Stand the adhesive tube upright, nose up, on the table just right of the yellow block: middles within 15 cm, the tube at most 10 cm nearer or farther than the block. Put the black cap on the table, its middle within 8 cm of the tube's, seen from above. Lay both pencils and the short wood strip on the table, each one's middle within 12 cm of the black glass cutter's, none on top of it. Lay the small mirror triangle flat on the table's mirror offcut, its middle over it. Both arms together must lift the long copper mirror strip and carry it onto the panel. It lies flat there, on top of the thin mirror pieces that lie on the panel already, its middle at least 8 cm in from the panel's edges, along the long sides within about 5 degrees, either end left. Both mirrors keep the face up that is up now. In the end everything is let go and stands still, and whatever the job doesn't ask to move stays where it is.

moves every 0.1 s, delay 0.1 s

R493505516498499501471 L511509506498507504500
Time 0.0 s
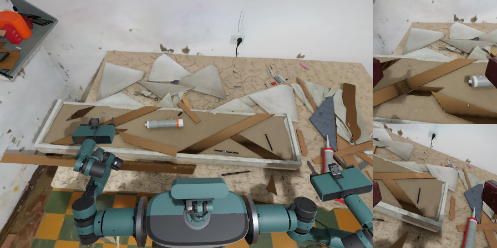C556 R631683335497536593594469514086e683704250 L406699389496538593600501504086e401736359

R486509531495497503471 L524518512495514509500
R480514545492496504485 L531525516493518511500
R476517554491495505500 L534528518492520512500
R473520556490495505500e484427506 L535529518492520513500
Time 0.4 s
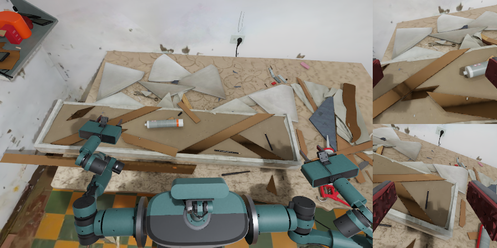C556 R621688353489544589595477523058e680689251 L417707396512546588596517478086e401743356

R473520556491495504500 L535529518493520513500e495517490
R472522556491495504500 L535529518492521512500e495512492
R471523555491495504500 L534529518492520513500
R469523554492495503500 L534528518492520513500
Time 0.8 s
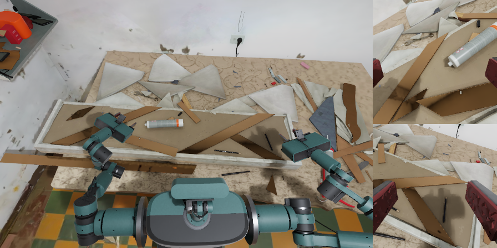C556 R608696377478554582594488533058e670658262 L431719404527559576580530448086e400748352

R467524553492495503500 L534529517492520513500
R465525551492494502500 L535528517493520512500
R463526550493494502500 L535527517493521513500
R460527547495495502500 L534527517492521513500
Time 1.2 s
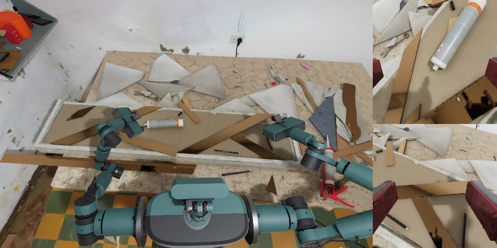C556 R592706399469561573591497540058e654637289 L445731412535573559552537423086e400747353

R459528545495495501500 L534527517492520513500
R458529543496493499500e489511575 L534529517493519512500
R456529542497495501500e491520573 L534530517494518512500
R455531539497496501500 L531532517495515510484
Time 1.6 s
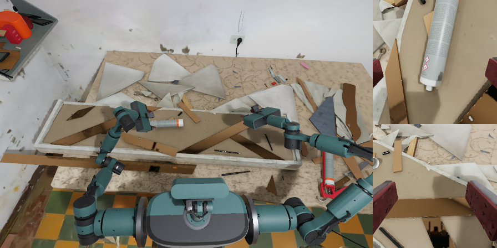C556 R574717417463564567588502547058e643637319 L458744420534585540521535408086e403741357

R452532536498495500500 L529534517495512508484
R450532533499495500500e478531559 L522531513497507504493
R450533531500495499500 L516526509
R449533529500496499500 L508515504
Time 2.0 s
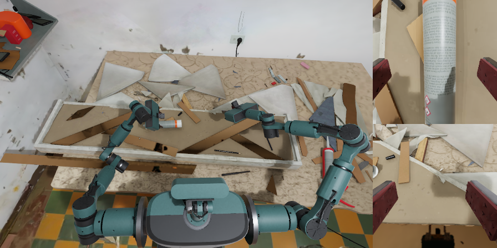C556 R553730431458565564585503553058e633649343 L467756427533589533508532406072e408738359

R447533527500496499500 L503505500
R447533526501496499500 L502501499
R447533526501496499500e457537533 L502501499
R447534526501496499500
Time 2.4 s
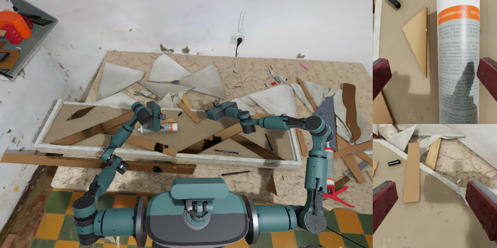C556 R531744443456565562582501558058e615663359 L467758427533589532508531405072e408740358

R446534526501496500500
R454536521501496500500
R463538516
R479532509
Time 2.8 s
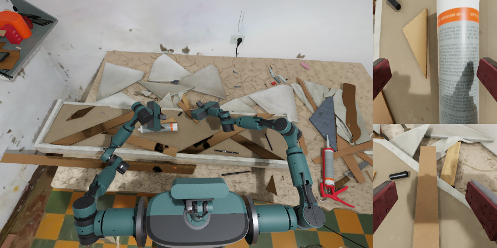C556 R512759452453564561579500561058e598677366 L467758427533589532507531405072e408740359

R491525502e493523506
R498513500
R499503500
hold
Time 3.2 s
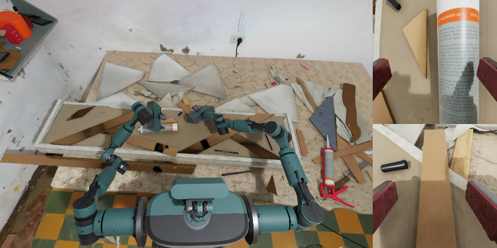C556 R509766452453564560579501561058e594685368 L468758427533589532507531405072e408740358

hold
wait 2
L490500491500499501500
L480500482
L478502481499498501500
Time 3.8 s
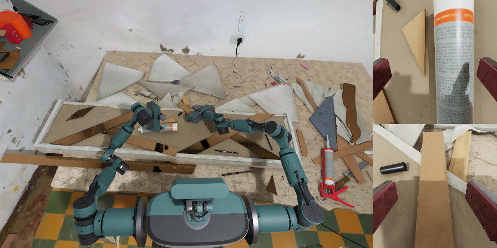C556 R509766452453564560579501561058e594685368 L464757423532589533507532406072e407741358

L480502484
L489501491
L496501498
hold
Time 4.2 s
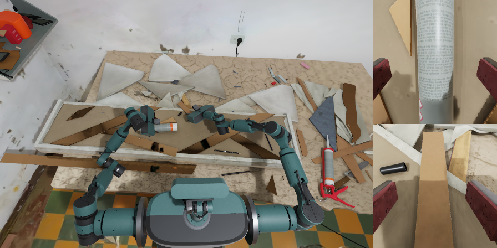C556 R509766452453564560579501561058e594685368 L459757419531590532509531405072e403745355

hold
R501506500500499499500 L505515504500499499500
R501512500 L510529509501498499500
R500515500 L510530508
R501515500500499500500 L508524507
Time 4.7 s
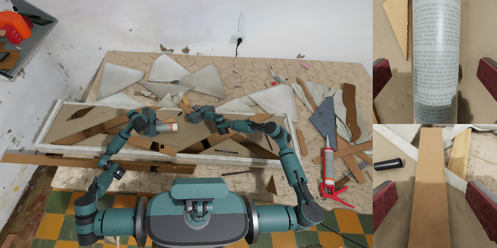C556 R509770452453565560578499562058e595687369 L462766421531589534511532406072e403748354

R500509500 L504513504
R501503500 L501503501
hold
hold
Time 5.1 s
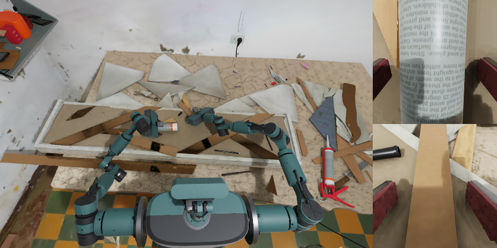C556 R510772452452564560578499563058e596691370 L463770422531589533511531406072e404750353

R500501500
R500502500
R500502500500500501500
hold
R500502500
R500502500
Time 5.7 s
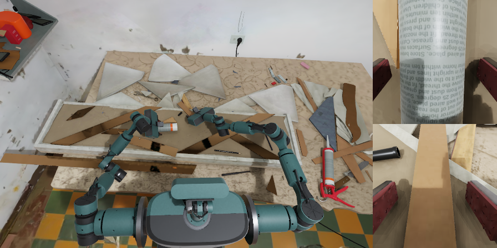C556 R510772453452564560578500563058e597692370 L463770422531589533511531406072e404750353

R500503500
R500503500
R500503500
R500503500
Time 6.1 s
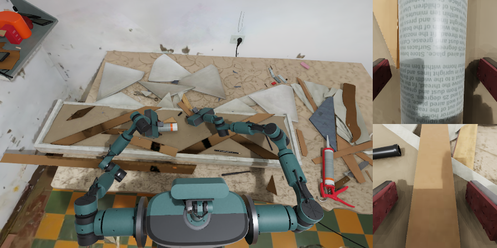C556 R509773452452564560578500563058e597693370 L463770422531589533511531406072e404750353

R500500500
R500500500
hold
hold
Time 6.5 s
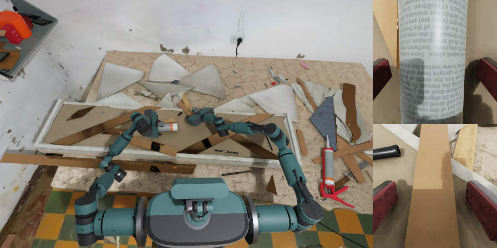C556 R509773453452564560578500563058e597693370 L463770422531589533511531406072e404750353

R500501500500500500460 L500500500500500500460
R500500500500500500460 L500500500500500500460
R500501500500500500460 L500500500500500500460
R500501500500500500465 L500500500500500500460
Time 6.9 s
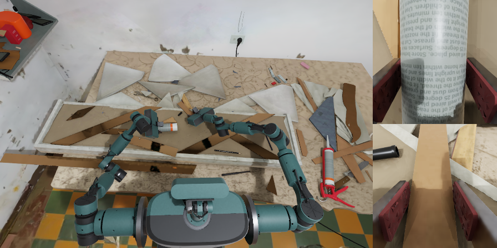C556 R509773453452564560578500563035e597693370 L463770423531589534511532406047e404750353

R500500500500500500466 L500500500500500500460
R500500500500500500466 L500500500500500500460
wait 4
R502482496500502499490 L499486500
R503465493500504498490 L499472499
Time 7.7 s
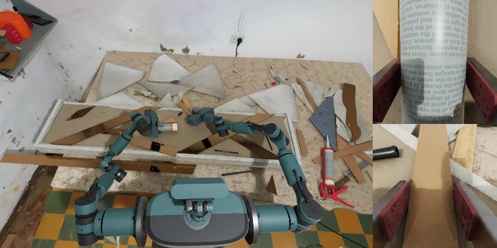C556 R510772452453565560579499562035e595688369 L462769422530590533511531406047e403749353

R511462473499515494490 L493464498504504500490
R519466453498526489490 L488462496508508500490
R521475441498530486490 L481466493510511500490
R523482438498532486490 L477469491512513500490
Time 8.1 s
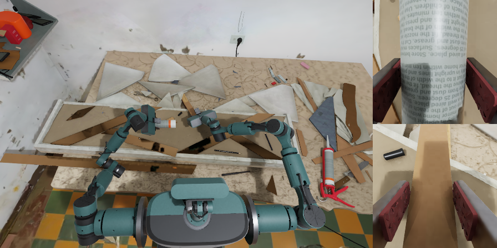C556 R518757436485570570594489532035e586671360 L459753420535586538500540409047e399745355

R523487435497532487490 L474474490513514500490
R522487435498533487490 L474477489513514500490
R522491435499533490490 L474479489513514500490
R522494434501533492490 L474479490513514500490
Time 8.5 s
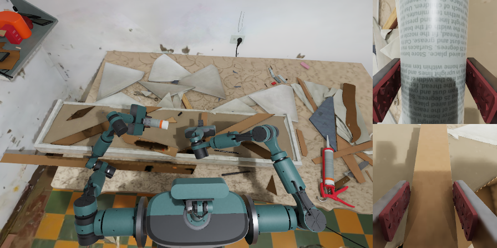C556 R529753408532571563595472484035e568664349 L448742415543578546481558421047e387745351

R523497434503534494490 L478482491511512500490
R521500433504534496490 L482485493509510500490
R522504434506533498490 L490492497504505499490
R522507435509533500490 L497498499
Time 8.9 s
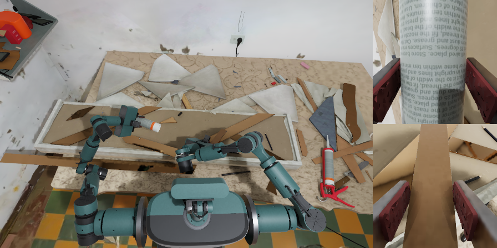C556 R540753380563565542571471436035e556666341 L440736412549572549470567432047e379746347

R522510435511533502490e484498482
R522512436512532503490e488493482
R522514438512531503490
R522516438512531503490
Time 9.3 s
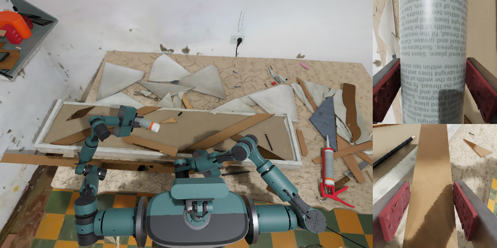C556 R551758353576563518532488406035e550666335 L440737412550572549470567432047e379746346

R523531449510525502490
R524545460507519502490
R520551475503510501490e487522499
R516551490e485529501
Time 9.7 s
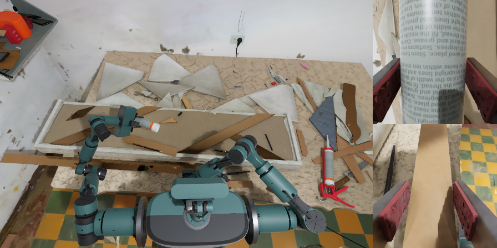C556 R561775335577564502503499400035e548670334 L440737412550572549470567432047e379746346

R512540495
R508528496
R503513498
R501503499
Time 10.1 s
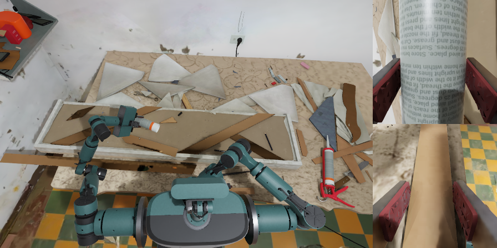C556 R565788334577564502503499400035e544678335 L440737412550572549470567432047e379746346

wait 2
R499501501
hold
R499501500501501500490
R500501500
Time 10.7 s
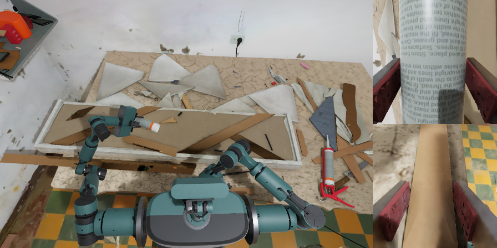C556 R565788334577564502503500400035e544679335 L440737412550572549470567432047e379746346

R500502500e503503506
Re504504507
R499502500
hold
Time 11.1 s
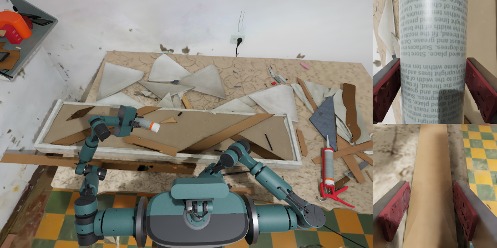C556 R565789334577564502503500400035e544680336 L440737412550572549470567432047e379746346

R500502500
hold
R500500500
hold
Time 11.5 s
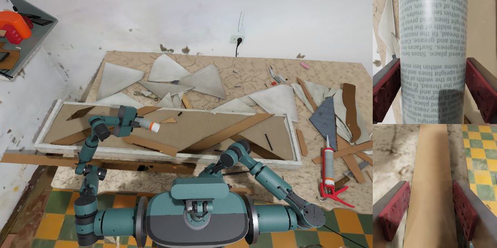C556 R565789334577564502503500400035e544680336 L440737412550572549470567432047e379746346

hold
hold
R500500500500500500514
R500500500500500500514
R500500500500500500510
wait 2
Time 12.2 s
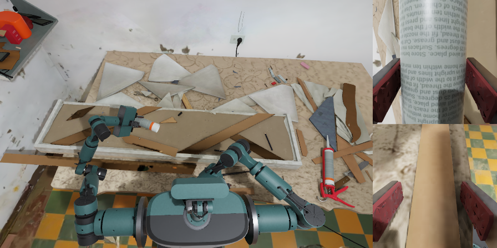C556 R565789334577564503503500400048e545677336 L440737412550572549470567432047e379746346

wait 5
R500482500
R500465500
R499449506500498500500
R498439511501496500500
R494451533502487500500
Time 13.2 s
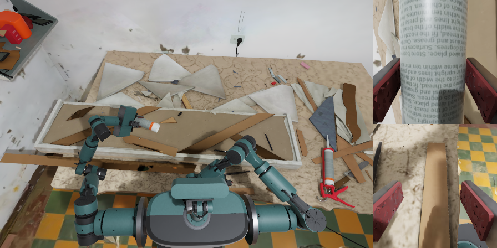C556 R564769336577564504506500400048e549667333 L440737412550572549470567432047e379746346

R490465552502478499500
R487481561502474499500e501488488
R486492565502473499500e499493491
R486495567503472499500
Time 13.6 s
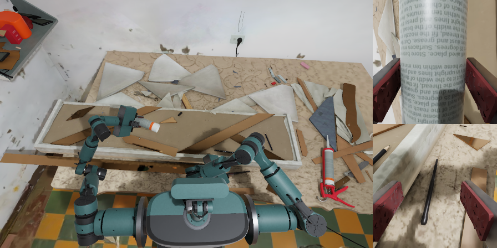C556 R558760360571563533542502409048e553658330 L440737412550572549470567432047e379746346

R485495566503472500500
R483495565502471499500
R481496565502470499500
R477497563502470499500
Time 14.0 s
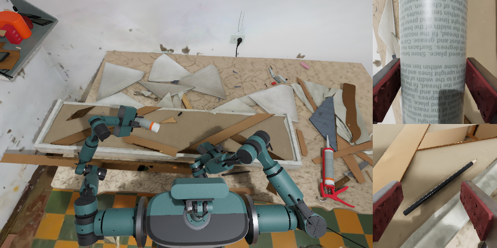C556 R549758389549560563577504436048e555656330 L440737412550572549470567432047e379746346

R474497562502470499500e507497502
R469499560502469499500e506499504
R466499558502468499500
R461501554502467499500
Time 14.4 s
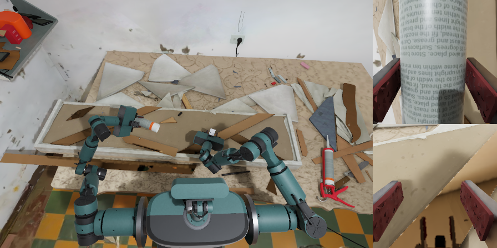C556 R535758414515558580598504479048e559656335 L440737412550572549470567432047e379746346

R458503551502467499500
R455504548502467498500
R453505545502468498500
R452506544502468499500
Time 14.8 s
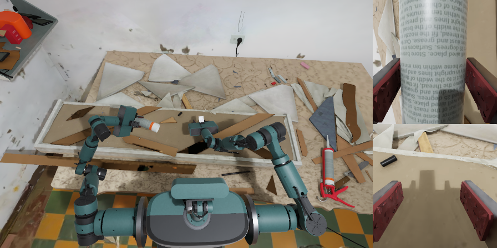C556 R514759435475555580596502528048e570665348 L440737412550572549470567432047e379746346

R452507544502468499500
R459512539502472499500
R465516535501475499500
R480521522500485500500
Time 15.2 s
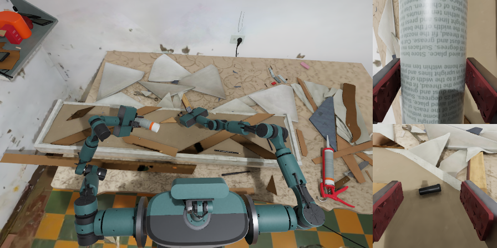C556 R493761451443553563574499568048e586685365 L440737412550572549470567432047e379746346

R494525509499495501500
R498514503
R499505500
hold
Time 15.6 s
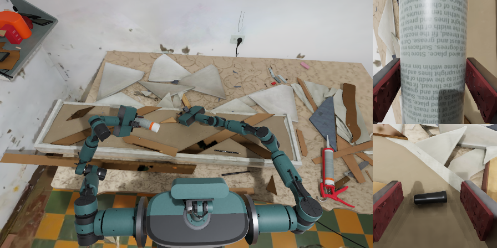C556 R492768453440553560571501570048e590702370 L440737412550572549470567432047e379746346

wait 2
R498506502501495500500
R495514503501490499500
R496515502499491500500
R497511502499494501500
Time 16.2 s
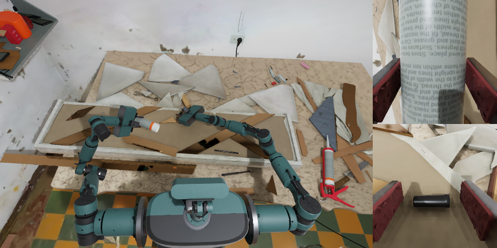C556 R491772455435553554563498578048e592709371 L440737412550572549470567432047e379746346

R498506500500497501460
R499502499500499500460
R500500500500500500466
R500500500500500500468
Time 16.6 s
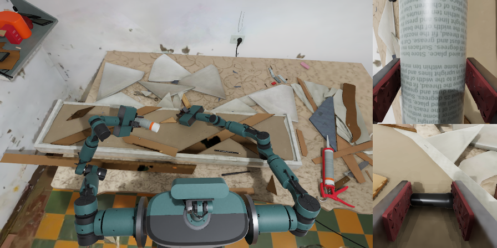C556 R490773454433553552561499579032e592713370 L440737412550572549470567432047e379746346

R500501500500500500468
R500500500500500500468
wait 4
R508486505499503500490
R516472509498506501490
R538477522497515501490
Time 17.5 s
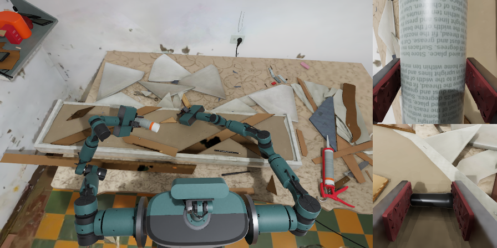C556 R493768456434553553564501577032e593707371 L440737412550572549470567432047e379746346

R556490531495522502490
R563495534495523502490
R563497534495523502490
R562499534495524502490
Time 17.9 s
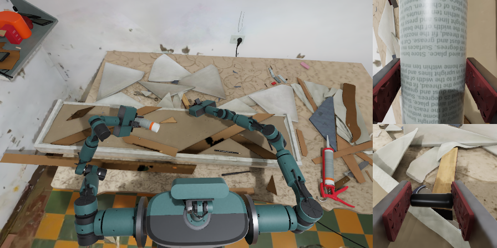C556 R517766470454557568586510550032e595696370 L440737412550572549470567432047e379746346

R562500534495524502490
R553513529495520502490
R543528523496516502490
R526537514498510501490
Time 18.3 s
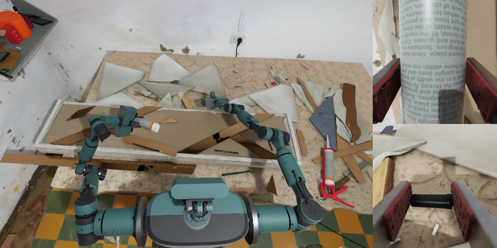C556 R542771484475561575597516520032e590698369 L440737412550572549470567432047e379746346

R510540505499504500490e489539498
R503532501e492531497
R500523499
R499511499500500500514
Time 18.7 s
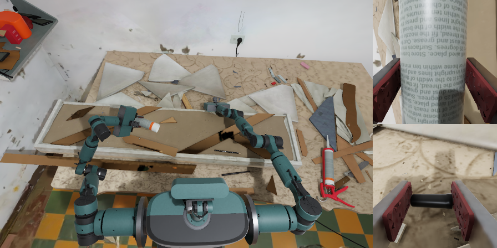C556 R544785485478562575597516516032e587710368 L440737412550572549470567432047e379746346

R499503500500500500513
R500500500500500500509
hold
hold
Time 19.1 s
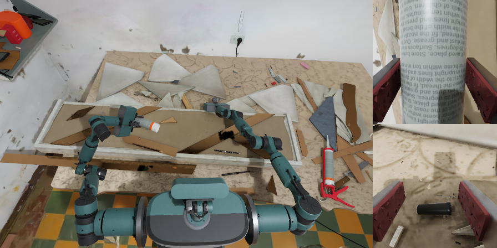C556 R544785485478562575597516516045e587711368 L440737412550572549470567432047e379746346

hold
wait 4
R500483500 L514499500506506500490
R499465499 L528497500512513500490
R496448492499496501500 L538497500515517500490
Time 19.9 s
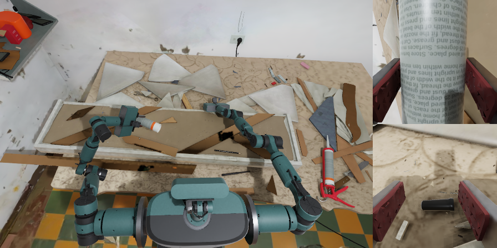C556 R543778484477562575597516516045e589703368 L446735412554568550464572441047e380748346

R495440483498493501500 L542497500517519500490
R490441471496490504537 L544496499517520500490
R487447461495486505537 L544496499517519500490
R486449458495485505523 L543497499517519500490
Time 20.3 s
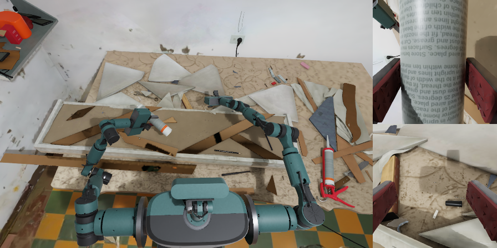C556 R539756472463565567593521530077e599679366 L464734413568556548450583475047e386752346

R485453454494485505500e530457483 L544496500517520500490
R485454453493484506500 L544497500517520500490
R484454453493484506500 L545496499517520499490
R485455453494484505500 L545495498517520499490
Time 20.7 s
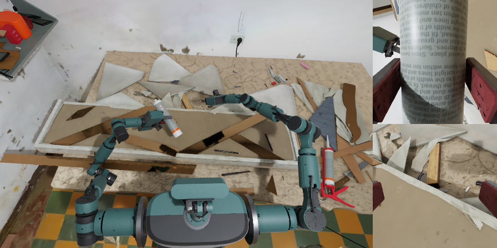C556 R533736452444568548581532549081e611663359 L483733413581545539447584514047e392753348

R484456452494483505500 L544495498517519499490
R485455453494483505500 L544495499517519500490
R485455452493484505500e504479483 L544495499517520500490
R478463455494485505500e496484488 L537494498514517499490
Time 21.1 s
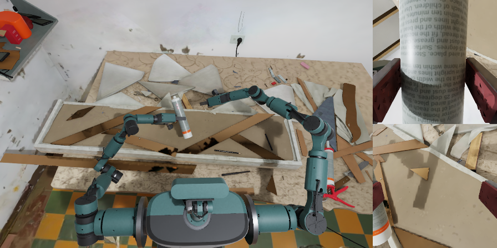C556 R527718431430567526564543563081e617654354 L502732414590538524456574550047e400750351

R471471459494485505500 L529495498510513499490
R472492477496490503500 L515497499505506500490
R475510495499497501500 L504498500
R486511500
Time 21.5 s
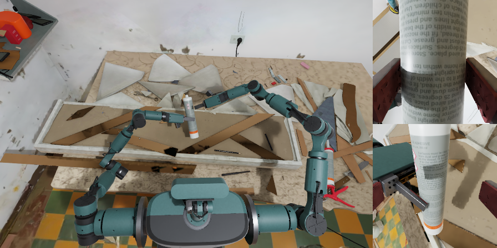C556 R516713420425565512553549569081e614652352 L509731413592536517462570561047e406747355

R496503499 Le495496502
Le494496502
hold
hold
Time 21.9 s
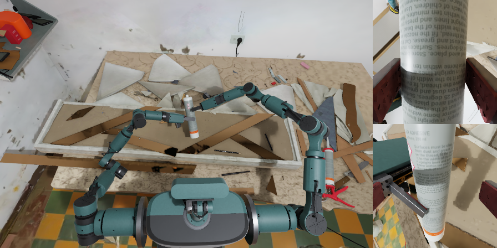C556 R515714420425565511553549569081e612653353 L509730414592536517462569561047e405746355

hold
hold
hold
hold
R488510502
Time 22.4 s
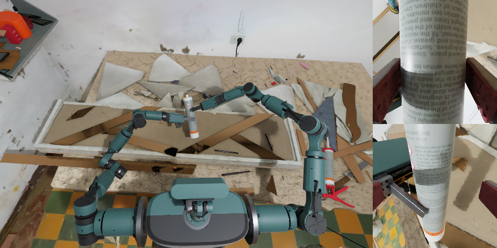C556 R515714420425565511553549569081e611654354 L510730413592536517462569561047e405746355

R476520504
R475522503
R478519503500499501500
R488510502501499501460
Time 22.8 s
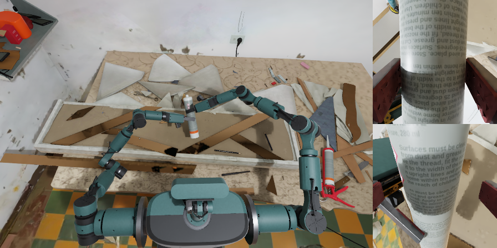C556 R506722422424564511552549569081e607658357 L510730413592535517462569561047e405746355

R496504500500500500460
R499500500500500500460
R500500500500500500460
R500500500500500500460
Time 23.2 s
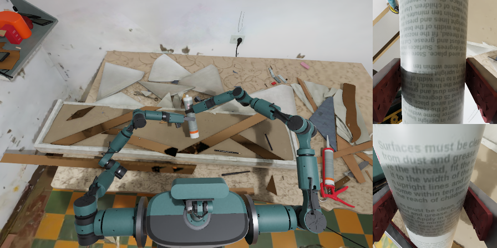C556 R504723421424564511552549570047e605659358 L510730413592535517462569561047e405746355

R500500500500500500460
R500500500500500500460
hold
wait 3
L500500500500500500533
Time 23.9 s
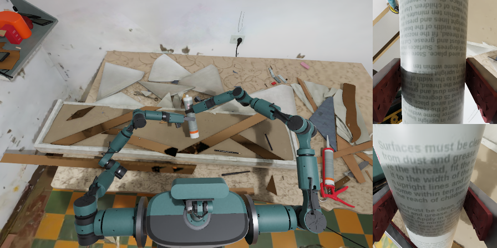C556 R504723421424564511552549570047e605659358 L510730413592535517462569561047e405746355

L500500500500500500533
L500500500500500500525
L500500500500500500507
hold
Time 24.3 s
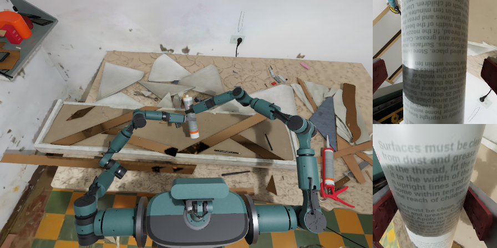C556 R504723421424564511552549570047e605659358 L510730414592535517462569561079e404746355

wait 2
L484493497
L467487495
L449488493497497500508
L438490491494494500508
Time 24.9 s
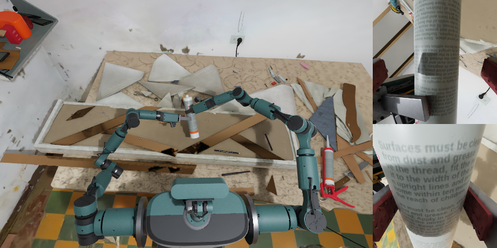C556 R504723421424564511552549570047e606659358 L497725411592535518462570560084e395747352

R507502516506507499490 L434504490487489501500
R515504533513513498490 L434514489481484500500
R521505545517516498490 L434519489479482500500
R523505551519519498490 L434519489479482501500
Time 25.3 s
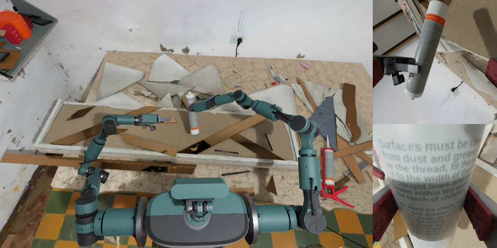C556 R509725433429562533564537568047e608659358 L469728406588539528453583531086e377750342

R524505553520520497490 L435519489480482501500e467510468
R524506552520520497490 L435519489480482500500e471509467
R523507551520519498490 L435519488479482500500
R524507551520519498490 L435518488479483501500
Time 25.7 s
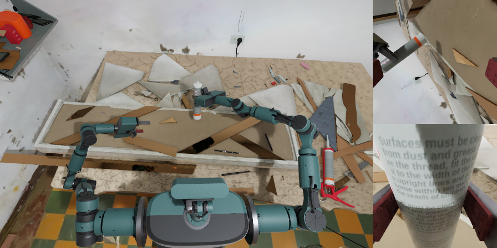C556 R518726457446547570583516554047e609667362 L442736400579549537451587490086e363752328

R523509551519519498490 L440516489481484501500
R522512551519519498490e486555521 L445515490483485500500e482498475
R515524544515515498490e480560517 L460512492488489500500e490501483
R511537537511511498490 L473508494491493500500
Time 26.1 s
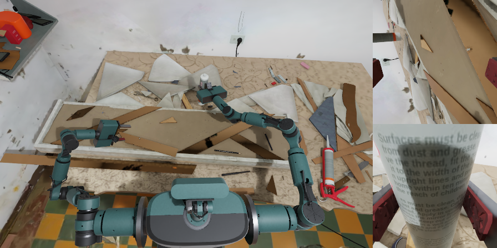C556 R528732479469526591595502532047e605687369 L420741395572558539457581460086e354751318

R503545523506505499490 L487504497495497500500
R498551512 L496501500
R497542505e483527499
R499529501e487515498
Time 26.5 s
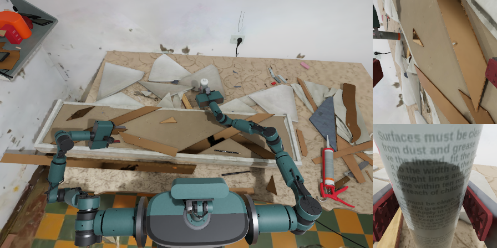C556 R528751486473522594596501527047e598705371 L416742394571559539458579456086e353751316

R499513500
R500504500
hold
hold
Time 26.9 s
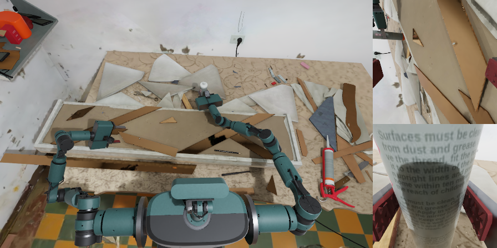C556 R528754486473522594596500527047e595708371 L416742394571559539458579456086e353751316

R499500500
R498501501
R498501501
R499502500
R500503499
R500502500
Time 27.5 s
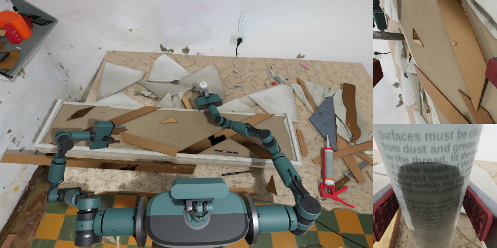C556 R528754486473521594596500527047e595708371 L416742394571559539458579456086e353751316

R500502500
R500500500
R500500500
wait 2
R500500500500500500533
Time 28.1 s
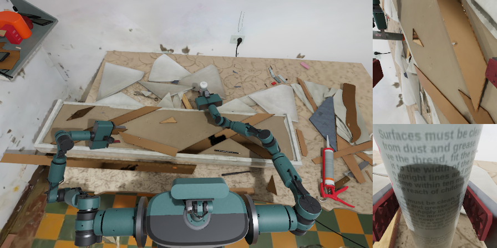C556 R528754486473521594596500527047e595709371 L416742394571559539458579456086e353751316

R500500500500500500533
R500500500500500500526
R500500500500500500508
hold
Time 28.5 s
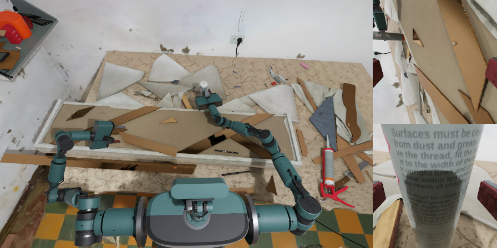C556 R528754486473521594596500527079e595708371 L416742394571559539458579456086e353751316

hold
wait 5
R504496485
R508492470
R502487458500497497500
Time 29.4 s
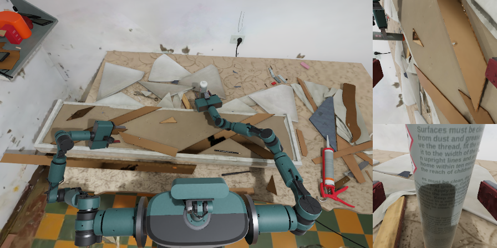C556 R528753479473521594596500528079e599704371 L416742394571559539458579456086e353751316

R492486449500493493500
R470488458499487488488
R451491469499483483488
R443496474497481484495
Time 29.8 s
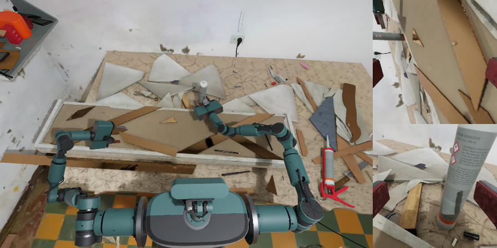C556 R518748462461527588588483544069e603692370 L416742394571559539458579456086e353751316

R441501474494480487500
R442508475490480492500
R442515475486480495500
R445522476483481498500
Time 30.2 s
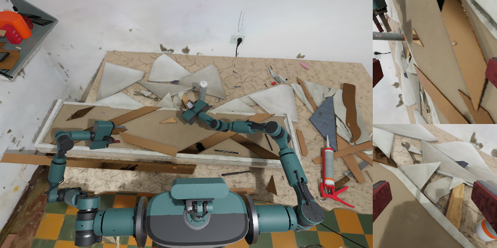C556 R493752450442545568568480571068e592688368 L416742394571559539458579456086e353751316

R446526476482482500500
R457532480485486501500
R467535484488490501500
R483531491493495500500
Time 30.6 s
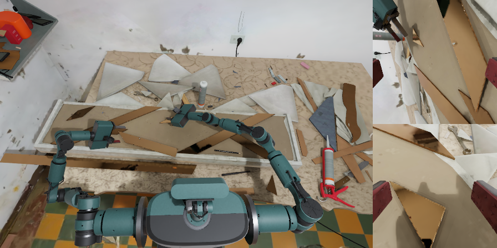C556 R475765442431558543551497586068e582698367 L416742394571559539458579456086e353751316

R493524496497498500500
R499513499
R500504499
hold
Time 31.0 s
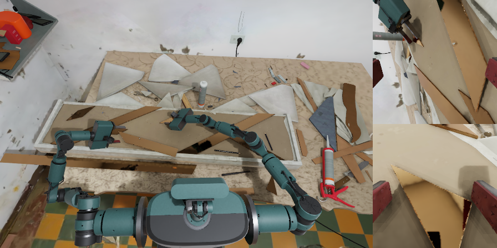C556 R474771441430559540549500587068e577705366 L416742394571559539458579456086e353751316

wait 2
R498500500
R497501501
R498501501
R498501500
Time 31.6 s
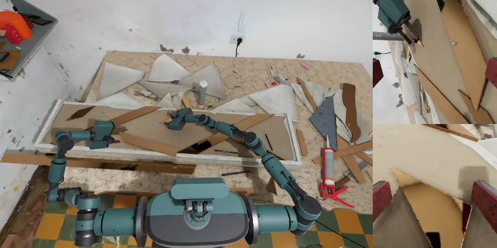C556 R473771441430559540550500587068e576706366 L416742394571559539458579456086e353751316

R498501500
R498501500
R498501501
R498501501
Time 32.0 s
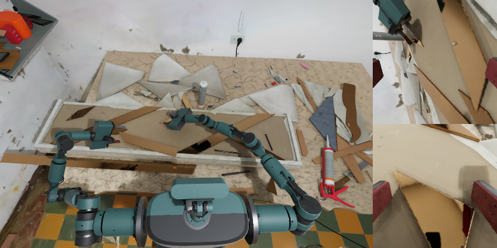C556 R472771442430559540550500587068e575706365 L416742394571559539458579456086e353751316

R498501500501500501500
R499502500
R500503500
R500502500
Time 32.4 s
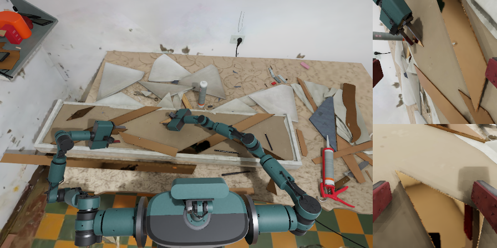C556 R471772441429558540549500587068e575708365 L416742394571559539458579456086e353751316

R500502500
R500503500
R500503500
R500502500
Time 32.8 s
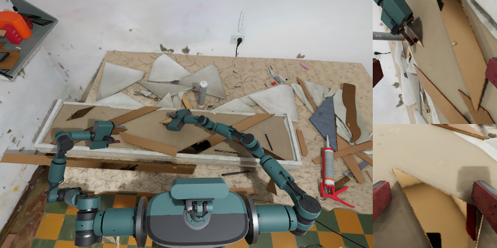C556 R471773441429558540549500587068e575708365 L416742394571559539458579456086e353751316

R500502500
R500500500
R500500500
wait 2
R500501500500500500460
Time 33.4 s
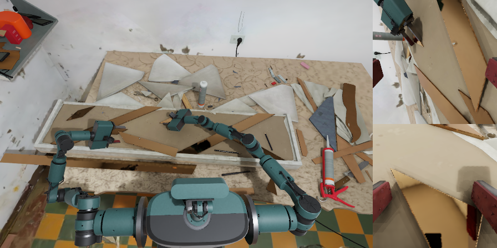C556 R471773441429558540550500587068e575709365 L416742394571559539458579456086e353751316

R500500500500500500460
R500500500500500500460
R500500500500500500463
R500500500500500500474
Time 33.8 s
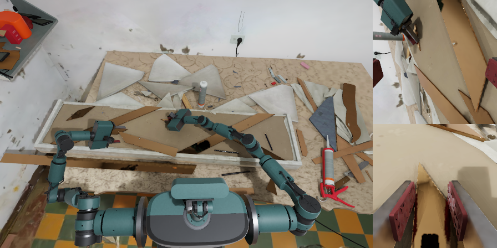C556 R471773441429558541549500587025e574709365 L416742394571559539458579456086e353751316

R500500500500500500475
R500501500500500500475
R500500500500500500475
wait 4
R503483498500502500490
R506465496500503500490
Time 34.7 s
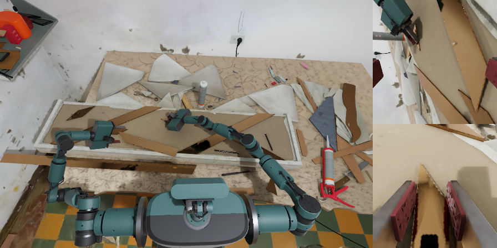C556 R471771440430558540550501586024e577703365 L416742394571559539458579456086e353751316

R528467485501513500477
R548476473501523500477
R559488466501527499477
R560494466501529498490
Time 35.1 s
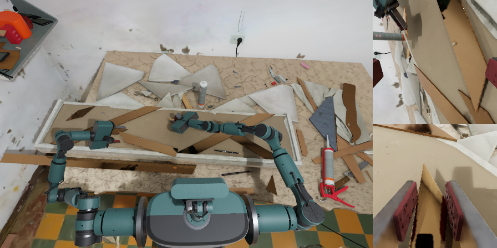C556 R488761431444558559573501568023e582679362 L416742394571559539458579456086e353751316

R560498464501529498490
R559497464501528499490e492471481
R558499463500528499490e496482487
R559500463500529500490
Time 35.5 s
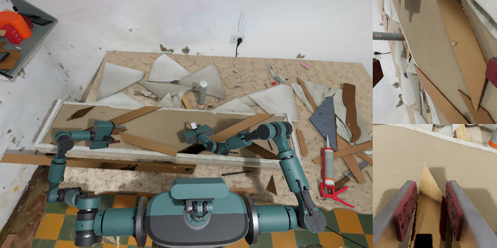C556 R514761416475559577595500531023e577662352 L416742394571559539458579456086e353751316

R558499463501529499490
R557500462500529499490
R557499462500528500490
R557499461500528500490
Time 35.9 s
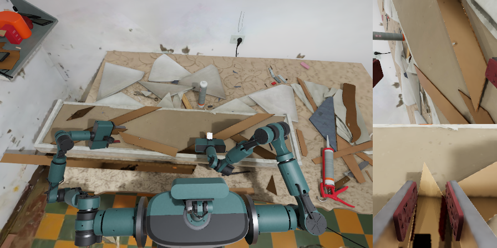C556 R540761401510558581599500487023e572657346 L416742394571559539458579456086e353751316

R557500461500528499490
R557500461500528499490
R557499462500529499490
R557499461499529500490
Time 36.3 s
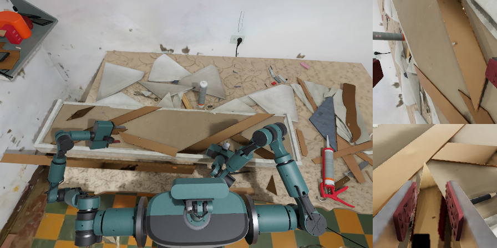C556 R565761385544558568584500446023e571656345 L416742394571559539458579456086e353751316

R557500461499529500490
R558500461500529499490
R557500461500528499490
R557500461500528500490
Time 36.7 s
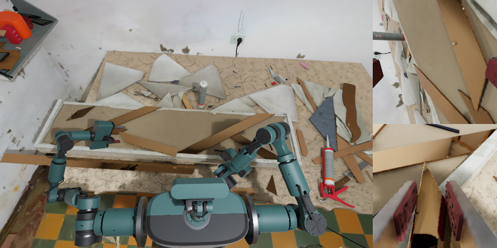C556 R590761369568558544554500416023e576655347 L416742394571559539458579456086e353751316

R557499460500529500490
R557499460499529500490
R555507461499528500490
R554514461500527500490e527503509
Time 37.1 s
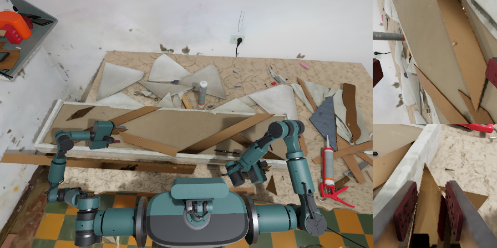C556 R615762353580558511514500401023e586656352 L416742394571559539458579456086e353751316

R541531468499518500490e508519515
R527546477500510500490
R515546485499504500490
R508540490
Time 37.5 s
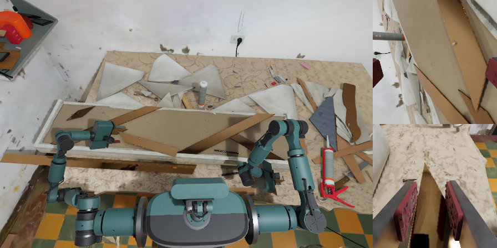C556 R629778342581558495494499400023e589666358 L416742394571559539458579456086e353751316

R504529494
R503520496
R501510498500500500524
R500503499500500500525
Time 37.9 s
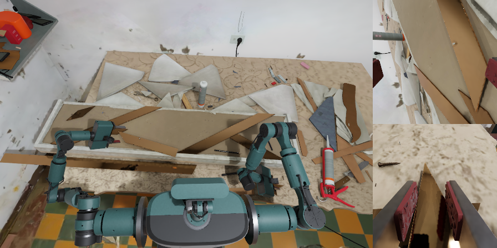C556 R630787340581558494494499400029e586675362 L416742394571559539458579456086e353751316

R500500500500500500517
hold
hold
hold
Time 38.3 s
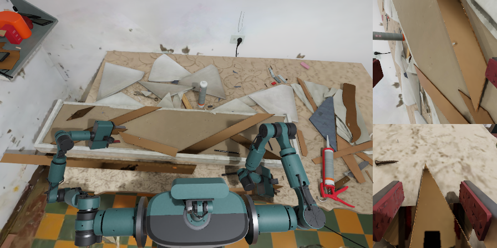C556 R630787340581558494494499400046e588673361 L416742394571559539458579456086e353751316

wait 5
R500483500
R500466500
R500450506503504502500
R500441512505507504500
R500456528510516509485
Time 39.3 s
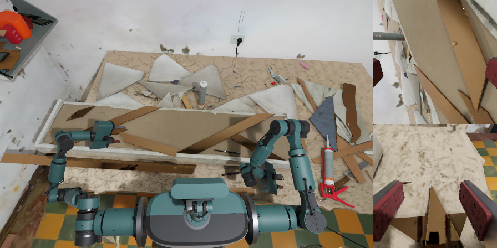C556 R629768343579561493490501401046e598658354 L416742394571559539458579456086e353751316

R500474542514525514485
R501488547516528516494
R501497546516527517500
R500500546516527517500
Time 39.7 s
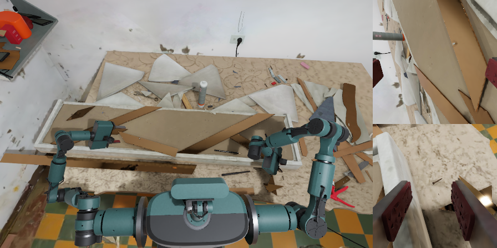C556 R629761361558579481452515413032e619647346 L416742394571559539458579456086e353751316

R500500547516527516500e532503492
R500501547515527516500e528505494
R500501548515527516500
R501502548515527516500
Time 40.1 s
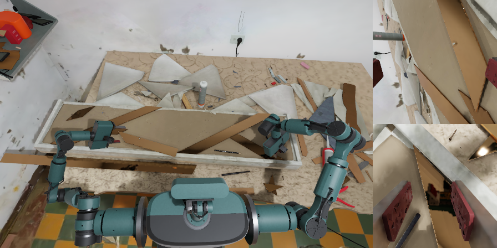C556 R628761382528594484419515444032e634649343 L416742394571559539458579456086e353751316

R501502547515527516500
R500509542514524514500
R500516538512521513500
R501520522507512508500
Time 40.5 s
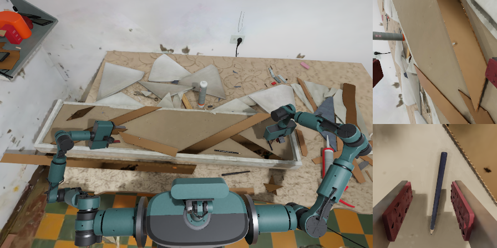C556 R627765400503600498402502479032e643654343 L416742394571559539458579456086e353751316

R501522508503505503500
R500513502
R500504500
hold
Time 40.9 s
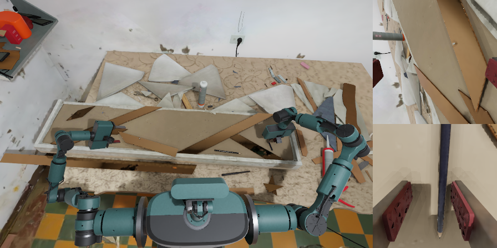C556 R628771402500600500401500483032e645657345 L416742394571559539458579456086e353751316

hold
R499500500
R498501500
R498501500
R498501500
R498501499
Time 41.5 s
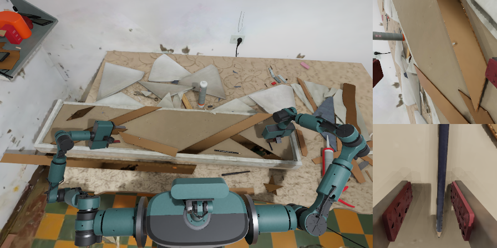C556 R627771403500600501401500483032e645657345 L416742394571559539458579456086e353751316

R498501499499501500500
R497502500
R498501500
R498501500
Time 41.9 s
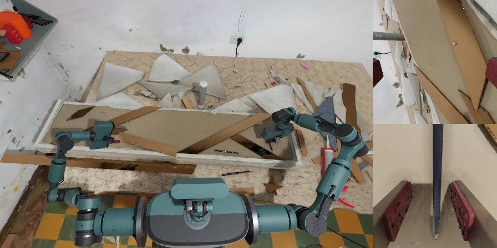C556 R626771402500600500401500484032e644657346 L416742394571559539458579456086e353751316

R498501500
R498501499
R498502499
R499502500
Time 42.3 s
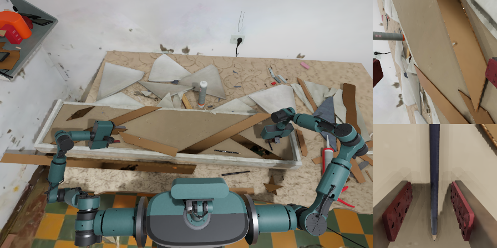C556 R626772402500600500401500484032e644657346 L416742394571559539458579456086e353751316

R500502500
R500503500
R500503500
R499503500
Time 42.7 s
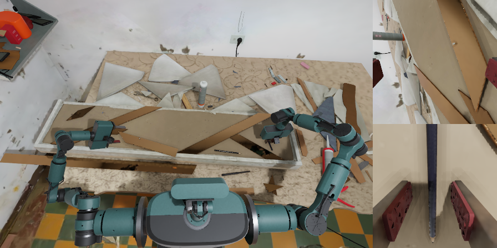C556 R625773402500600500401500484032e643658347 L416742394571559539458579456086e353751316

R499503500
R500503500
R500502500
R500500500
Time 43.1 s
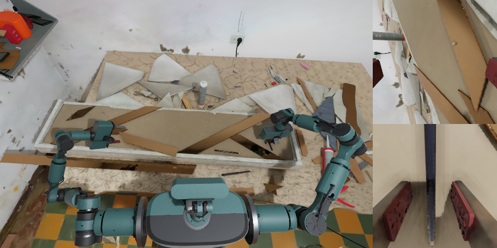C556 R625774402500600500401500484032e643658347 L416742394571559539458579456086e353751316

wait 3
R500500500500500500468
R500500500500500500468
R500501500500500500482
R500501500500500500494
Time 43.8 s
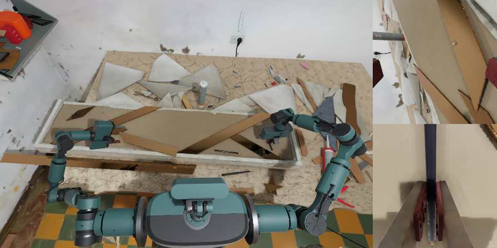C556 R625774403500600500401500484006e643657346 L416742394571559539458579456086e353751316

R500500500500500500494
R500500500500500500494
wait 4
R497483497500498500494
R494465494500496500494
R475468478500484500494
R458479462500472500494
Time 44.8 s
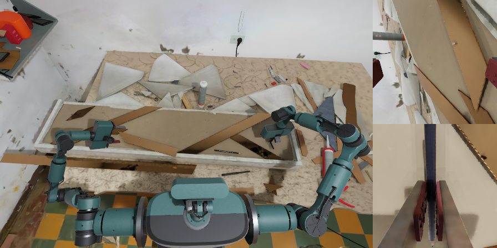C556 R621764398500600500404500473006e643653342 L416742394571559539458579456086e353751316

R452489455500468500494
R451496454501467500494
R451500453501467500494
R451500454500467500494
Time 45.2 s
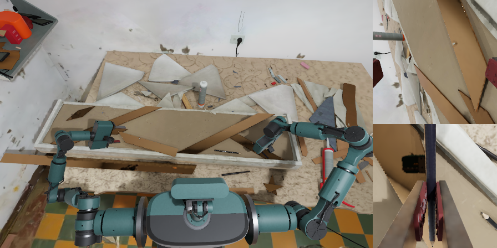C556 R600762377500600500428500431006e638644336 L416742394571559539458579456086e353751316

R450499454500467500494e470483495
R450499453500467500494e464483496
R452506454500468500494
R453513455500468500494
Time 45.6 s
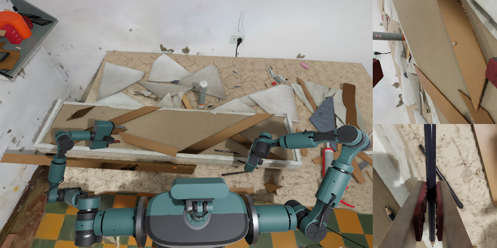C556 R579763357499600500469500405006e623639335 L416742394571559539458579456086e353751316

R467533468500477499494
R481550482500487499494
R492549490500493499494
R499543496
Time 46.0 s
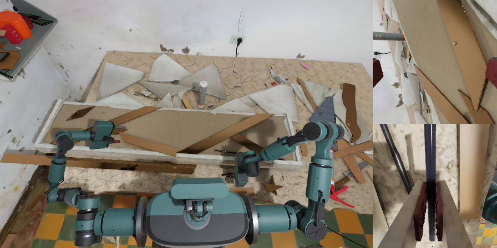C556 R569780347500600500492500400006e600641339 L416742394571559539458579456086e353751316

R501531499
R501520499
R500510500500500500514
R500503500500500500513
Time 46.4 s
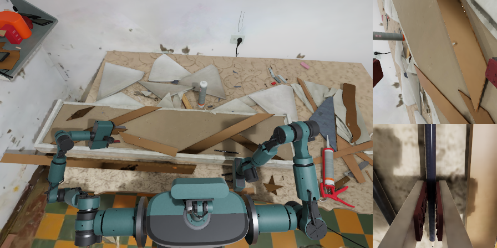C556 R570789347501600500493500400012e585645340 L416742394571559539458579456086e353751316

R500500500500500500506
hold
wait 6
R500483500
R500466500
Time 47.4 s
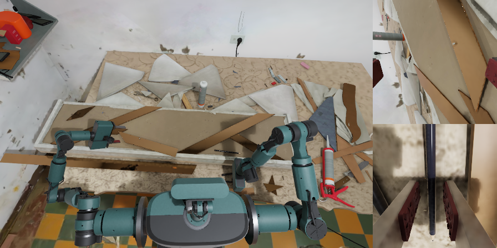C556 R570787347501600500493500400019e590644340 L416742394571559539458579456086e353751316

R499450506
R498440510500501499500
R495452532499503496513
R492468551499503494513
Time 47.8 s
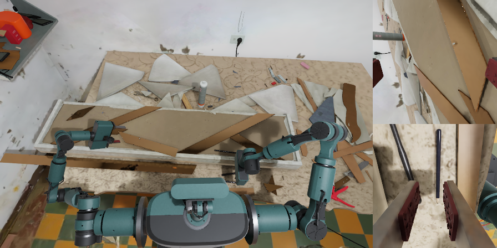C556 R569765354504600500493500400027e610641341 L416742394571559539458579456086e353751316

R491486559498504492500e485519524
R490497562498504491500e470525528
R491508555498503492500
R492516547498502493500
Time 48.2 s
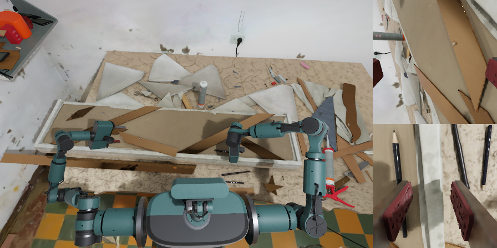C556 R564762380516599498487500401032e606650350 L416742394571559539458579456086e353751316

R495521526499501495500
R497522509
R499513502
R500504500
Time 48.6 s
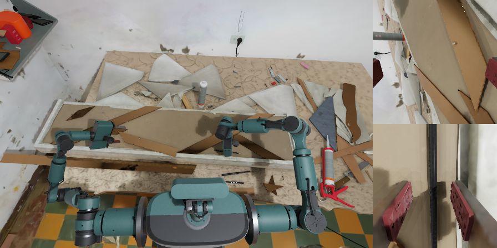C556 R563770386520598496486499401032e599658356 L416742394571559539458579456086e353751316

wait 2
R500501500
R500502500
hold
R500502500
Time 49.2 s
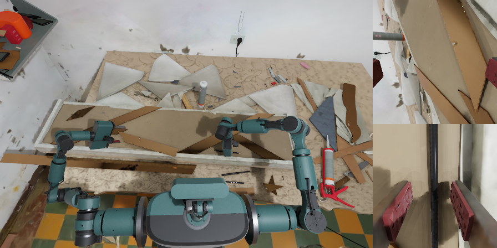C556 R563770386520598496486499401032e599658357 L416742394571559539458579456086e353751316

R500502500
R500502499
R500502500
R500502500
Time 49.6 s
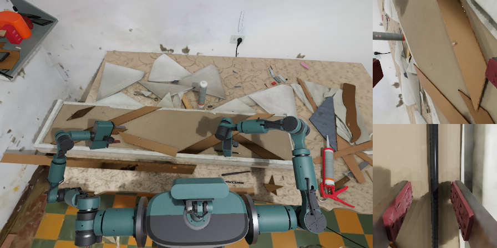C556 R563771386520598496486499401032e599659357 L416742394571559539458579456086e353751316

R500502500
R500502500
R500503500
R500503500
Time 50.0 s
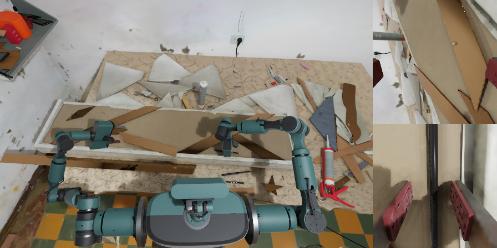C556 R563772386520598496486499401032e599659357 L416742394571559539458579456086e353751316

R500502500
R500502500
R500502500
R499502500
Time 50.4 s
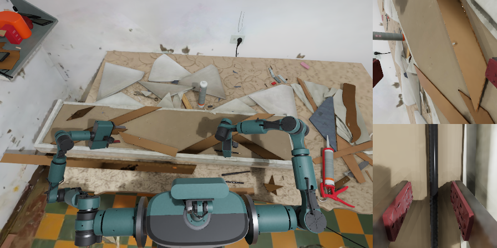C556 R563773386520598496487499401032e598660357 L416742394571559539458579456086e353751316

R500503499
R500503499
R500500500
R500500500
R500500500
R500499500
R500498499
hold
R500500500500500500468
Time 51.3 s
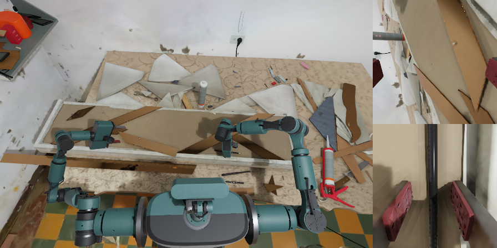C556 R563773386520598497487499401032e598660358 L416742394571559539458579456086e353751316

R500500500500500500468
R500500500500500500482
R500500500500500500494
R500500500500500500494
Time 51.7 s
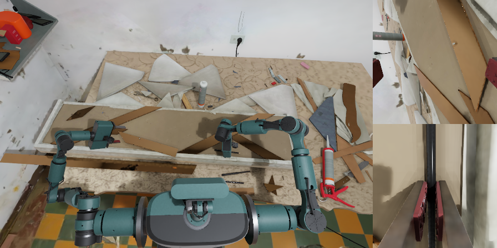C556 R563773386520598497487499401006e599658356 L416742394571559539458579456086e353751316

R500500500500500500494
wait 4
R499483495500498500494
R498466489500496500494
R492470466500489500494
R487481444500482500494
R484496436500479500494
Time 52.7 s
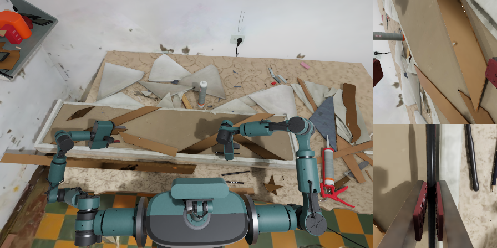C556 R560762371521598499502499400007e598650350 L416742394571559539458579456086e353751316

R485508435500478500494
R489530452500484500494e463493484
R493549470500490500494e453507493
R498549486500495499494
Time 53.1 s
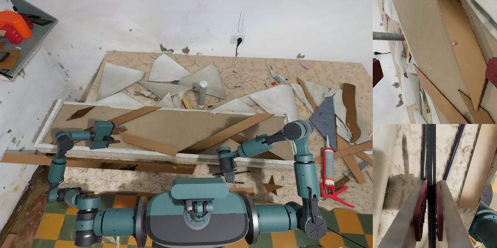C556 R555774351519598505526500403007e587646343 L416742394571559539458579456086e353751316

R500544495
R500531499
R500522499
R500511500500500500514
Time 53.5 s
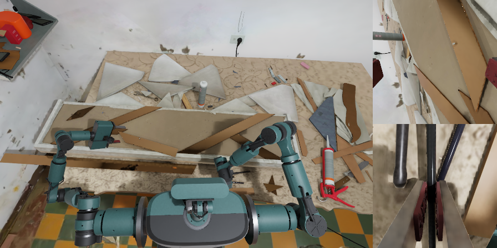C556 R555788350520598505527499404007e576652344 L416742394571559539458579456086e353751316

R500503500500500500513
R500500500500500500506
hold
hold
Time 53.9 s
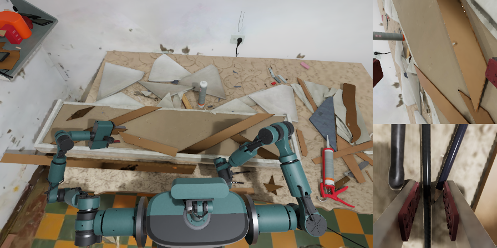C556 R556789349520598504527499404019e576653345 L416742394571559539458579456086e352750315

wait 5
R496486500 L484502499499497504500
R493472500500501501500 L467503498498495507500
R479475502500505503500 L449504498498493510500
R465482504500507504500 L438505498497491513500
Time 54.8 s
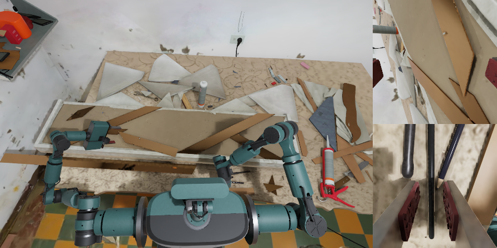C556 R551781350519598504524499403019e577651344 L403743393562566542455574451086e349747313

R459491503500507504540 L433506497496490514500e487485490
R459497502500508504540 L431506497496490514500e490487492
R458500502500508505540 L431505497496490513500
R457500503500508505534 L431505497496490514500
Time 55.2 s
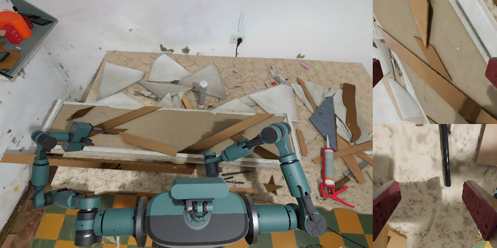C556 R533778351512599503513501401069e574654344 L375746391541579545449561439086e343740308

R458500503500508504517 L431506497496490514500
R458500502499508504500e478512496 L430506497496490514500e493488495
R458500502499508504500e478512495 L430505496496490514500e495489497
R458500502500508504500 L432504497497490514500
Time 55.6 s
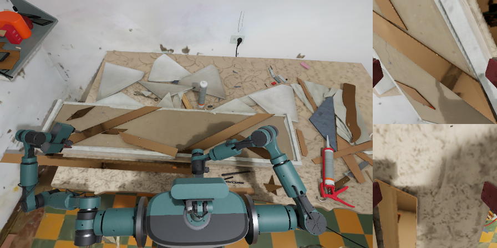C556 R515778352506600501500501400085e566659344 L345749389517589543448545428086e339733304

R459501502500507504500 L431504497496490514500
R459501502500507504500 L431505496496490514500
R467500501500506504500 L431505496496490514500
R475500501500504503500 L431505496496490514500e497488501
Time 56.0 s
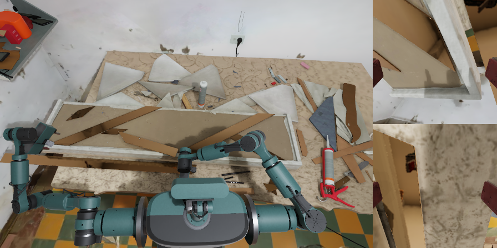C556 R499778353500600501490501401085e558664342 L315751387492592538451530418087e336727302

R488500501 L431504496496490514500e498488504
R497501499 L432504497497490514500
L431503497497490514500
L431504496496490514500
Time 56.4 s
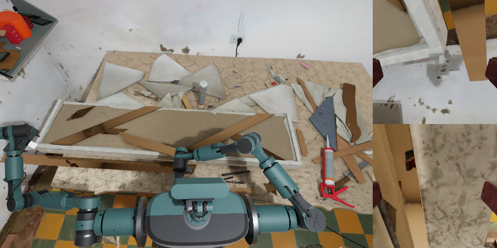C556 R496778353499600501488500401085e556666342 L286754385468590530460515410087e335721304

L432507496496491514500
L433511496496491513500
L446529498497492511500
L460546500499494509500
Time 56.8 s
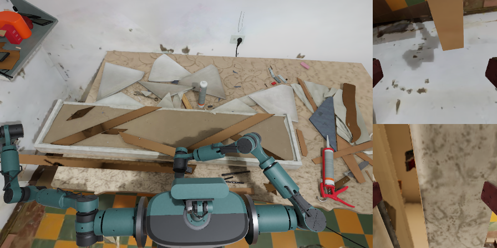C556 R496778353499600501488500401085e556666342 L257759382447583519471503404087e336717309

L479554500499497504500
L493555500
L499542501
L500530500
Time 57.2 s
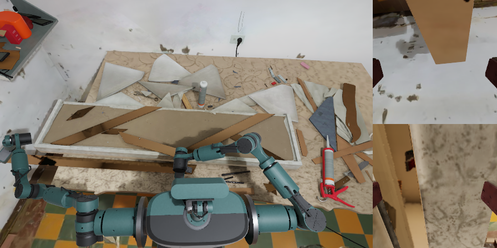C556 R496778353499600501488500401085e556666342 L252781382445582516473501404087e338723313

L500515499
L500504500
hold
hold
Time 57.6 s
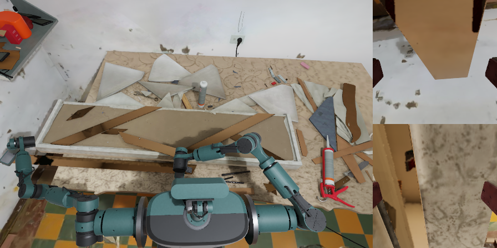C556 R496778353499600501488500401085e556666342 L252785382445582516474501404087e339726314

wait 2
L500507497500499501500
L500514494
L500517494499499500500
L500516497
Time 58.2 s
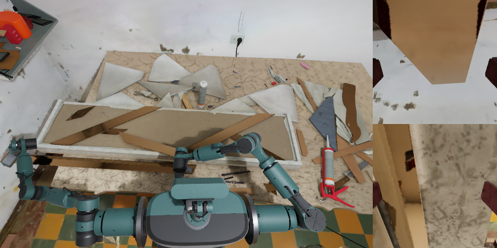C556 R496778353499600501488500401085e556666342 L252789380444581515475500403087e339728313

L501509500500500500460
L500502500500500500460
L500500499500500500460
L500499500500500500460
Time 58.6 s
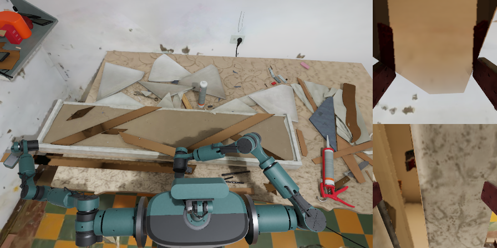C556 R496778353499600501488500401085e556666342 L252791380444581515475500403065e340729313

L500500500500500500460
L500500501500500500460
hold
hold
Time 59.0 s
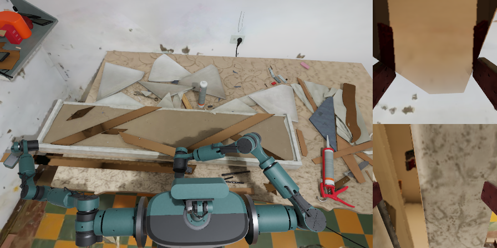C556 R496778353499600501488500401085e556666342 L252791380444581515475500403065e340729314

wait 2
L500500501
L500500502
R500504501 L501500503500502500490
R500509500 L501500504500503500490
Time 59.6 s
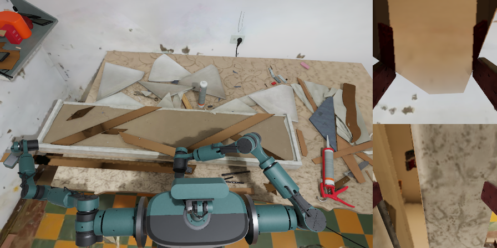C556 R496779353499600500488500401085e556667342 L252791380444581515475500403064e340728314

R501512500 L500500505500504500490
R500512500499500500500 L501500506500504500490
R500511500 L501500505499504500490
R500511500 L500500504499503500490
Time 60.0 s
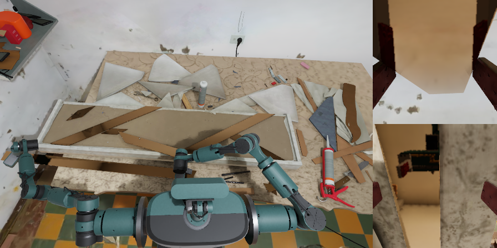C556 R496784353499600499487499401085e555670343 L252791383445581518471501404064e340728314

R500510500 L500499503
R500510500 L501499502
R500505501
hold
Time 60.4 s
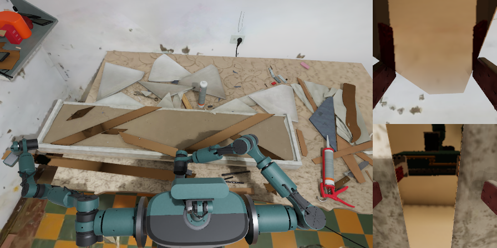C556 R496787353499600499488499401085e554672343 L252791383445581518470500405064e340728315

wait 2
R500501500
R500502500500500499500
R500502500
R499502499
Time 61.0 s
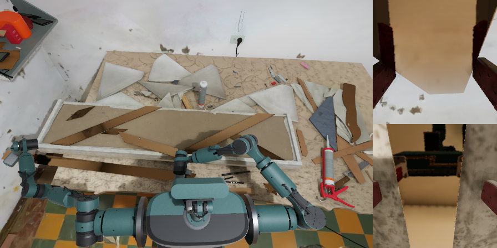C556 R496788353500600499487499401085e554673343 L252791383445581518470500405064e340728315

R499503499
R500502500
R500502500
R500502500
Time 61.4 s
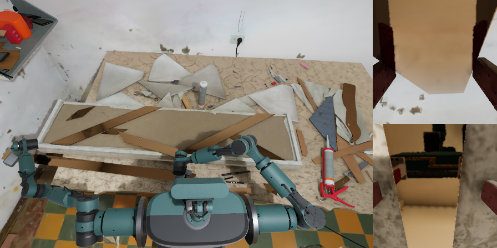C556 R496788353500600499488499401085e553673343 L252791383445581518470500405064e340728315

hold
R500501500
R500502500
hold
R500501500
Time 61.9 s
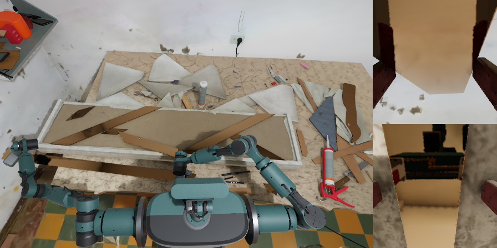C556 R496789353500600499488499401085e553674343 L252791383445582518469500405064e340728315

R500502500
hold
R500502500
hold
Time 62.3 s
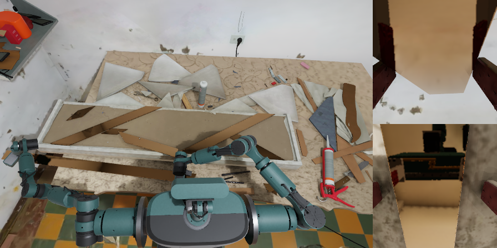C556 R496790353500600499488499401085e553674343 L252791383445582518469500405064e340728315

R500501500
R500502500
hold
R500501500
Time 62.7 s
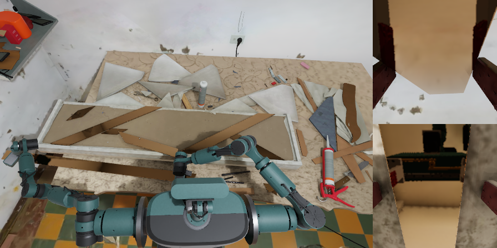C556 R496790353500600499488499401085e553674344 L252791383445582518469500405064e340728315

R500501500
R500502500
R500502500
R500502500
hold
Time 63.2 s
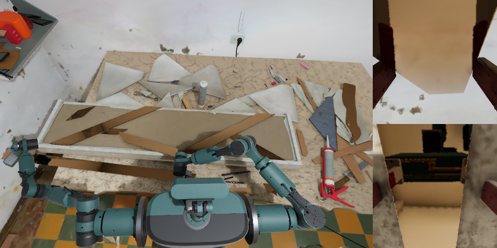C556 R496791353500600499488499401085e553675344 L252791383445582518469500405064e340728315

R500502500
hold
R500500500
hold
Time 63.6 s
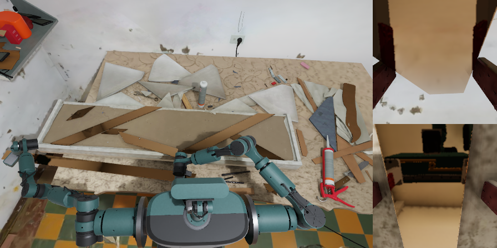C556 R496791353500600499487499401085e553675344 L252791383445582518469500405064e340728315

R500500500
hold
R500500500500500500460
R500500500500500500460
R500500500500500500460
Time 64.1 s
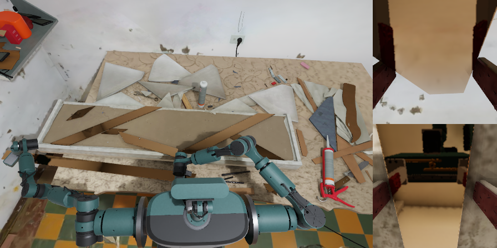C556 R496791353500600499488499401059e553675344 L252791383445582518469500405064e340728315

R500500500500500500460
R500500500500500500460
R500499500500500500460
hold
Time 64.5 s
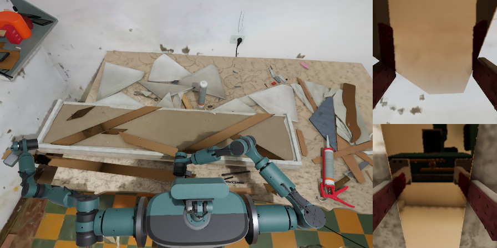C556 R496791353500600499488499401060e553673343 L252791383445582518469500405064e340727315

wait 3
R500485500 L500485500
R500470500 L500470500
R499455500 L499454500
R500446501 L500445501
R508445507 L508443505
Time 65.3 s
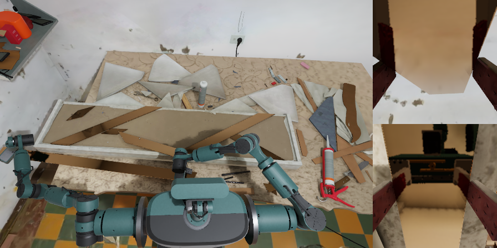C556 R497774352501600499487499401059e558665342 L253775384445582518469500405064e338722314

R516447512 L516446509
R532464522 L531464518
R544480530e536478505 L543480525
R550492535500499500490e537484507 L548493527
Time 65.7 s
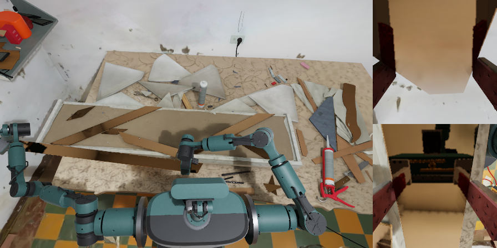C556 R509759361501600499489499401059e570655344 L265759390445582517470500405064e338718315

R551498535 L549498527
R551500535 L550500527500500500490
R551500534 L550500528
R551500534500500500490 L550500528
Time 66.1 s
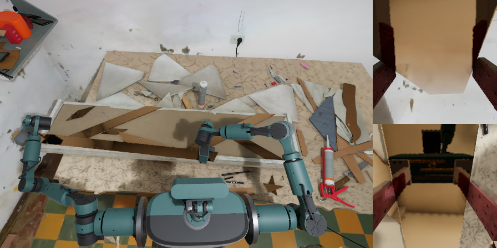C556 R530758376501600499490499401059e586652348 L286759402445582517471500404064e342721322

R551500534 L551500528500500501490
R551500534500500500490 L551499528
R551500534 L551499528
R551501534500500501490 L550499528500500500490
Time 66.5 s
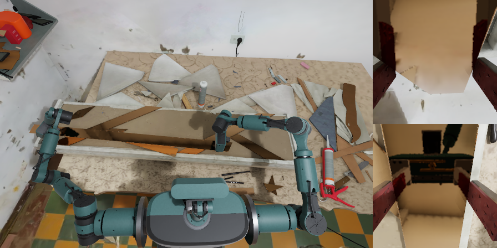C556 R551759391501600499491499400060e602653353 L307759414444582516472500404064e350724333

R551501534 L551500528
R551501534500500500490e526508504 L551499528
R551501533e523509504 L551499528500500500490
R551502533 L551500529
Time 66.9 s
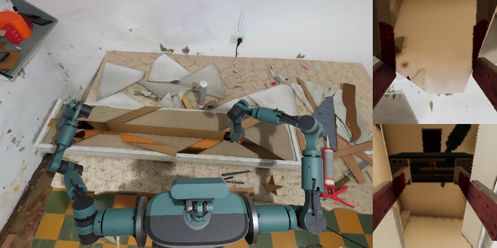C556 R572759406500600499492499400060e614658357 L327760426444582515474500404064e362724345

R551503534500500500490 L551502529
R541516527 L541514522
R531528520 L532526517500500500490
R516528510 L517527509
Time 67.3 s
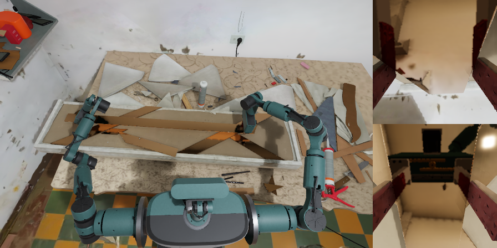C556 R589765418500600499493499400060e621664360 L344766436445582515474500403064e374724353

R504524503 L505523503
R500513500 L501513500
R500503500 L500504500
hold
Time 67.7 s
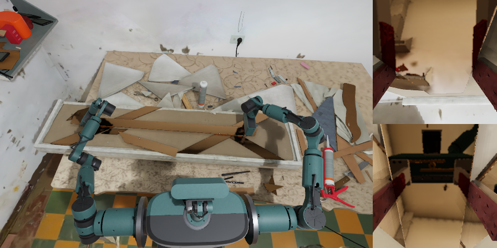C556 R591772419501600499493499400060e622669362 L346772437445582515474501403064e377727354

hold
R499501500 L500500501
L500500502
R499501500 L499500503
L499501503
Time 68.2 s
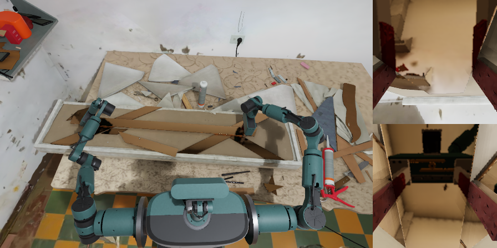C556 R591772419501600499493499400060e622669362 L345772437445582515474500403064e377727355

hold
R500502500 L500500500
R500503500 L500501500
R499503500 L500503500
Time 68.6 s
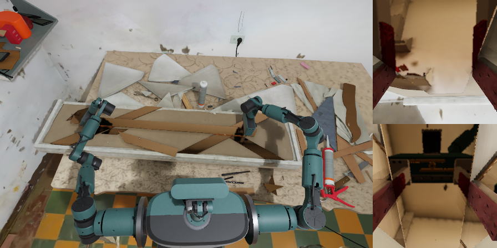C556 R590772419501600499493499400060e622669362 L345773438445582515474500403064e378727355

R499502500 L500503500
R500502500 L500503500
R500500500 L500500500
R500500500 L500500500
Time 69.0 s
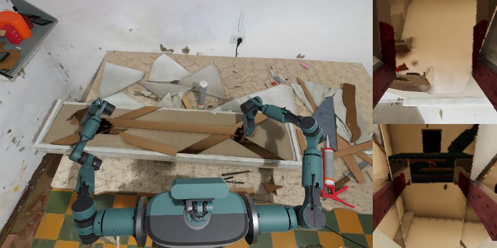C556 R590773419501600499493499400060e622670362 L345773438445582515474501403064e378727355

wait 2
R500500500500500500521 L500500500500500500517
R500500500500500500521 L500500500500500500517
R500500500500499500515 L500500500500499500513
hold
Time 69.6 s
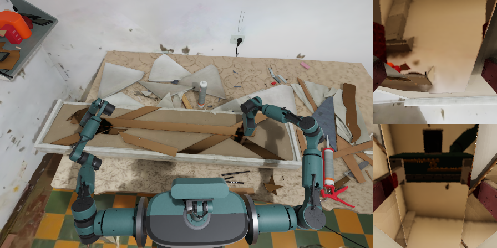C556 R590773419500600499492499400080e622669362 L346773438445582515473500404080e378727355

hold
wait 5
R500480497 L500481497
R500460494 L500461494
R500449480 L500448480
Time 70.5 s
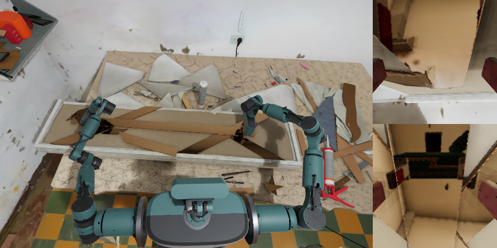C556 R590764419501600499493499400080e623664359 L347765437444582516473500404080e376725354

R501446465 L500445465
R502456468 L498458466
R501468475 L499470474
R501484487 L500485486
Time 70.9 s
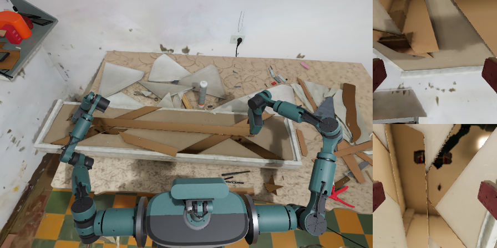C556 R591746406501600499493499400080e628652350 L347746424444581516473501404081e369722351

R501495497 L499496497
L500501500
hold
hold
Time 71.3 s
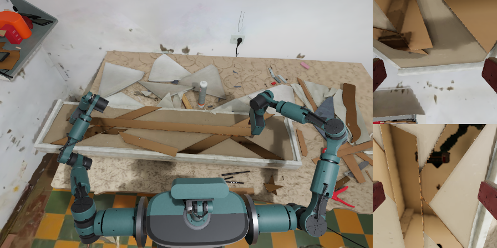C556 R591745405501600499493499400080e629650348 L347745423444581516473500404081e368722351

hold
hold
hold
hold
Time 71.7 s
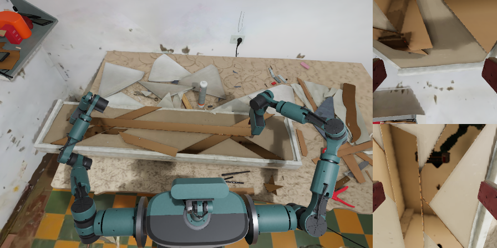C556 R591745405501600499493499400080e629650348 L347745423444581516473500404081e368722351

hold
hold
hold
hold
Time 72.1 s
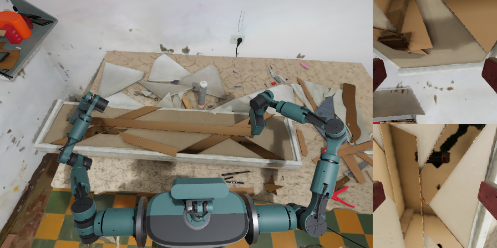C556 R591745405501600499493499400080e629650348 L347745423444581516473500404081e368722351

hold
hold
hold
hold
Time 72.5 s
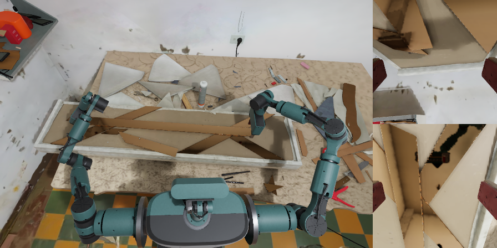C556 R591745405501600499493499400080e629650348 L347745423444582516473500404081e368722351

done
